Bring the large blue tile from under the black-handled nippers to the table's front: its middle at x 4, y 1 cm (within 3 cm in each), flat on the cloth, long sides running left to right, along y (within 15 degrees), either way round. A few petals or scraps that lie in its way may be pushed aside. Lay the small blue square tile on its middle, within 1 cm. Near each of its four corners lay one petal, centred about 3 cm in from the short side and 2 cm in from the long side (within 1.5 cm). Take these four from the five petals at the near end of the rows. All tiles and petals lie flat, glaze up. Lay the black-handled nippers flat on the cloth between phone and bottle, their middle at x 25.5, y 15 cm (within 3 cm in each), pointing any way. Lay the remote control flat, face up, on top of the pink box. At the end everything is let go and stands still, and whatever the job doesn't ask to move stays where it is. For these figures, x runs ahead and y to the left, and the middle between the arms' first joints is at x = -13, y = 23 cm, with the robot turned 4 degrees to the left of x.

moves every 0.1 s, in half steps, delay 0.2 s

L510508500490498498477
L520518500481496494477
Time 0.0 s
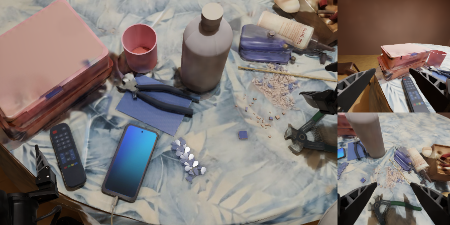C569 R574663327459581541571500570083e600636227 L426663291478527594597498523082e466637156

L532518505474494490487
L534522505467494491500
L538520506467494491500
L538522506468494489500
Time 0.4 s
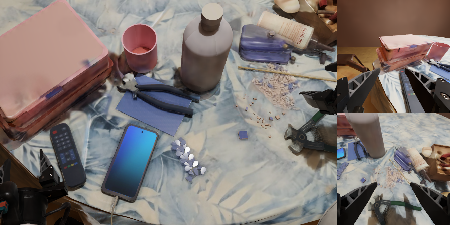C569 R574663327459581541571500570083e600636227 L431668291477544587596498527060e467640160

L539522507468494489500
L536522506471492491500
L523510507483496494500
L523516505475498492500e315528549
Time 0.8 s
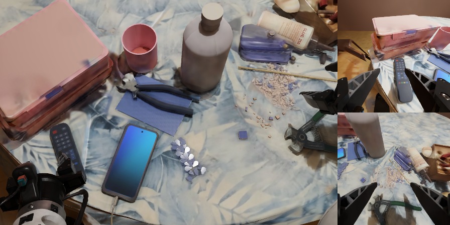C569 R574663327459581541571500570083e600636227 L438674291476566572594498533060e470648170

L524524501463496492500e306534588
L526540502457496492500e336530609
L521550497452498493500e377524610
L513550497456500496500e417518598
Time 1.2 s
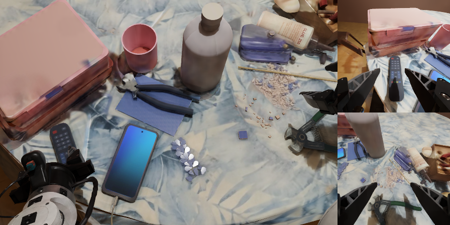C569 R574663327459581541571500570083e600636227 L443675293479572566593494537060e457652178

L503536497469500501500e437508570
L495520505487500503500e449498538
L494514507
L494512507
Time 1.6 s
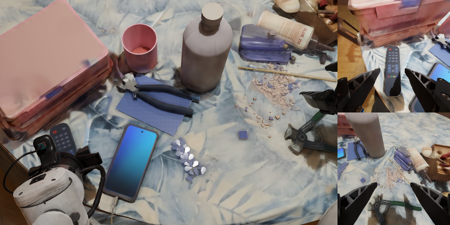C569 R574663327459581541571500570083e600636227 L445682293480585550592499539060e443655191

L494512509e456488513
L494512509e445484516
L492510508
L499508506
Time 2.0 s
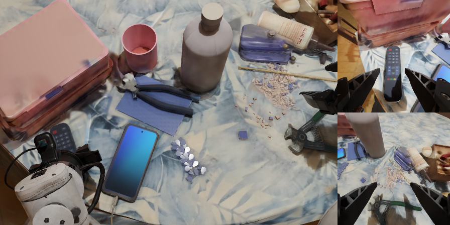C569 R574663327459581541571500570083e600636227 L444685295480585549592499539060e436653193

L498502502e475490509
Le476490507
hold
hold
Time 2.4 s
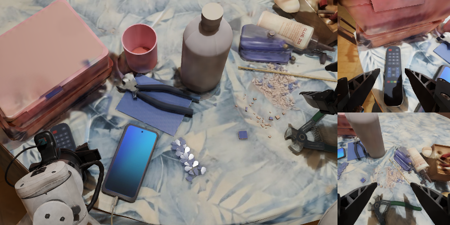C569 R574663327459581541571500570083e600636227 L443686296480585549592500538060e431652195

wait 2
L504510501500498500500
L504516501500496500500
L506518501498496500500
L502512500e481492510
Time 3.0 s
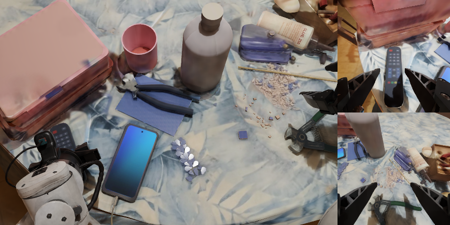C569 R574663327459581541571500570083e600636227 L443686296479585549592500539060e430651195

L502512500500496500500e477490509
L496512501
L502516500498496500500
L500514500
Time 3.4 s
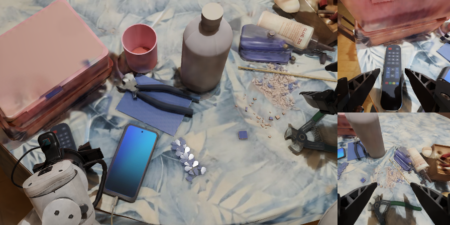C569 R574663327459581541571500570083e600636227 L444689296478585548591500542060e428651197

L502508500
hold
hold
hold
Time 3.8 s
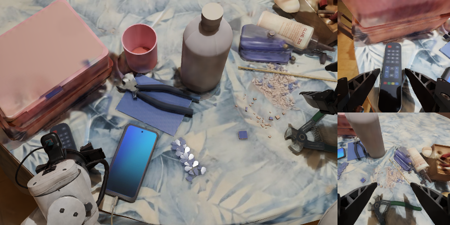C569 R574663327459581541571500570083e600636227 L444691296477585547590500543060e429651197

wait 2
L500500500500500500460
L500500500500500500460
L500500500500500500460
L500500500500500500460
L500500500500500500460
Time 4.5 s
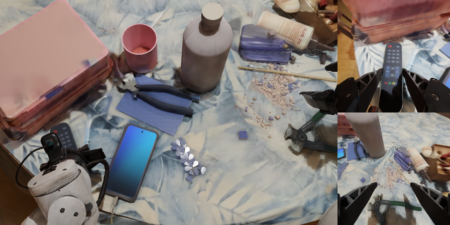C569 R574663327459581541571500570083e600636227 L444691296477585547590500543044e429651197

L500500500500500500460
L502484498
L503470497
L502474500
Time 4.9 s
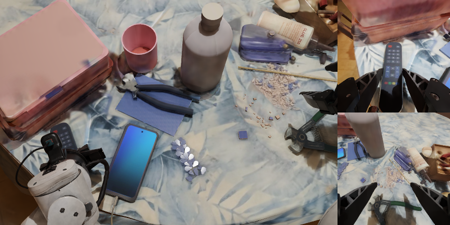C569 R574663327459581541571500570083e600636227 L444691296477585547590500543044e429651197

L500488502
hold
hold
L500482500502502500490
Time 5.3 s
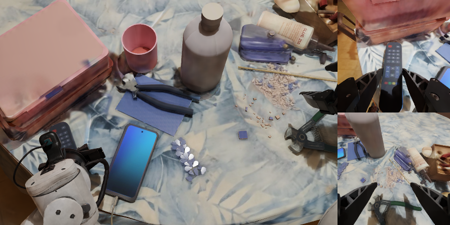C569 R574663327459581541571500570083e600636227 L445688295477585547590500543044e429651197

L502468498502504500490
L503440497502510500490
L503416497500516500490e284326612
L500394498499518504490e280284633
L480380487496518509490e333284604
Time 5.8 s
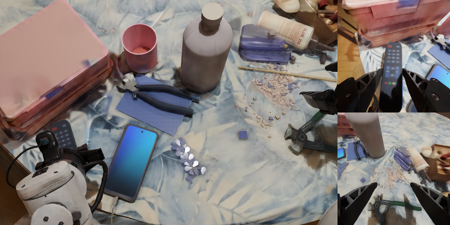C569 R574663327459581541571500570083e600636227 L448680295483585550593497537044e422646200

L463380510496518507490e400330564
L465386547501522506490e450386540
L470436571505516505490
L474480572502510500490
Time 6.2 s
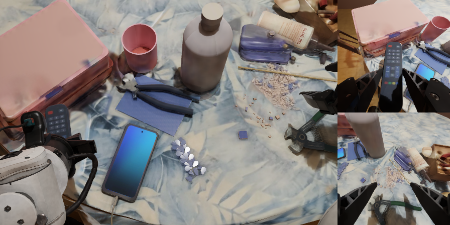C569 R574663327459581541571500570083e600636227 L447663296488586549597499525044e396617217

L476496569500508500490
L482494543e496476518
L482498543500504500490e496474520
L477500558500508500490
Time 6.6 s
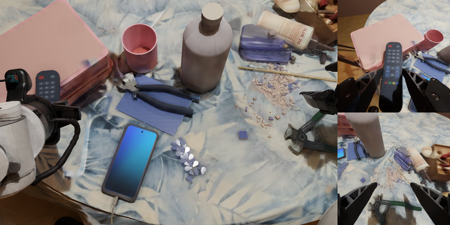C569 R574663327459581541571500570083e600636227 L442654311492585552599500515044e395611223

L472502572500506500490
L482502543
L480498545502504500490
L481498559502508500490e506486528
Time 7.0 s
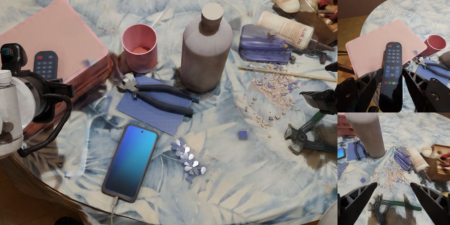C569 R574663327459581541571500570083e600636227 L439655322495585552600500510044e395608228

L475498564500506500490e509482535
L480500543
L484504533500502502490
L489506532
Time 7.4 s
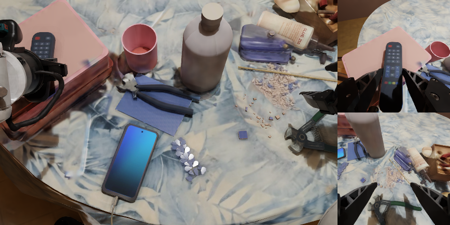C569 R574663327459581541571500570083e600636227 L436655331498585553600499505044e396607233

L487504530500504500490
L488504524e499476512
L489502520e497470512
L491502512
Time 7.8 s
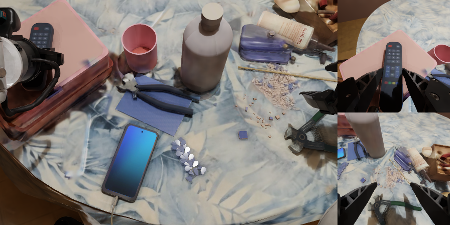C569 R574663327459581541571500570083e600636227 L434656338499585553600500502044e398606237

L494510507
L499514504
L500516502e498488502
L500514502e497482503
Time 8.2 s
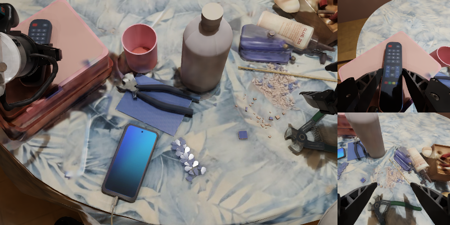C569 R574663327459581541571500570083e600636227 L433657341499585553600500502044e398603238

L495504503
L494500501
L496498501
L496498501
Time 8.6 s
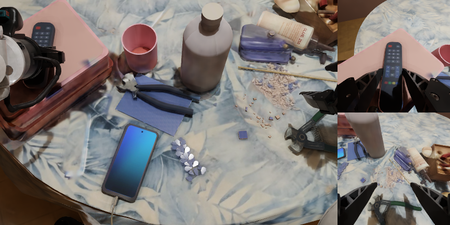C569 R574663327459581541571500570083e600636227 L433660341499585552600500502044e398602239

L496498501
L496498501
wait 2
L498500502500502500516
L500500502500502500516
L498500500500500500514
L500502498
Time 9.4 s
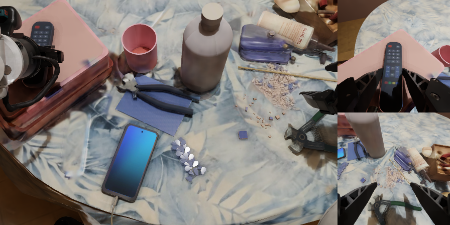C569 R574663327459581541571500570083e600636227 L433659341500585553600500501051e397601239

hold
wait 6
L500482500
L500464500
L510458500501510504500
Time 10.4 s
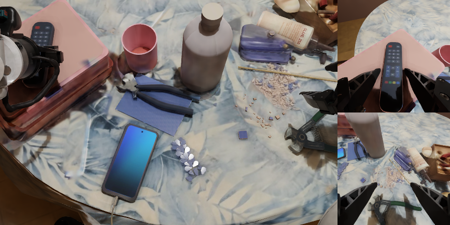C569 R574663327459581541571500570083e600636227 L433659341500585553600500501059e397601239

L519466496499520506500
L530484492499530506500e496466501
L532494493499536506500e496464501
L532502487496536509500
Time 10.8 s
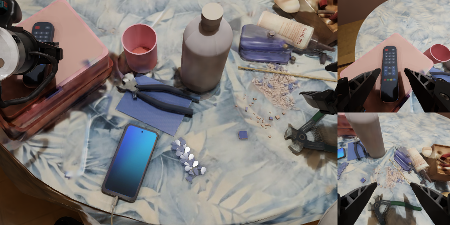C569 R574663327459581541571500570083e600636227 L436653340503585552600502491059e397598239

L533500489498534508500
L537502490498536508500
L537504490498536508500e504462511
L537502490496536507500e505450513
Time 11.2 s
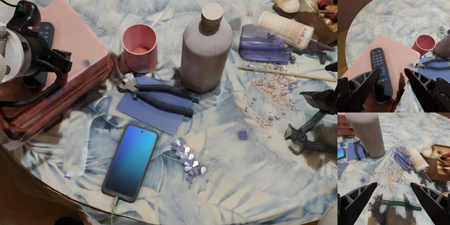C569 R574663327459581541571500570083e600636227 L443653338512586549594507465059e397593239

L533498491498536510500
L535502491498536508500
L535504491498536508500
L532504493498536508500e518446522
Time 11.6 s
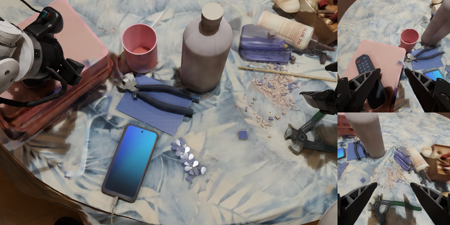C569 R574663327459581541571500570083e600636227 L451654336520588543580510441059e398586242

L532504493498536508500e521442523
L526506494498534510500
L530508492498534508500
L532510493498536508500
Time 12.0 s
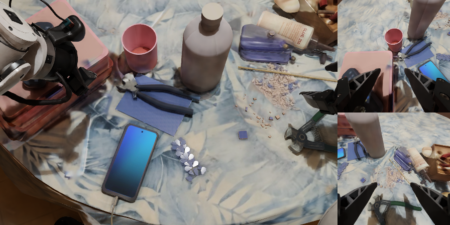C569 R574663327459581541571500570083e600636227 L457655334526590536563513424059e401578246

L532510493500536508500
L541516489503534507500
L550522487505536507500
L555530482505538507500
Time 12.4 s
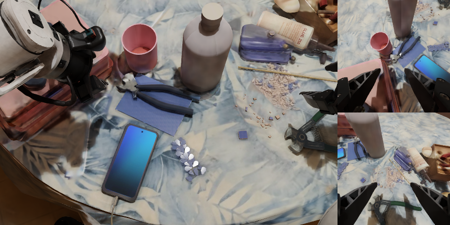C569 R574663327459581541571500570083e600636227 L466657331529592527538515409059e405574251

L555534482505536505500
L553540481503536505500
L553542481503536505500
L551540485505536505500
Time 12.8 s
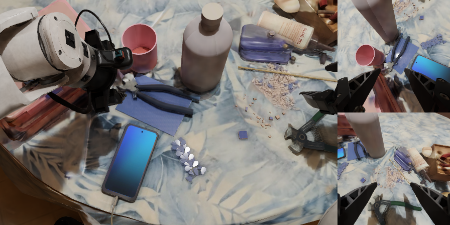C569 R574663327459581541571500570083e600636227 L477663328532592523511520403059e410574256

L551542485505536507500
L551542485505536507500
L546536488503532505500e529522527
L528524492502520502500e517520516
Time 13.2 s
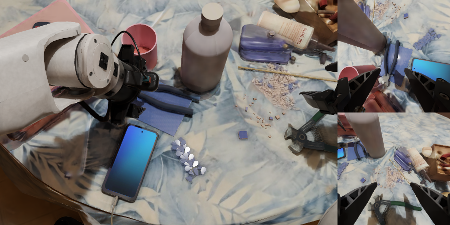C569 R574663327459581541571500570083e600636227 L488672325534593517484523404059e416576262

L518524500502514502500
L513528505503516503500
L511530505502514502500
L505520505502508502500
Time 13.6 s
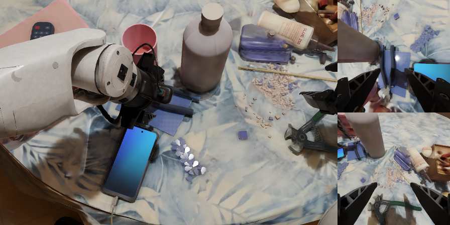C569 R574663327459581541571500570083e600636227 L494677323534593513468525408059e421579266

L501514506
L496512509
L496512509
L496512509
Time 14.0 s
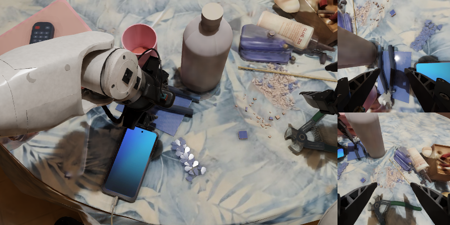C569 R574663327459581541571500570083e600636227 L494681324534593512463525410059e423581268

L496512509
L494512509
L497508505
hold
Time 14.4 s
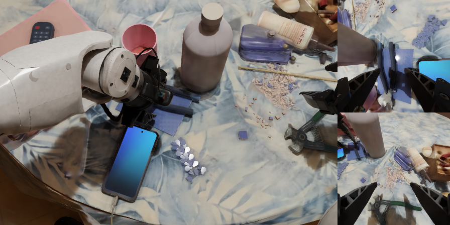C569 R574663327459581541571500570083e600636227 L493683326534593512463525410059e424583268

hold
hold
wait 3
L500510500500496500468
L500518500500494500468
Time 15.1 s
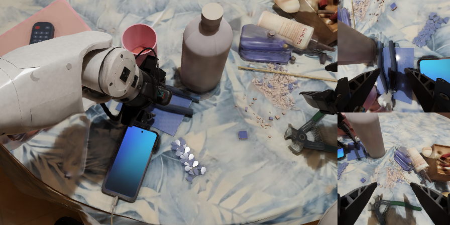C569 R574663327459581541571500570083e600636227 L493684326534593512463525410059e424584269

L498522498498494500480
L500512500
L500510500500496500500
L500512500500494500500
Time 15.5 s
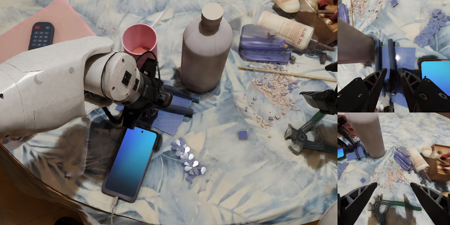C569 R574663327459581541571500570083e600636227 L493687326533593513466525409028e424585269

L501516496500494500500
L500516498500494500500
L500512498
L500506498
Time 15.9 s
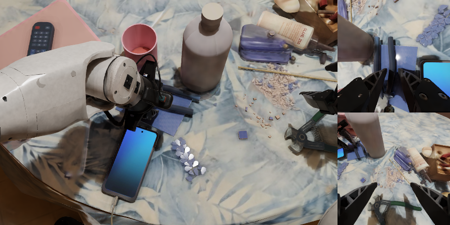C569 R574663327459581541571500570083e600636227 L493690326533593515469526408028e425587269

hold
hold
hold
L498500500500498500472
L498500500500498500472
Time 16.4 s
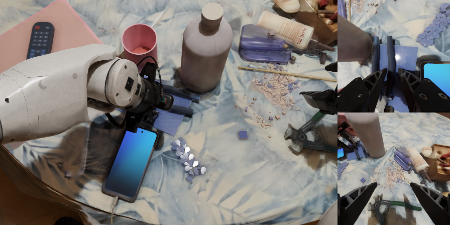C569 R574663327459581541571500570083e600636227 L493691326533593515470525408028e425588269

L498500498498500500485
L498500498498500500485
L500500498500500500485
L501486496
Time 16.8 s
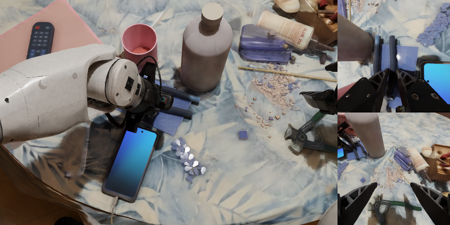C569 R574663327459581541571500570083e600636227 L493691326533593515470525408015e425588269

L503470495
L503472503
L503486507
L499496504
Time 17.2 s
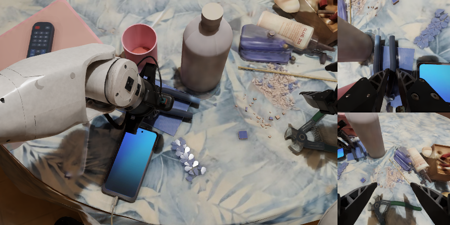C569 R574663327459581541571500570083e600636227 L494688325533593514470525408015e424586268

L499496504
L501496504
L502498502
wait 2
L494500499e497500497
L478500487498500500490e480502487
L457504472496498499490e457508472
L440506456e440512458
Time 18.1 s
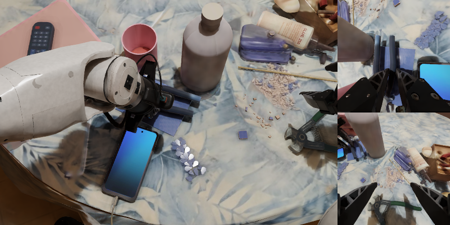C569 R574663327459581541571500570083e600636227 L493687325533593515471525408015e422586267

L432508440494498499490e429516441
L425504430495496497490e422518427
L425500422497496497490e423518413
L429496416497496497490e427516404
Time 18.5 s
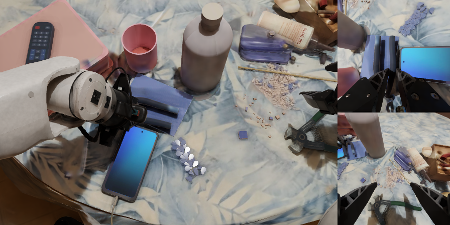C569 R574663327459581541571500570083e600636227 L479688316533593514473523407015e410588257

L435492416e437516396
L440490419500496498490e446514392
L449488425502496500490e460510397
L458488431504496501490e470506405
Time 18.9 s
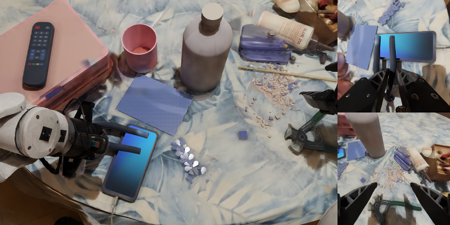C569 R574663327459581541571500570083e600636227 L462686301533593514476523406015e396591237

L467488446e481504420
L479490456502498500490e489504440
L491494475e495502466
L499498487e499502487
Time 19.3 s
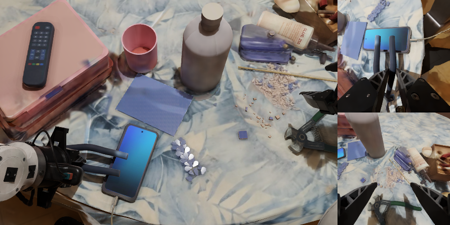C569 R574663327459581541571500570083e600636227 L453684289532593517479525405015e390592219

L501500496
L501502496
L503502497
L503502497
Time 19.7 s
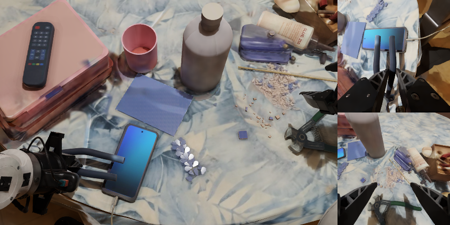C569 R574663327459581541571500570083e600636227 L452683287531593518480525405015e389592215

L503502497
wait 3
R500500502500498498500e503498503
R501500506502490490500e512490509
R501502515507480479500e527478518
R500502520509470469500e539466527
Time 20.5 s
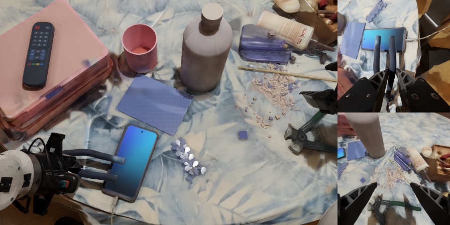C569 R574663327460582541570499572083e601635228 L452683286532593518479525405015e389592215

R494502525510460463500e547456537
R487502530512450457500e551444548
R479504530512442454500e552436559
R467508528512434454500e549426566
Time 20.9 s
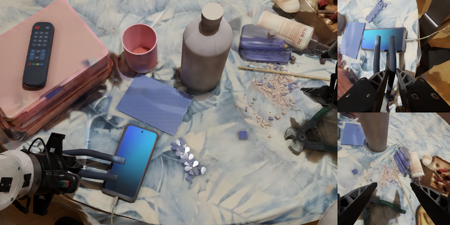C569 R573662332470587539548479585083e609628235 L452683286532593518479525405015e389592215

R454514522512428454500e543420575
R442522514510422455500e532416585
R430532501506416456500e520414593
R427540486503414460500e507416598
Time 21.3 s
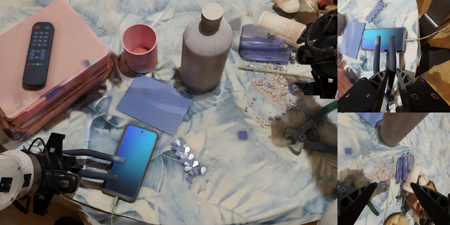C569 R566664339481591537493461592083e618613249 L452683286532593518479525405015e389592215

R427550467498412463500e495420597
R431558450491414467500e480426598
R439562435486416470500e468432595
R453562426485420474500e462442588
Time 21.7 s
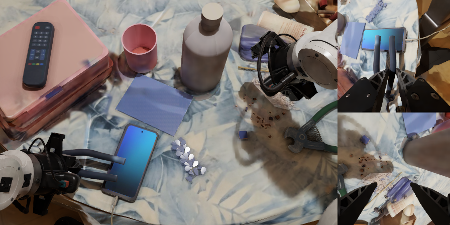C569 R551672336487595529431470566083e619596268 L452683286532593518479525405015e389592215

R466560421482428478500e456452578
R481552420482438480500e454458570
R489542428482446482500e456468558
R498536434483456486500e461478547
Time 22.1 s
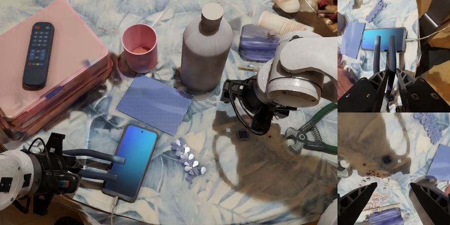C569 R542684321492599512403490520083e611584286 L452683286532593518479525405015e389592215

R502524453488470491500e470484532
R507514471491484494500e483492519
R501506488497492497500e492498508
R501502496
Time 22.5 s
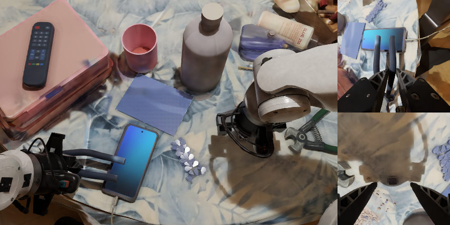C569 R541690310499600501400499493083e605580294 L452683286532593518479525405015e389592215

hold
hold
hold
R498502502502500500460
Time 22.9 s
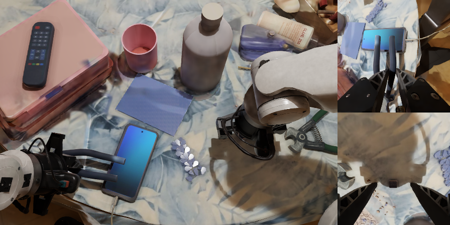C569 R541690309500600499400500491083e604580295 L452683286532593518479525405015e389592215

R498504500502502500460
R499506496500502500461
R499506496498500500480
R500506498500500500492
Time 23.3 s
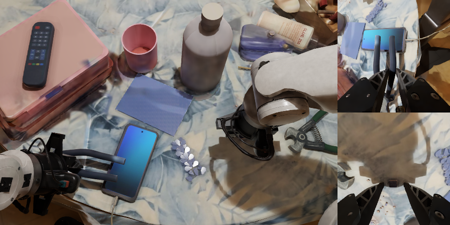C569 R541691309500600500400500492044e604580295 L452683286532593518479525405015e389592215

R500504500
R500504500
R500506498
R500506500
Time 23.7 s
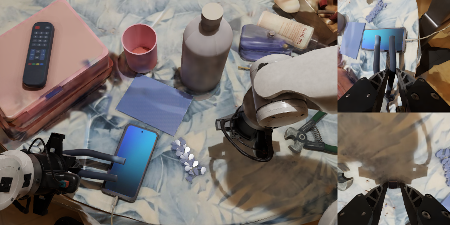C569 R541692309500600501400500492030e603580296 L452683286532593518479525405015e389592215

R502508500
R502508500
R502506500
R500504500
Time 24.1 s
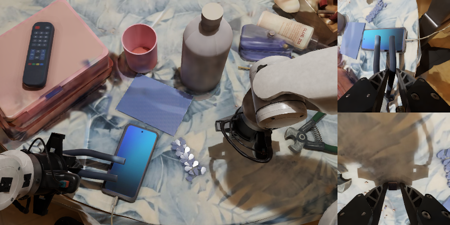C569 R541693308500600500400500492030e603580296 L452683286532593518479525405015e389592215

hold
hold
hold
hold
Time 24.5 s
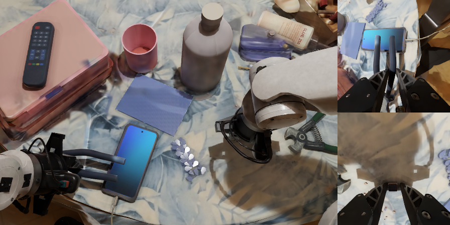C569 R541693308500600500400500492030e602580297 L452683286532593518479525405015e389592215

R500502500
R500504500
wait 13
R502500498498500500482
R504496499498500500482
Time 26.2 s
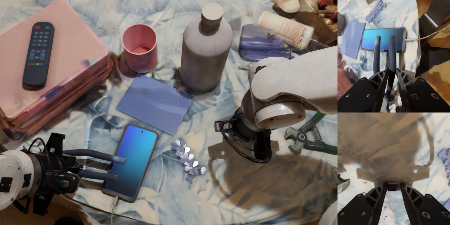C569 R541693309500600501400500492030e602580297 L452683286532593518479525405015e389592215

R502486498500500500490
R502476498500500500494
R499478496500500502494
R498490498500500500494
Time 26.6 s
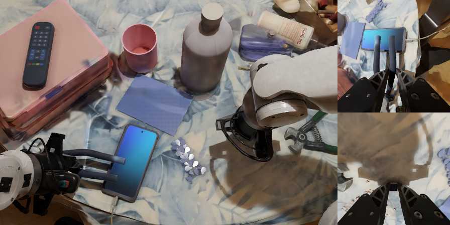C569 R541692309500600500400501492019e603580296 L452683286532593518479525405015e389592215

R499498496498500500504
hold
hold
hold
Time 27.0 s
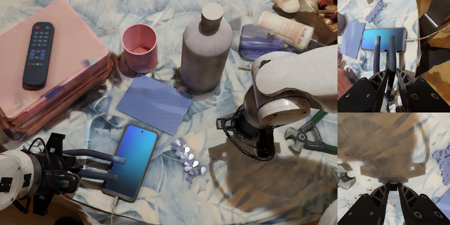C569 R541690308500600500400500492019e604580294 L452683286532593518479525405015e389592215

hold
R497498503500498500500e495496503
R487498511502490500500e482488518
R473498521502482498500e459476536
R459496526502476498500e438468548
R443496526502470498500e422464554
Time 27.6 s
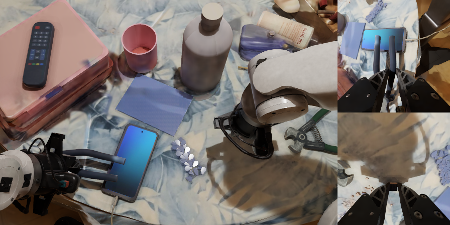C569 R539689310500600500401500487019e601578297 L452683286532593518479525405015e389592215

R433496524502466498500e408462553
R425496516502464500500e397464547
R423498507500466500500e395466540
R425500498498468498500e397474530
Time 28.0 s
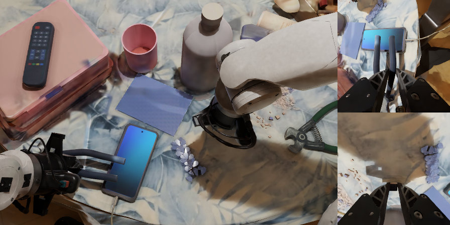C569 R527688314500600501406500466019e585571307 L452683286532593518479525405015e389592215

R432502493498472498500e409482521
R447502488498478500500e430486511
R469502491500488500500e458492505
R488500497e483496502
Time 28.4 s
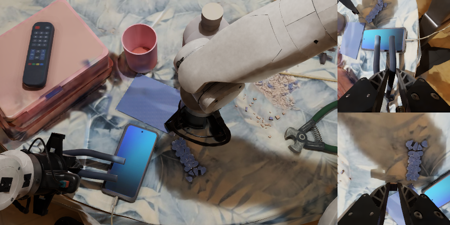C569 R512688313500600500416500446019e566566313 L452683286532593518479525405015e389592215

hold
hold
hold
hold
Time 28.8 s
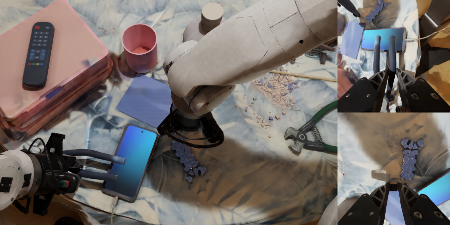C569 R509688313500600500418500443019e561565314 L452683286532593518479525405015e389592215

R490502508500492502500e492500500
R468504526501476506500e473496502
R450508540503456507500e448494503
R447508545503444503500e432494501
R455506543503444497500e429494498
R470504534502454492500e437496496
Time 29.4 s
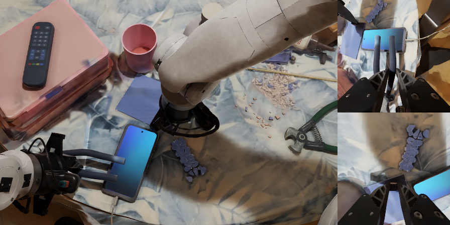C569 R501689318496600500434497425019e554564314 L452683286532593518479525405015e389592215

R487502524500472492500e458498497
R499502512501490494500e482500498
R503502505
R504502499
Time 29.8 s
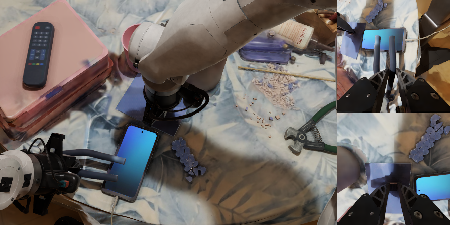C569 R495689323499600500457500410019e544563313 L452683286532593518479525405015e389592215

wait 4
R502504498
R502506498
R500506500
R500506502
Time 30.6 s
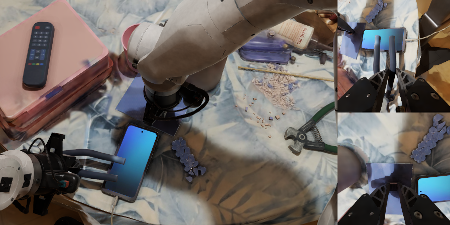C569 R495690324500600500457500410019e543563313 L452683286532593518479525405015e389592215

R500506502
R500506502
R497506503
R497504503
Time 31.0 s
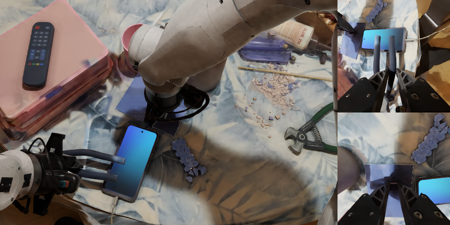C569 R496691323500600500457500410019e543564313 L452683286532593518479525405015e389592215

hold
hold
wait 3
R500500502500500500514
R500500500500500500507
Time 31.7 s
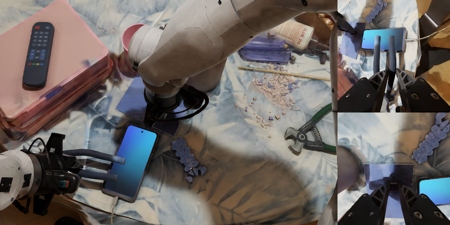C569 R495692323500600500457500410019e543564313 L452683286532593518479525405015e389592215

hold
hold
hold
hold
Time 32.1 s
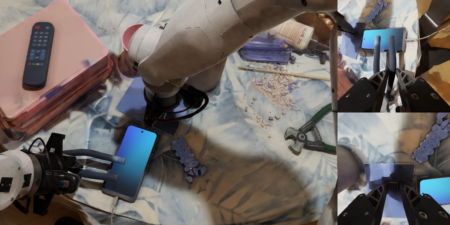C569 R495692324500600501457501410026e543564313 L452683286532593518479525405015e389592215

hold
R500488500
R500476500
R500468502
R498468500
R496472499
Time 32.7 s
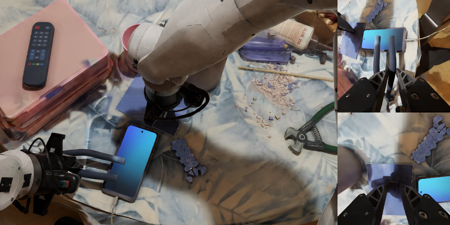C569 R495690324501600500457501410026e543563313 L452683286532593518479525405015e389592215

R498484502
R498492502
hold
hold
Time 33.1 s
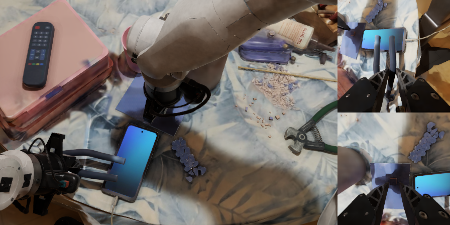C569 R495685324500600500457501410026e545560312 L452683286532593518479525405015e389592215

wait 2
R487504503501500504500e502504502
R462516516508502518500e499514506
R432526530515504532500e494526509
R420528537520506537500e491536512
R418524535520506537500e491540512
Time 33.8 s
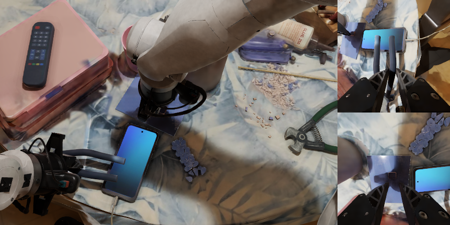C569 R489686326490599505456500410026e544561313 L452683286532593518479525405015e389592215

R429516525517504535500e492534510
R456508515509504523500e494522507
R486504507503502507500e497510503
R497502505
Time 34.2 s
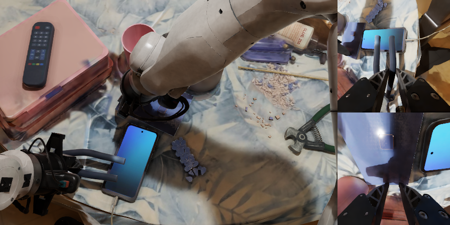C569 R473690332466592518453500412026e543567314 L452683286532593518479525405015e389592215

hold
hold
hold
R500500502502500500530
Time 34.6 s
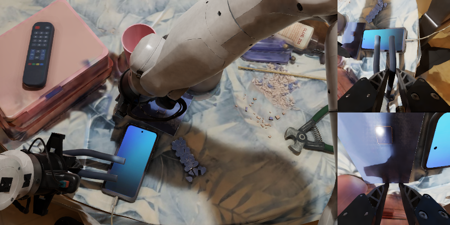C569 R472690333465592519452500412026e543568315 L452683286532593518479525405015e389592215

R500500500502500500530
R500500498500500500517
hold
hold
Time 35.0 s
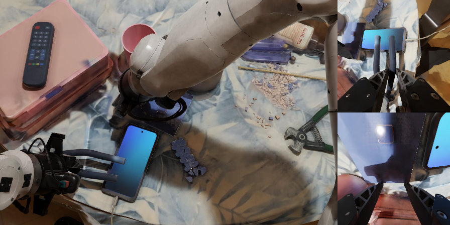C569 R472690333464591520452500412054e543568315 L452683286532593518479525405015e389592215

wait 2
R498506502
R495510503
R495512503
R495508505
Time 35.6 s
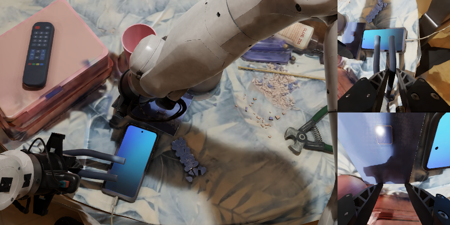C569 R472691333465592519453500412055e542569315 L452683286532593518479525405015e389592215

R497506503e482496496
R497504503e480494496
R505502505
R507500504
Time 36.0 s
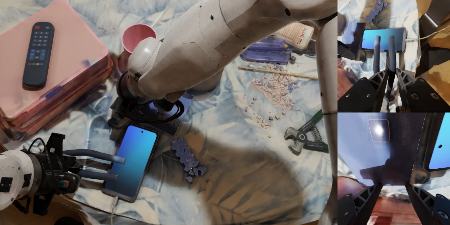C569 R471693333464592519453500412055e540570315 L452683286532593518479525405015e389592215

R514500493497492493500
R522500482494484488500
R519498488496488489500
R521500490495488487500e478480489
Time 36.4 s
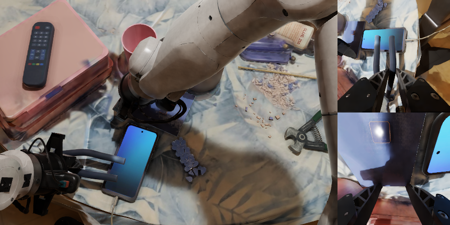C569 R473693331466593516456500410055e539568314 L452683286532593518479525405015e389592215

R524500485494484482500e472478488
R519498498499490487500
R517498498498492489500
R525500491495488485500
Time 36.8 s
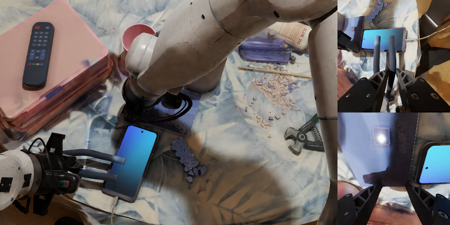C569 R477693328474596509465500406055e536565312 L452683286532593518479525405015e389592215

R517500496498492489500
R517500498501494494500
R524500493499494494500
R522500493499496496500
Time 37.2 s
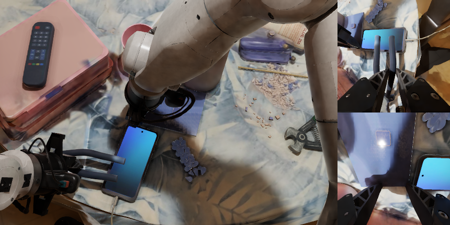C569 R480693326481598506471500404055e534563311 L452683286532593518479525405015e389592215

R521500497
R528500496
R521500499
R523500499500504498500
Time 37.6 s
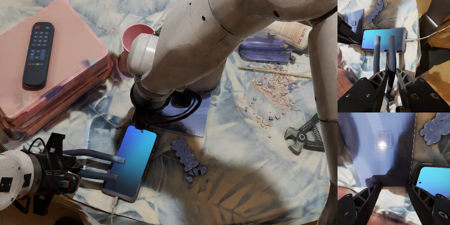C569 R484693324483598505474500404055e535562311 L452683286532593518479525405015e389592215

R527498500500508500500
R533500497500508500500
R531500497500508500500
R532500495500508502500
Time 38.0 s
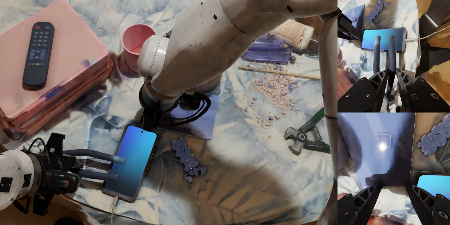C569 R488693323483598505471500404055e538561311 L452683286532593518479525405015e389592215

R532500495502508502500
R521500497
R520500494503504507500
R524500495507506516500
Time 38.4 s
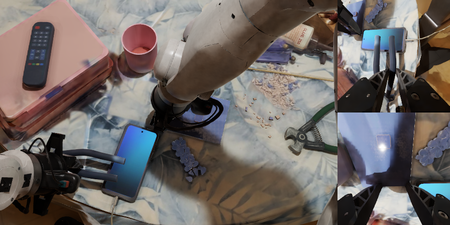C569 R494693323482598506466500406055e542560312 L452683286532593518479525405015e389592215

R524502493504506509500
R523502491504506509500
R522498493506506518500
R525502491504504511500
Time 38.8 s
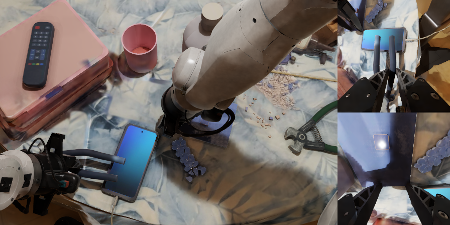C569 R497693321474596511463500407055e548560312 L452683286532593518479525405015e389592215

R526502492504504509500
R524500493505502513500
R524502493503502507500
R525502497502504502500
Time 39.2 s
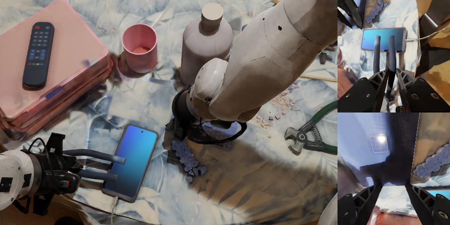C569 R501693320465592515461500408055e554561313 L452683286532593518479525405015e389592215

R527500500500506500500
R523500499
R522500501499506496500
R529500500496508491500
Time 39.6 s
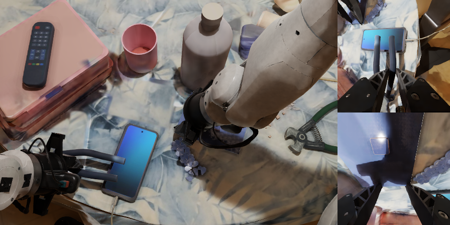C569 R505693319463591517458500409055e558561313 L452683286532593518479525405015e389592215

R524502501496506491500
R520500500499506496500
R527500500499510496500
R523500499498508498500
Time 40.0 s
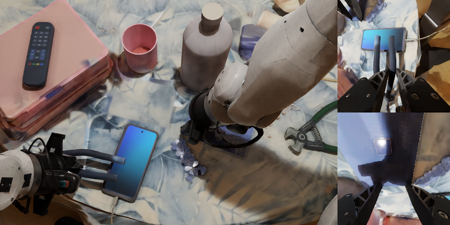C569 R510693319468593516454500411055e559560312 L452683286532593518479525405015e389592215

R521500499498506498500
R523500497500508500500
R522500495500508500500
R520502492
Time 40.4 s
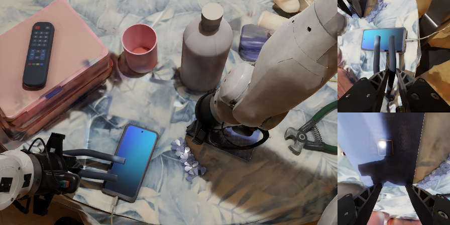C569 R513693319470594517450500413055e561559311 L452683286532593518479525405015e389592215

R518500494500504500500
R518500494
R515500495500504498500
R511500498
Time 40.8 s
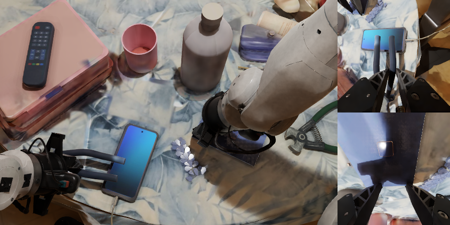C569 R517693317471594518447500415055e563559311 L452683286532593518479525405015e389592215

R504500499
hold
R504488501
R502476500
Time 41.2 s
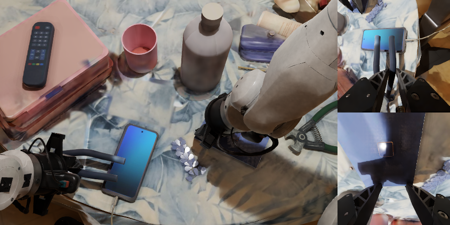C569 R518693317472594519446500416055e564558311 L452683286532593518479525405015e389592215

R502470502
R502472502
R502484500
R502496500
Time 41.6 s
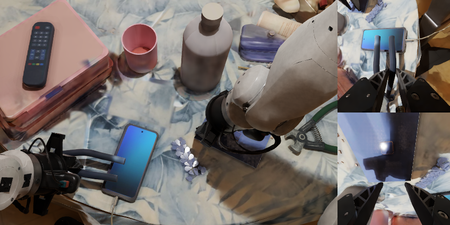C569 R518688317472594519446500416055e565555309 L452683286532593518479525405015e389592215

hold
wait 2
R508504508499504496500e500500500
R523514524493514484500e491504504
R531520536485524474500e480506508
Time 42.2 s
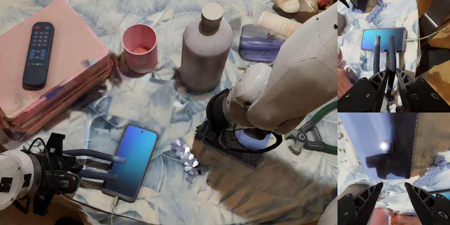C569 R519687317472594519445501416055e565554308 L452683286532593518479525405015e389592215

R525516534480530471500e474508508
R510508521477532474500e471510510
R494500509477526483500e475510509
R489498504485516493500e485506505
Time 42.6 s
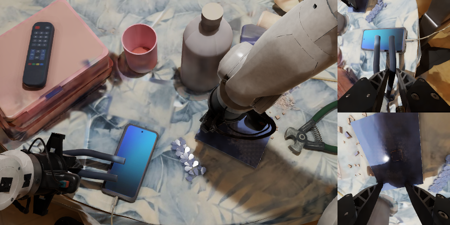C569 R526691321494599509430502428055e562555309 L452683286532593518479525405015e389592215

R491498504494506499500e493502503
hold
hold
hold
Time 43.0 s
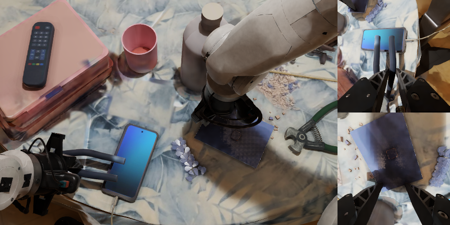C569 R525691321500600500423500436055e559556310 L452683286532593518479525405015e389592215

hold
R498500500500500500527
R500500500500500500527
R500500500500500500515
hold
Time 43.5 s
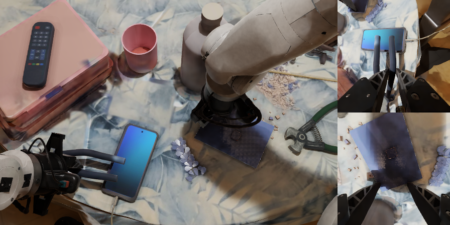C569 R524691322500600500423500436067e559556310 L452683286532593518479525405015e389592215

hold
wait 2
R500504500
R500510500
R500512502
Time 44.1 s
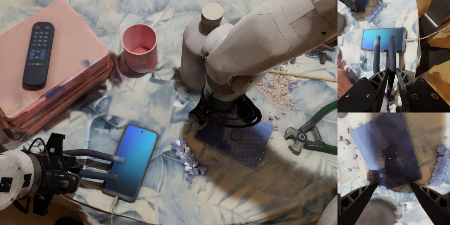C569 R525691321500600500423500436081e559556310 L452683286532593518479525405015e389592215

R500510502
R498506502
R498504500
R499502496
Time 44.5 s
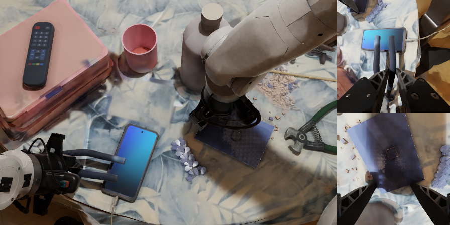C569 R525693322500600499423500436081e559557311 L452683286532593518479525405015e389592215

R502500490
R503500478500490500500
R504500472500482500500
R503500478500488500500
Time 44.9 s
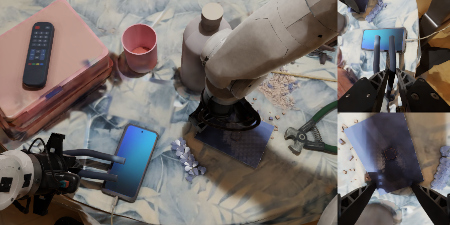C569 R525693320500600500424500435081e558557311 L452683286532593518479525405015e389592215

R503500478500488498500
R504500474500482498500
R503500476500486500500
R503500476500486500500
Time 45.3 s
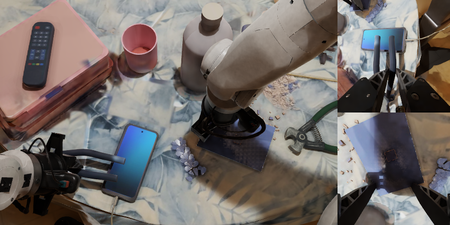C569 R525693316500600500432500427081e558557311 L452683286532593518479525405015e389592215

R502500472500482500500
R501500476498486500500
R503498476498486500500
R502498474500482500500
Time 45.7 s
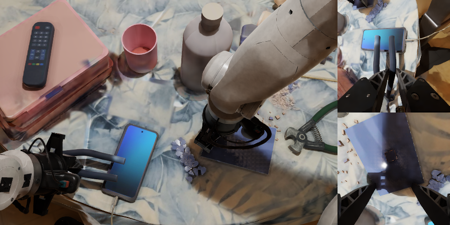C569 R525693311500600500441500419081e556556311 L452683286532593518479525405015e389592215

R502500474500486500500
R504500474500486500500
R505500470500482500500
R504500472498484500500
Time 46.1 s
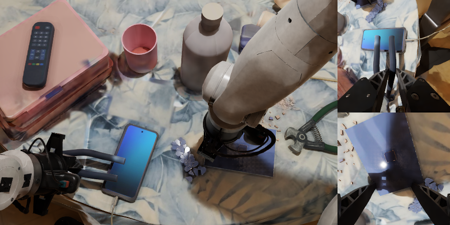C569 R525693307500600500450500413081e555555310 L452683286532593518479525405015e389592215

R504500472498484500500
R505500470500484500500
R507500471500486498500
R509500471500484498500
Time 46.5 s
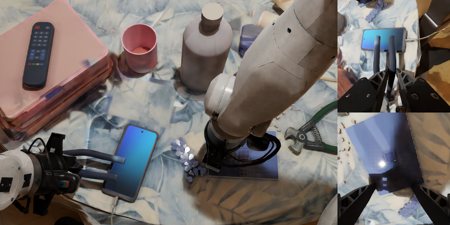C569 R525693302500600500460500408082e554555310 L452683286532593518479525405015e389592215

R507500471500482500500
R509500471498484500500
R506500481498492500500
R508500483498492500500
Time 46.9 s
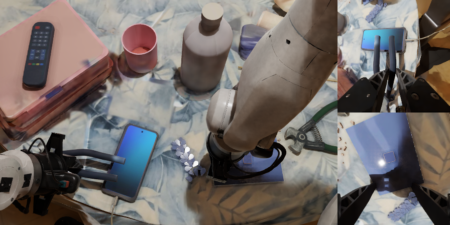C569 R526693297500600501472501404082e551555310 L452683286532593518479525405015e389592215

R508500481500490500500
R509500479500490500500
R507500479498490500500
R507500485498492500500
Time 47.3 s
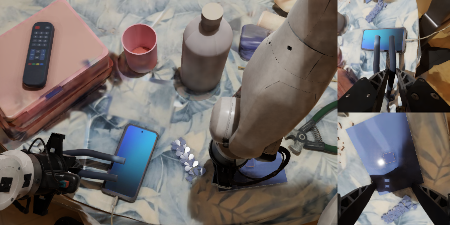C569 R527693294500600501479501402082e550555310 L452683286532593518479525405015e389592215

R507502487500492500500
R507502485500494498500
R508500483498494498500
R505500485498494500500
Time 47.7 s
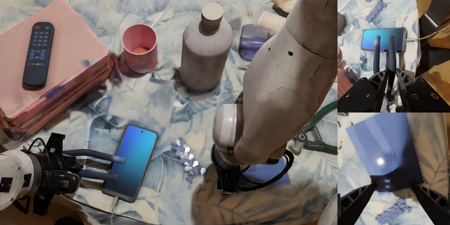C569 R528693291500600501485501401082e549555310 L452683286532593518479525405015e389592215

R505500489498494500500
R507500489500494500500
R507500489
R507500489498496500500
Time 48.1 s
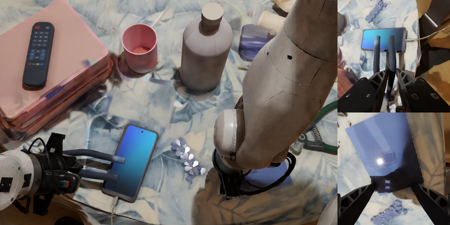C569 R529693289500600501489501401082e548555310 L452683286532593518479525405015e389592215

R506500491
R503500495
R503500497
R503490497
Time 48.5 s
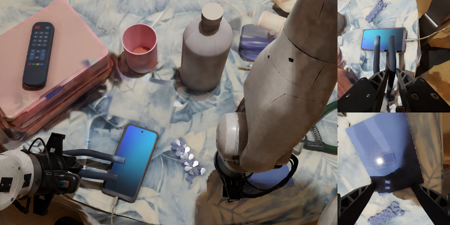C569 R529693288500600500492500400082e548555310 L452683286532593518479525405015e389592215

R503480497
R502484498
R502494500
hold
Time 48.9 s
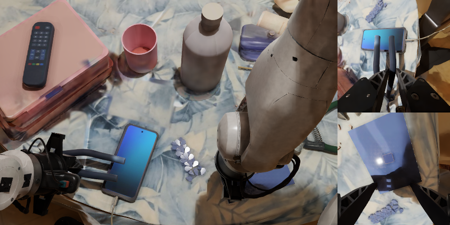C569 R529691288500600500492500400082e548553309 L452683286532593518479525405015e389592216

hold
L512500509
L526502520
L544502534
L550502542
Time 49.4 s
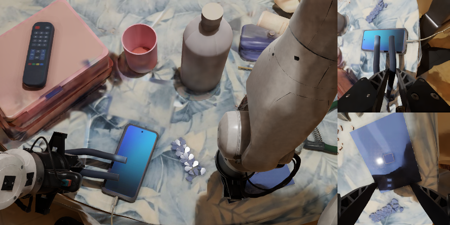C569 R530691288500600500492500400082e549552309 L454684287532593518479525405015e390592218

L547500539
L545502539
L552504542
L555502545
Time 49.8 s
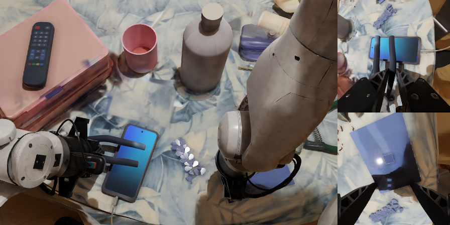C569 R530691288500600500492500400082e549552309 L464684295532593517479525405015e393594230

L534502530
L534502530
L547502539
L559500548
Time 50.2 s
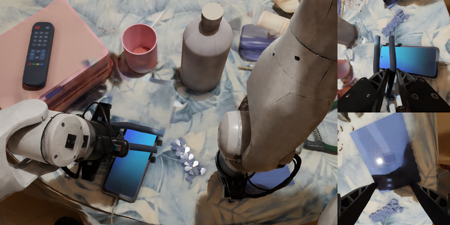C569 R530691288500600500492500400082e549552309 L474684302532593518479525405015e398597241

L532502532
L532502530
L543502538
L550500540
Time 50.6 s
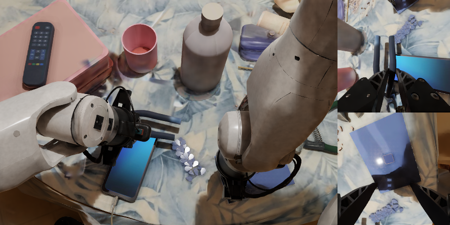C569 R530691288500600500492500400082e549552309 L483685309532593518479525406015e405599251

L528502529
L522508521
L520514519
L521514515
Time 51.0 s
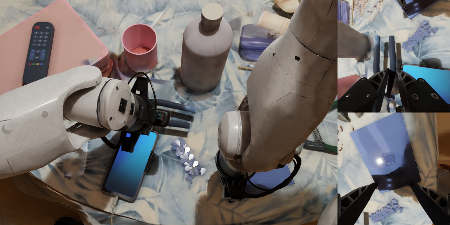C569 R530691288500600500492500400082e549552309 L491685316532593518479525406015e411601258

L515510514
L508512508
L501514504
L500516502
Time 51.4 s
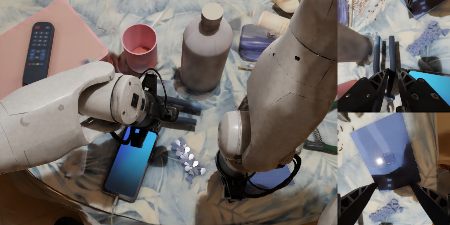C569 R530691288500600500492500400082e549552309 L495688318532593518479525405015e415603260

L500516502
L500516502
L500512500
L502506500
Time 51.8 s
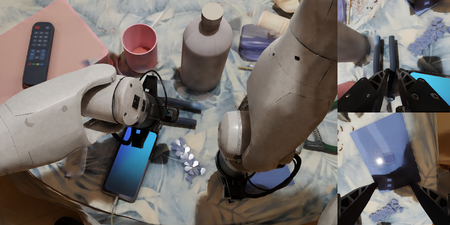C569 R530691288500600500492500400082e549552309 L495690319532593518479525405015e416604261

hold
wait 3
L500500500500500500514
L500500500500500500511
L500500500500500500509
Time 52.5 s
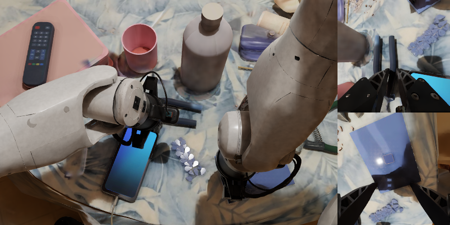C569 R530691288500600500492500400082e549552309 L495691319532593518479525405016e416605261

hold
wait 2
L491474494
L482448490
L484458497
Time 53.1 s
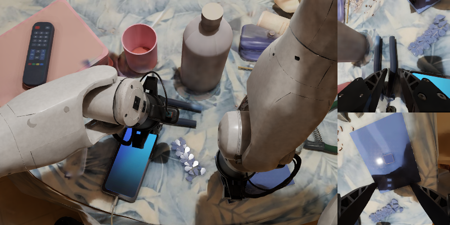C569 R530691288500600500492500400082e549552309 L495691319532593518479525405026e416604261

L497486497
L499500496
hold
hold
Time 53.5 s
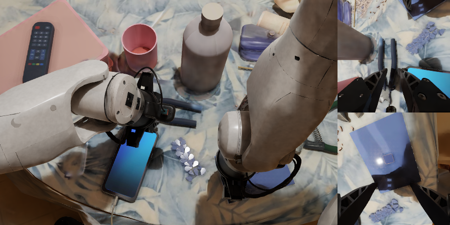C569 R530691288500600500492500400082e549552309 L493685318532593518479526406026e413601259

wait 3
L493500496e495500495
L474498486e478500479
L451492473498500498500e458502458
L435488459e443502436
L423484448499500496500e436502418
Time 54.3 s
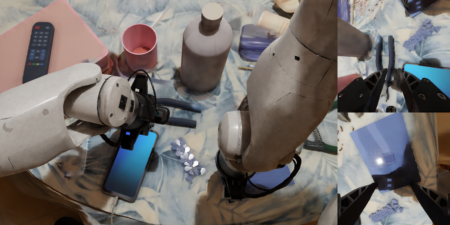C569 R530691288500600500492500400082e549552309 L489684316532593517480525405026e410601255

L420480435e436498402
L417478430e442494393
L426476426e453492391
L432476429502502500500e464490396
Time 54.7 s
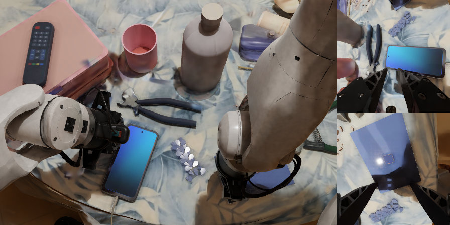C569 R530691288500600500492500400082e549552309 L471681305533593517481524405026e397601238

L445478436503502503500e475488408
L460484450e485490431
L480490469502502502500e493494459
L494496488e499498487
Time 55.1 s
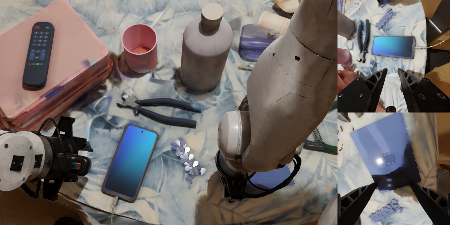C569 R530691288500600500492500400082e549552309 L457677291532593518480525405026e390599219

hold
hold
hold
hold
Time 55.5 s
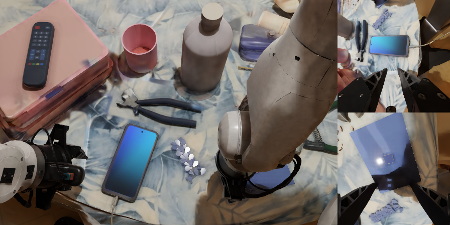C569 R530691288500600500492500400082e548553309 L456676288531593518479525406026e390598214

R492500500502504500500e496502501
R474502505502514500500e491506504
R452502504502526502500e486514507
R439502505502532502500e484516507
R443502498500528502500e484518507
R460502497500518502500e488512506
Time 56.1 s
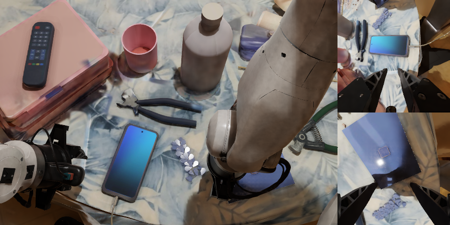C569 R524691288500600501477501403082e547554309 L456676288531593518479525406026e390598214

R480500500500508500500e495506503
R491500502
R495500503
hold
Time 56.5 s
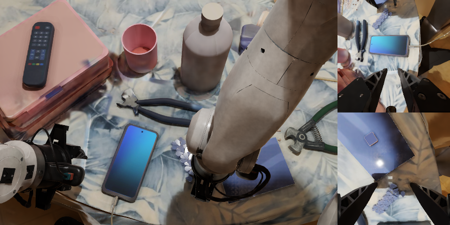C569 R518691287500600500466500406082e545556310 L456676288531593518479525406026e390598214

hold
hold
hold
hold
hold
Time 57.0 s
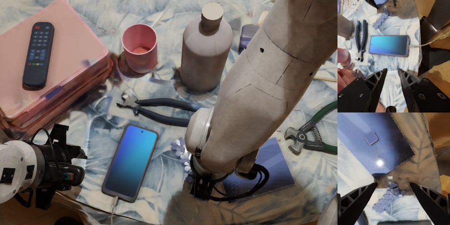C569 R518691288500600500466500406082e545556310 L456676288531593518479525406026e390598214

R500504500500500500460
R500506500500500500460
R500506500500500500460
R498506500500500502478
R498506500500500502490
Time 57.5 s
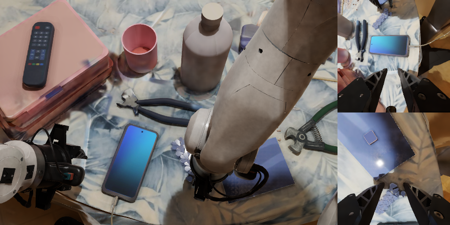C569 R518692287501600500466500406042e545557311 L456676288531593518479525406026e390598214

R502506500
R502506500
R500506500
hold
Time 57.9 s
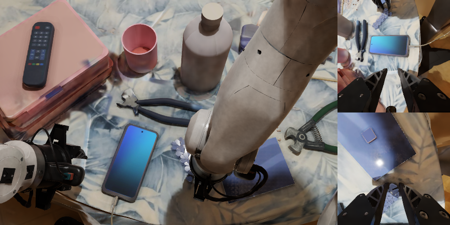C569 R518693287500600500466500406027e545558311 L456676288531593518479525406026e390598214

hold
hold
hold
R500500500500498500484
R502500500500500500484
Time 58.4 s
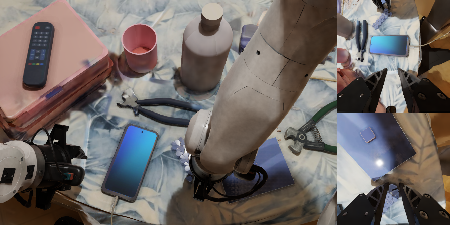C569 R518693287500600500466500406027e544558311 L456676288531593518479525406026e390598214

R502500500500500500492
R502500500500500498495
R502500500500500498495
R500500500500500500495
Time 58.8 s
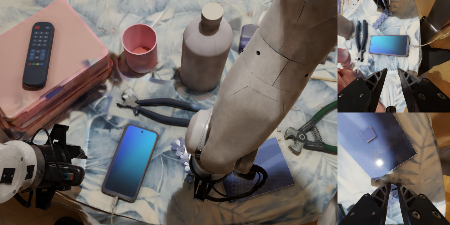C569 R518693287500600500466500406016e544558311 L456676288531593518479525406026e390598214

R500488500500500500505
R500476500
R498476498
R497488497
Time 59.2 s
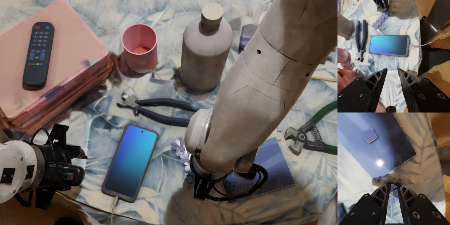C569 R518692288500600500466500406016e545557311 L456676288531593518479525406026e390598214

R498496498
hold
hold
hold
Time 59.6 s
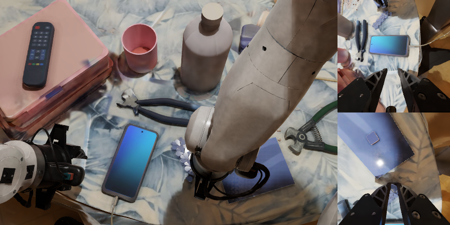C569 R518690288500600500466500406016e546555310 L456676288531593518479525406026e390598214

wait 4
R505500503e504500501
R524502513502498500500e516496500
R549502527504498499500e531490497
R571502532505498497500e544486494
R588500530e558484490
R598500518500498498500e567482486
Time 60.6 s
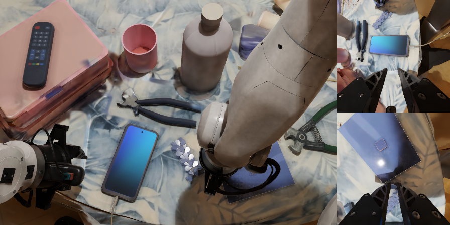C569 R524690291500600502468502405016e551553309 L456676288531593518479525406026e390598214

R604500503498498498500e569484483
R600498485494498499500e570488481
R589498469492498500500e566490478
R577500460491498502500e560494479
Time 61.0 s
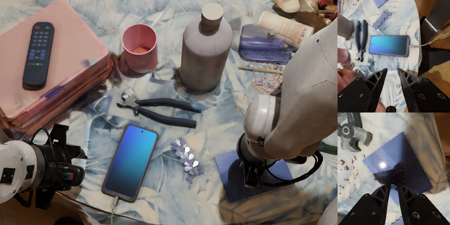C569 R543690293500600501472501404016e564551307 L456676288531593518479525406026e390598214

R559500456489498502500e551498481
R543500463492500500500e538500484
R526500477496500501500e523500491
R511500488e509500496
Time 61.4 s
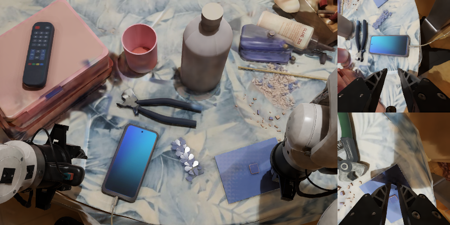C569 R555690286499600495475495403016e574550303 L456676288531593518479525406026e390598214

hold
hold
hold
hold
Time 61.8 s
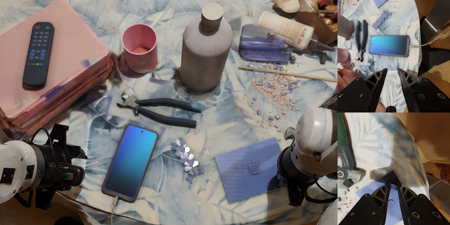C569 R558690283499600493475493403016e577550302 L456676288531593518479525406026e390598214

R502502500
R500504500
R500506500
R500506502
R502506502
R502506502
R502508502
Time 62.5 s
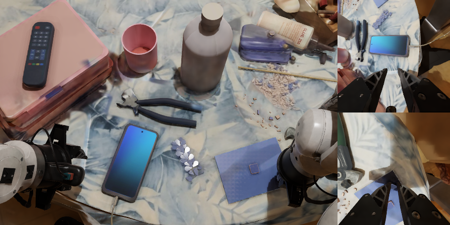C569 R558691283498600493475493404016e578551302 L456676288531593518479525406026e390598214

R501506504
hold
hold
hold
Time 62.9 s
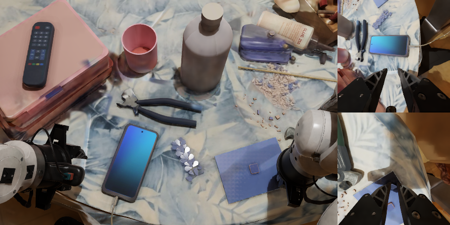C569 R559692283498600493475493404016e578552303 L456676288531593518479525406026e390598214

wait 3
R500500500500500500514
R500500500500500500508
hold
hold
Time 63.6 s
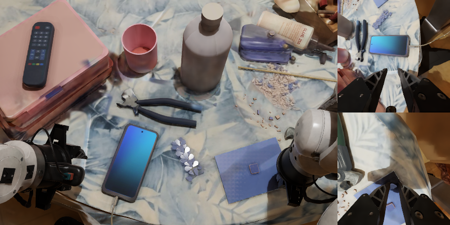C569 R559692284499600493475493403023e578552303 L456676288531593518479525406026e390598214

hold
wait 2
R500488500
R500478500
R500484498
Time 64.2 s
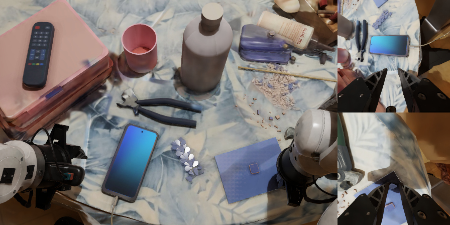C569 R559691284499600493475493403024e578552303 L456676288531593518479525406026e390598214

R500494498
hold
hold
hold
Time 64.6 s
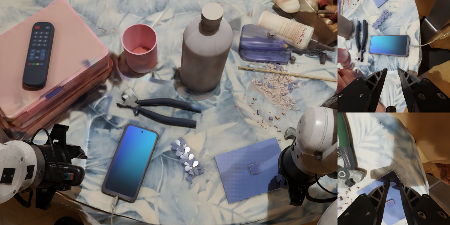C569 R559689284499600493475493403024e577549302 L456676288531593518479525406026e390598214

R495498503e493498503
R485500519503500497500e482500508
R469504536507496495500e468504515
R450506548511494496500e452508522
R430508548511492496500e441512526
R412508538509492498500e433516526
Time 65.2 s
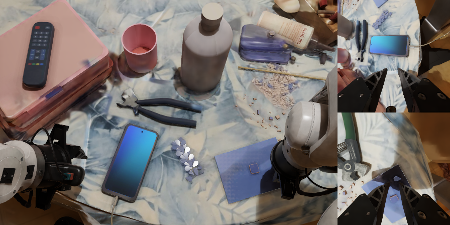C569 R555689288501600497475497403024e572549303 L456676288531593518479525406026e390598214

R395508522506492501500e429520525
R389506502502490502500e430522521
R390506486499492504500e436524519
R401504476497494505500e446524514
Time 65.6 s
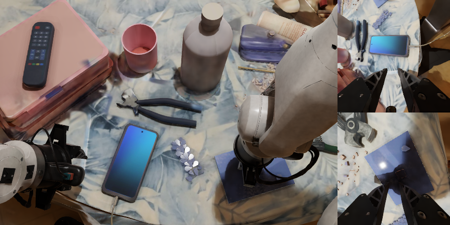C569 R537691294503600502479503402024e559552308 L456676288531593518479525406026e390598214

R421502470497494503500e457520509
R451500479e472514506
R480500489e489506502
R494502499
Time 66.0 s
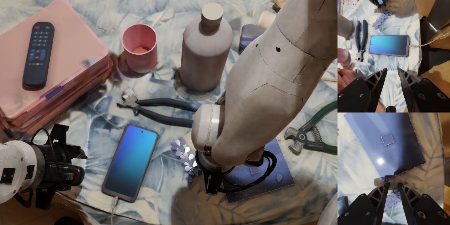C569 R519691290501600501483501402024e549556311 L456676288531593518479525406026e390598214

hold
hold
hold
hold
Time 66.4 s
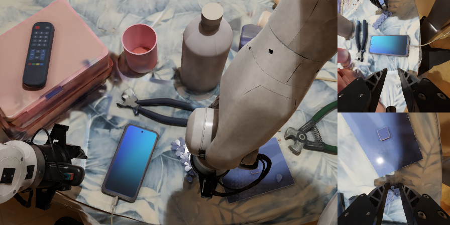C569 R518691289500600501483501401024e548557311 L456676288531593518479525406026e390598214

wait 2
R500502502498500502493
R500504502498500502493
R503506503
R502506498
R500506500
R500506500
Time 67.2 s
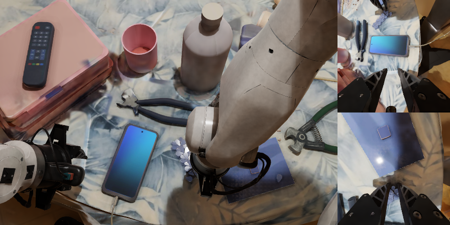C569 R518692289500600500483500401018e548558311 L456676288531593518479525406026e390598214

R500506502
R500504500
R498502502
R496500501
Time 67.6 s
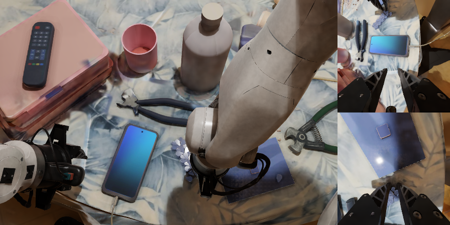C569 R518693289500600500483500401018e548559312 L456676288531593518479525406026e390598214

R494500501
R494500499
R494500499
hold
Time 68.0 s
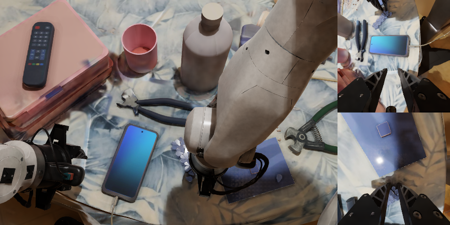C569 R517693290500600500483500401018e547559312 L456676288531593518479525406026e390598214

hold
hold
hold
R500500500500500500488
R500500500500500500488
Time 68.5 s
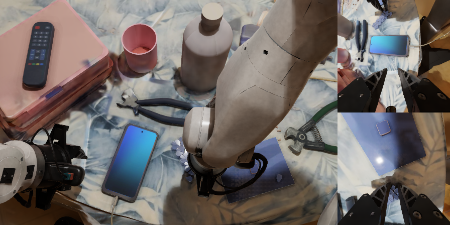C569 R517693290500600500483500401018e547559312 L456676288531593518479525406026e390598214

R500500500500500500495
hold
hold
hold
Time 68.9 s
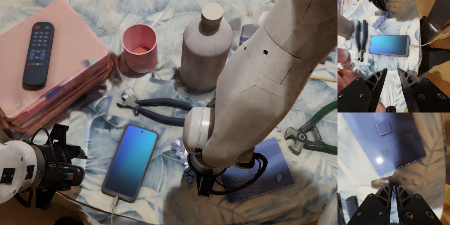C569 R517693290500600500483500401006e547558312 L456676288531593518479525406026e390598214

R500488500500500500505
R500476500
R498478500
R498490500
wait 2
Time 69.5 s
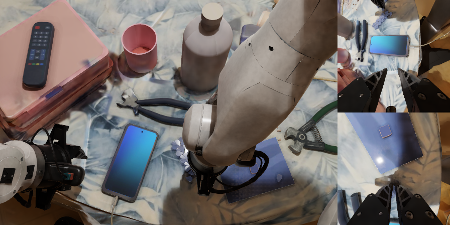C569 R516690290500600500483500401006e549556311 L456676288531593518479525406026e390598214

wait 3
R529500488497508497500e515498499
R590502457488528491500e547498500
R630500424481544485500e572500498
R606498427482538488500e560502497
R550498462491516494500e527500498
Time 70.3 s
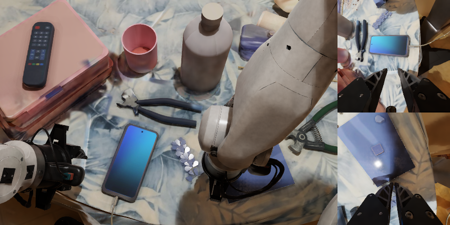C569 R527690284503600494470495405006e553555310 L456676288531593518479525406026e390598214

R514500493
hold
hold
hold
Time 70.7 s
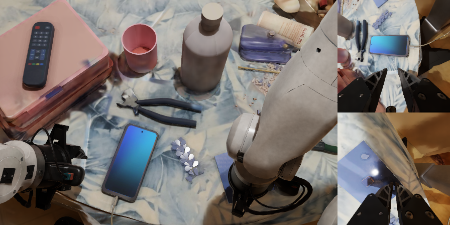C569 R537690277506599487459491409006e560556310 L456676288531593518479525406026e390598214

R502502500
R500504500
R500506500
R500506502
R499506504
R498508502
R498508502
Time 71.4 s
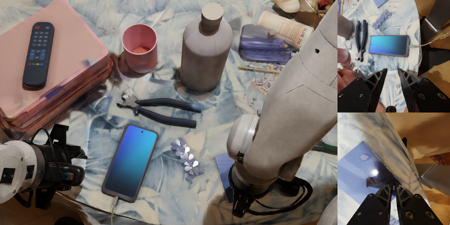C569 R537690277506599487459491409006e560557311 L456676288531593518479525406026e390598214

R498504502
hold
hold
hold
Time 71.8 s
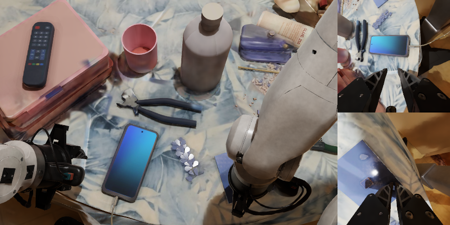C569 R537691277506599487459491409006e559558311 L456676288531593518479525406026e390598214

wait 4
R500500500500500500516
R500500500500500500516
R500500500500500500510
hold
hold
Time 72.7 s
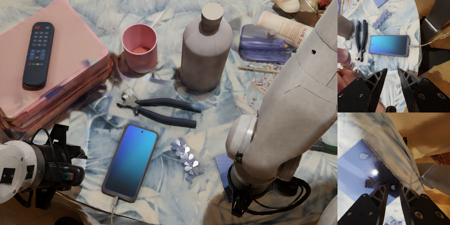C569 R537691277506599488459491409020e559557311 L456676288531593518479525406026e390598214

hold
R500490500
R500478500
R502482498
R503494497
R503500497
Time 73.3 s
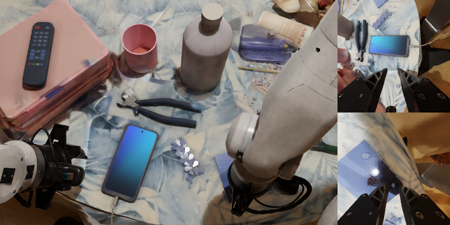C569 R537690277506599488460491409021e560556310 L456676288531593518479525406026e390598214

R503500497
R503498497
R503498497
hold
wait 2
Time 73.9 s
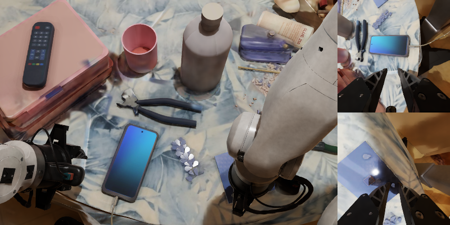C569 R537689277506599488459491409021e560555310 L456676288531593518479525406026e390598214

R490502506502504500500e496504501
R465508521508512502500e484510507
R432512538515520505500e469518511
R411512542517526508500e460524514
R408508535513528507500e458526513
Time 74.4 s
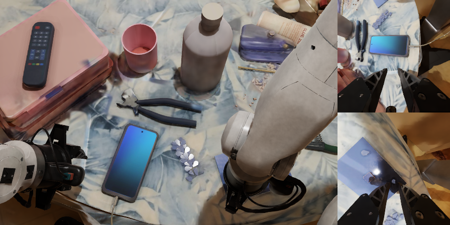C569 R533690280505599491453494412021e558556310 L456676288531593518479525406026e390598214

R419506523511524505500e463524510
R446502513507516504500e474518506
R475502503502506502500e489508504
R493502505
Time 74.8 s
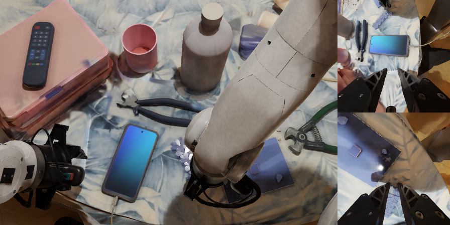C569 R517691286501600500438500422021e551560313 L456676288531593518479525406026e390598214

hold
hold
hold
R498506500500500500494
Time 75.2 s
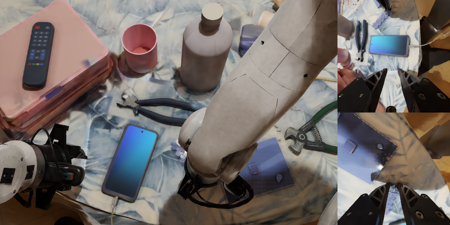C569 R515691286500600500436500423021e550561313 L456676288531593518479525406026e390598214

R498510500500500500494
R498512500
R498508502
R502504502
R501500504
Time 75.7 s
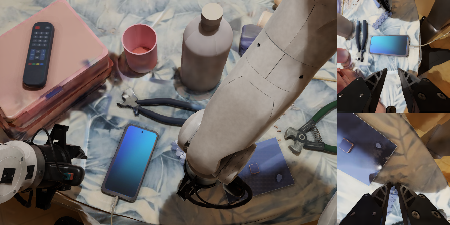C569 R515693286500600500436500423015e549563313 L456676288531593518479525406026e390598214

R505500505
R506500508
R506500508
R506500508
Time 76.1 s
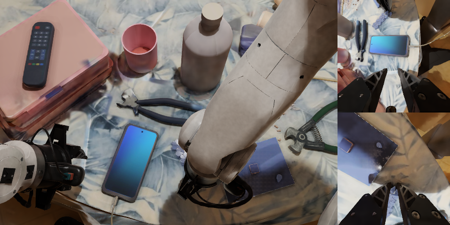C569 R516693286500600500437500423015e549563314 L456676288531593518479525406026e390598214

R506500508
R505500507
R501500504
hold
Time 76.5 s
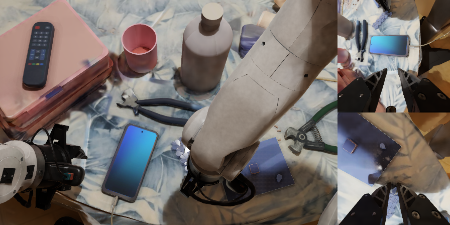C569 R517693287500600500437500423015e550562313 L456676288531593518479525406026e390598214

R497500503
R495500503
R493500503
R492500500
R494500501
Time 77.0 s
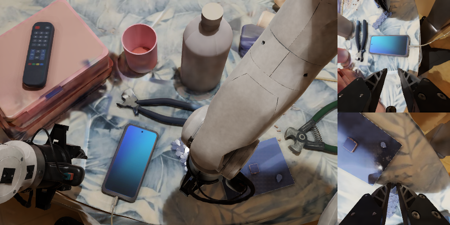C569 R516693288500600500436500423015e550562313 L456676288531593518479525406026e390598214

R494500501
R494500501
R494500501
R496500501
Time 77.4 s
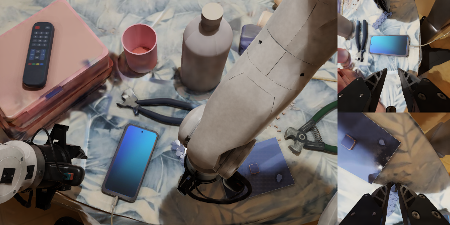C569 R515693288500600500436500423015e550562313 L456676288531593518479525406026e390598214

hold
hold
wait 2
R500500500500500500490
R500500500500500500490
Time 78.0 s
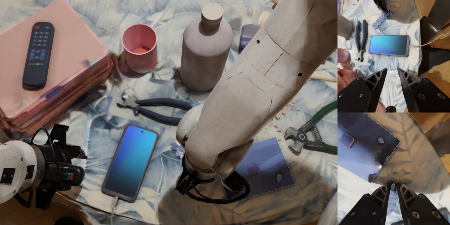C569 R514693288500600500436500423015e549562313 L456676288531593518479525406026e390598214

hold
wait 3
R500488500
R500476500
R498476500
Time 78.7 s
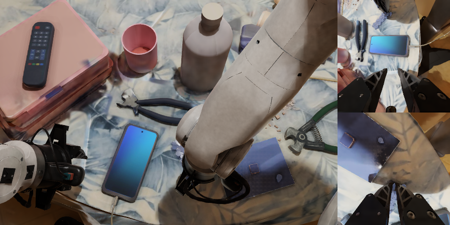C569 R515693288500600500436500423008e549562313 L456676288531593518479525406026e390598214

R498488500
hold
hold
hold
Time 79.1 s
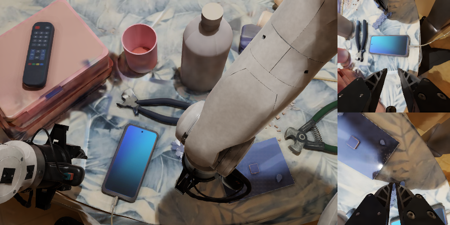C569 R514690288500600500436500423008e551559312 L456676288531593518479525406026e390598214

R510500508e509496498
R536500533504506499500e528488494
R571498559507514497500e556478488
R600496567507518497500e579472479
R619496562505520497500e592472471
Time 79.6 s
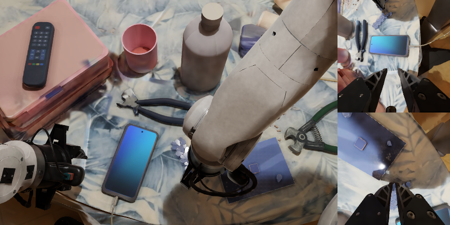C569 R517690291500600501436501424008e553558312 L456676288531593518479525406026e390598214

R624498540501522496500e596478464
R615500516498522500500e595486460
R594504494495520503500e584494462
R569506483493516503500e565500467
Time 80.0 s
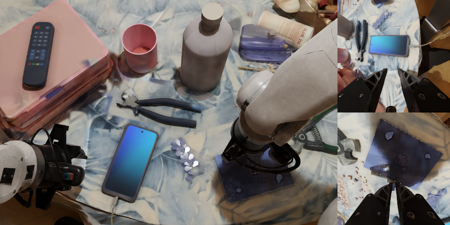C569 R541689303502600504425504434008e573553306 L456676288531593518479525406026e390598214

R540504484496510501500e537500480
R516502491e514500491
R505500497
hold
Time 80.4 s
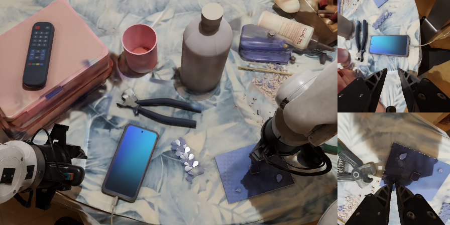C569 R553690301501600500419501441008e584553300 L456676288531593518479525406026e390598214

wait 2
R500502498
R500504500
R500506500
R500506502
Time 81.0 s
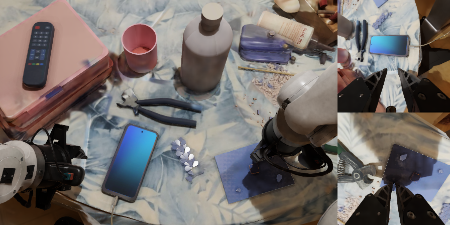C569 R554690300501600500419501441008e585553300 L456676288531593518479525406026e390598214

R499506504
R499506504
R499508504
R501506504
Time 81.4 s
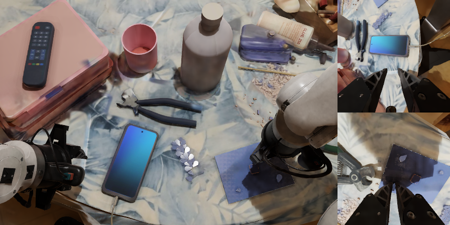C569 R554691300500600500419500441008e585554301 L456676288531593518479525406026e390598214

R502502502
hold
hold
hold
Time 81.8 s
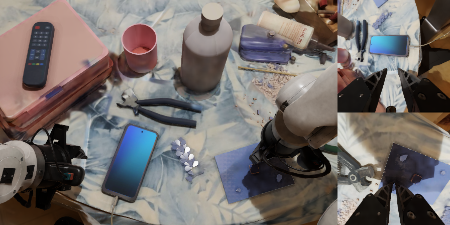C569 R554692300500600500419500441008e585555301 L456676288531593518479525406026e390598214

R500500502500500500510
R500500502500500500510
R500500502500500500507
hold
hold
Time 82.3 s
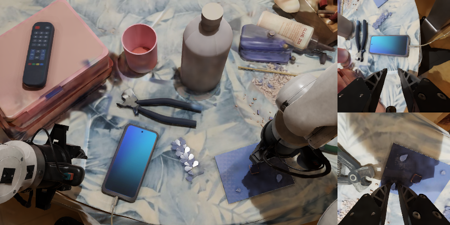C569 R554692300500600500419500441017e585555301 L456676288531593518479525406026e390598214

hold
R500488500
R500478500
R500484498
R500494498
hold
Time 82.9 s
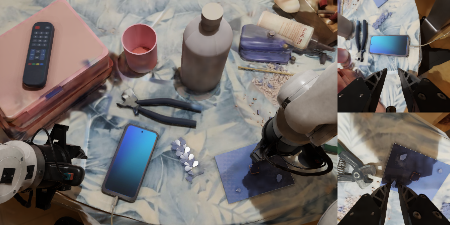C569 R553689301500600500419500441017e585553300 L456676288531593518479525406026e390598214

hold
R501500496
hold
hold
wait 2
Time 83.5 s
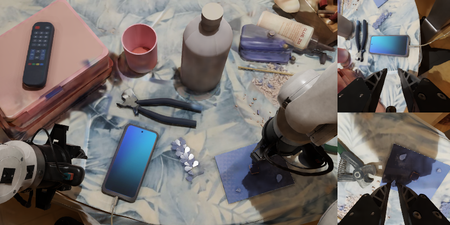C569 R553689301500600500419500441017e584552300 L456676288531593518479525406026e390598214

hold
R495500503e495500503
R479498510504504501500e481498510
R455498519507508504500e463498520
R432498520507510504500e444502529
R415500512507512504500e429506535
R402504501507512504500e416514537
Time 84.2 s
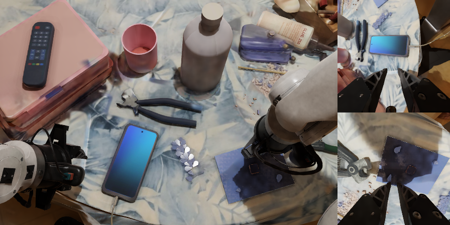C569 R548689302499600503416501446017e579552302 L456676288531593518479525406026e390598214

R395508476503512503500e410522535
R393510456497512503500e409528533
R401510437493514503500e412534525
R414510427494512501500e419536521
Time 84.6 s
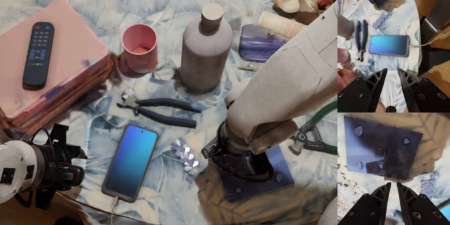C569 R529689300499600506410502456017e563555309 L456676288531593518479525406026e390598214

R431508423492510498500e431536515
R449504433492508498500e447530509
R468502458e470520506
R485502484e487510503
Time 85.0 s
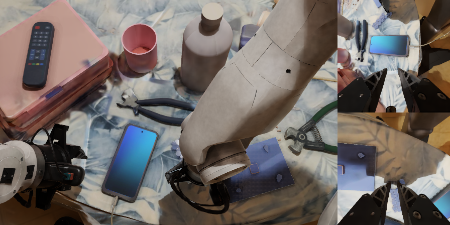C569 R514691286500600501407501464017e548561313 L456676288531593518479525406026e390598214

R495500497
hold
hold
hold
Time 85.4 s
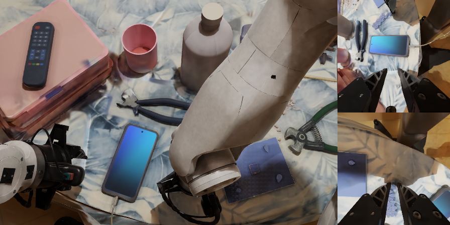C569 R511691282500600500406500465017e544563313 L456676288531593518479525406026e390598214

R498502502500500500506
R498506500500500500506
R498506500
R498506500
R498506502
R500506502
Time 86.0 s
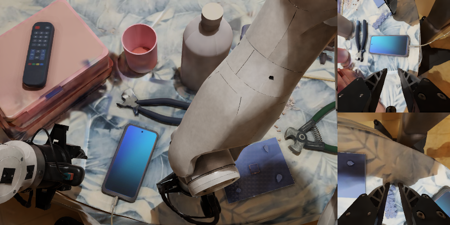C569 R511692282500600500406500465022e544563313 L456676288531593518479525406026e390598214

R500506502
R500506502
R499504504
R499502506
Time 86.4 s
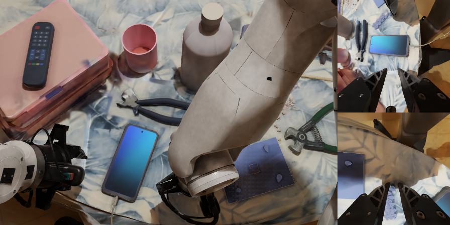C569 R511693282500600500406500465022e543564314 L456676288531593518479525406026e390598214

R499502506
R498500508
R498500508
R501500506
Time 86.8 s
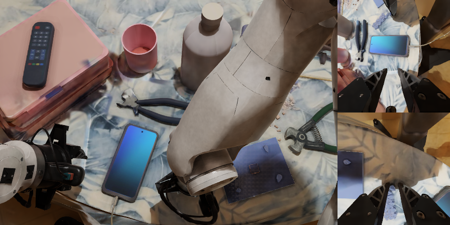C569 R510693283500600500406500465022e543564314 L456676288531593518479525406026e390598214

Re493494496
Re493494496
hold
R502502502500500500485
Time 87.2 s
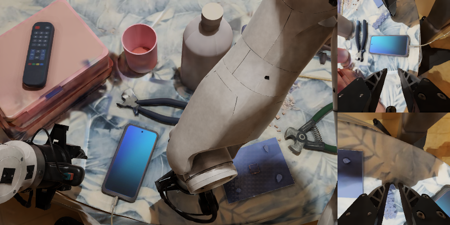C569 R510693283500600500406500465022e543564313 L456676288531593518479525406026e390598214

R500502500500500500485
R500500500500500500493
hold
hold
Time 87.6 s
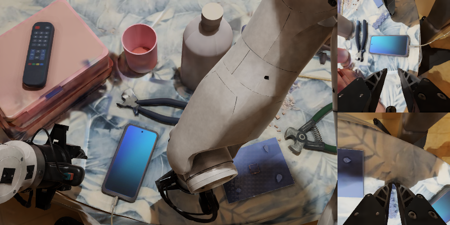C569 R510693283500600500406500465011e543563313 L456676288531593518479525406026e390598214

hold
R500488500
R500476500
R500478500
R498488500
R498496498
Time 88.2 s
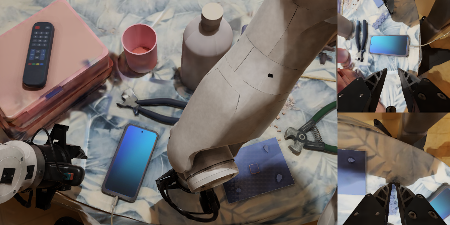C569 R510691284500600500406500465011e543561313 L456676288531593518479525406026e390598214

hold
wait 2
R512500509e510496500
R546502535502500498500e536484496
R584502554e563474492
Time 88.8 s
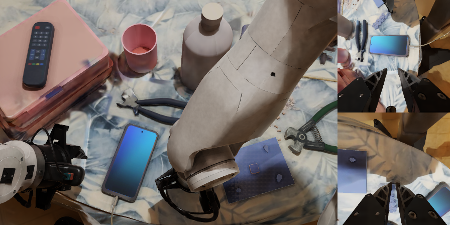C569 R511690284500600500406500465011e545560312 L456676288531593518479525406026e390598214

R604500548e579470487
R600498531e575474484
R569498511498502500500e552484487
R530500503e522492493
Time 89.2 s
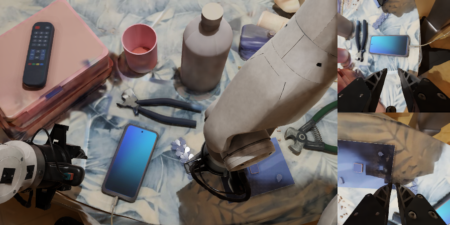C569 R526690292500600501407500464011e556556311 L456676288531593518479525406026e390598214

R508500502
hold
hold
hold
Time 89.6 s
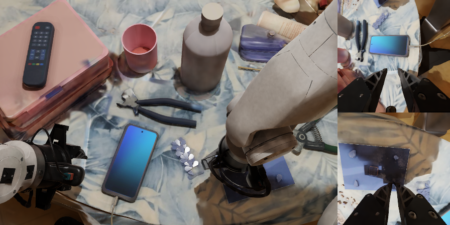C569 R532690293500600500406500465011e561554309 L456676288531593518479525406026e390598214

R500502500
R500504500
R500506500
R500506502
R500506502
R500506502
R500508502
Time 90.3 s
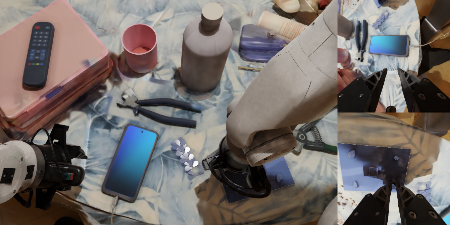C569 R532691293500600500406500465011e561555310 L456676288531593518479525406026e390598214

R500506502
hold
hold
hold
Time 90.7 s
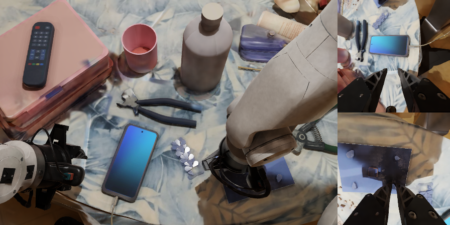C569 R533692293500600500406500465011e561556310 L456676288531593518479525406026e390598214

hold
R498498500500500500540
R498496500500500500540
R500486500500500500540
R500476498500500500539
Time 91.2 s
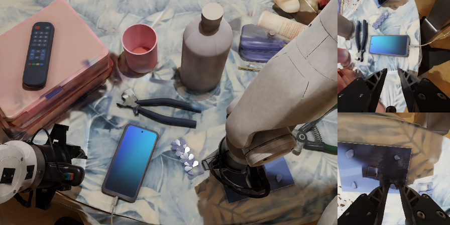C569 R532692293500600500406500465033e561556310 L456676288531593518479525406026e390598214

R502470498498502500526
R502470498498502500511
R502472500
R502482498
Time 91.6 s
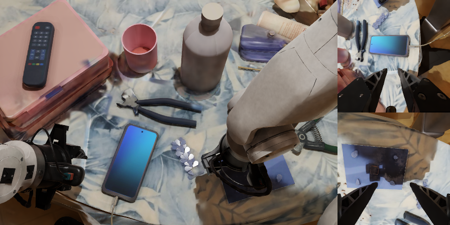C569 R532687293500600500406500465081e563552308 L456676288531593518479525406026e390598214

R502494498
R505500497
R505500497
R503500497
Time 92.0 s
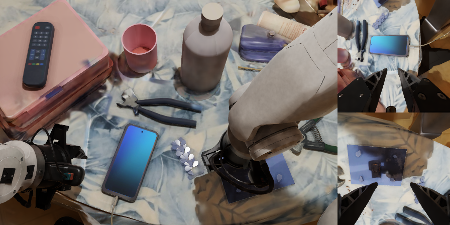C569 R532684294500600500406500465081e564549306 L456676288531593518479525406026e390598214

R503500497
hold
hold
hold
hold
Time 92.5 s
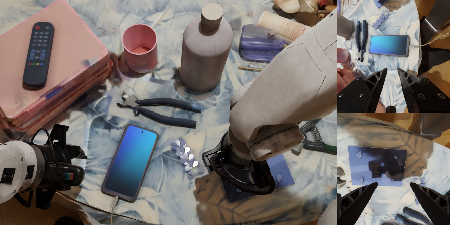C569 R532684293500600500406500466081e565549305 L456676288531593518479525406026e390598214

R502496509e509498496
R510490537502500500500e536492487
R524480575505502503500e567490474
R542472597505502503500e593492459
R557470601e603502451
R569472593e602514449
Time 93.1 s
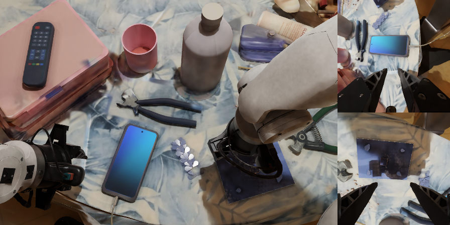C569 R535682299499600500406499465081e571548303 L456676288531593518479525406026e390598214

R570476573502504498500e591524451
R560484552500504498500e570526460
R536492533e540518476
R515496516e514508491
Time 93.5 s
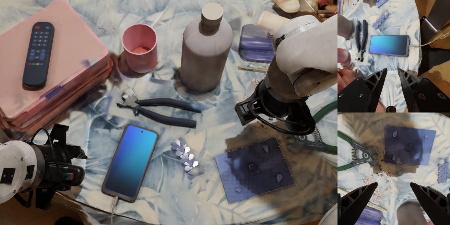C569 R550677317500600500406500465081e593551293 L456676288531593518479525406026e390598214

R505498505
hold
hold
hold
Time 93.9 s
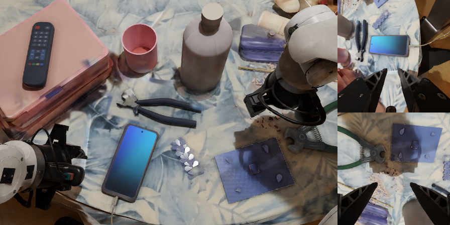C569 R553676320500600500406500466081e597553290 L456676288531593518479525406026e390598214

hold
hold
hold
hold
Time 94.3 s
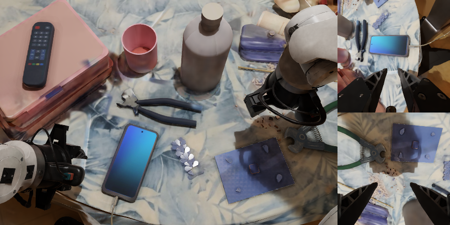C569 R553676320500600500406500466081e597553290 L456676288531593518479525406026e390598214

hold
hold
hold
hold
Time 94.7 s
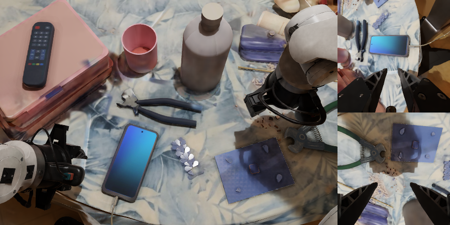C569 R553676320500600500406500466081e597553290 L456676288531593518479525406026e390598214

hold
hold
hold
hold
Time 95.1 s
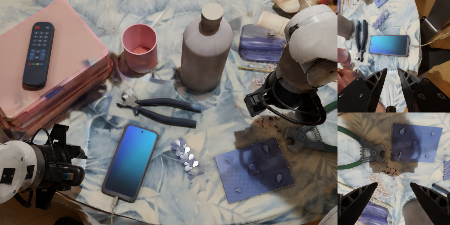C569 R553676320500600500406500466081e597553290 L456676288531593518479525406026e390598214

done
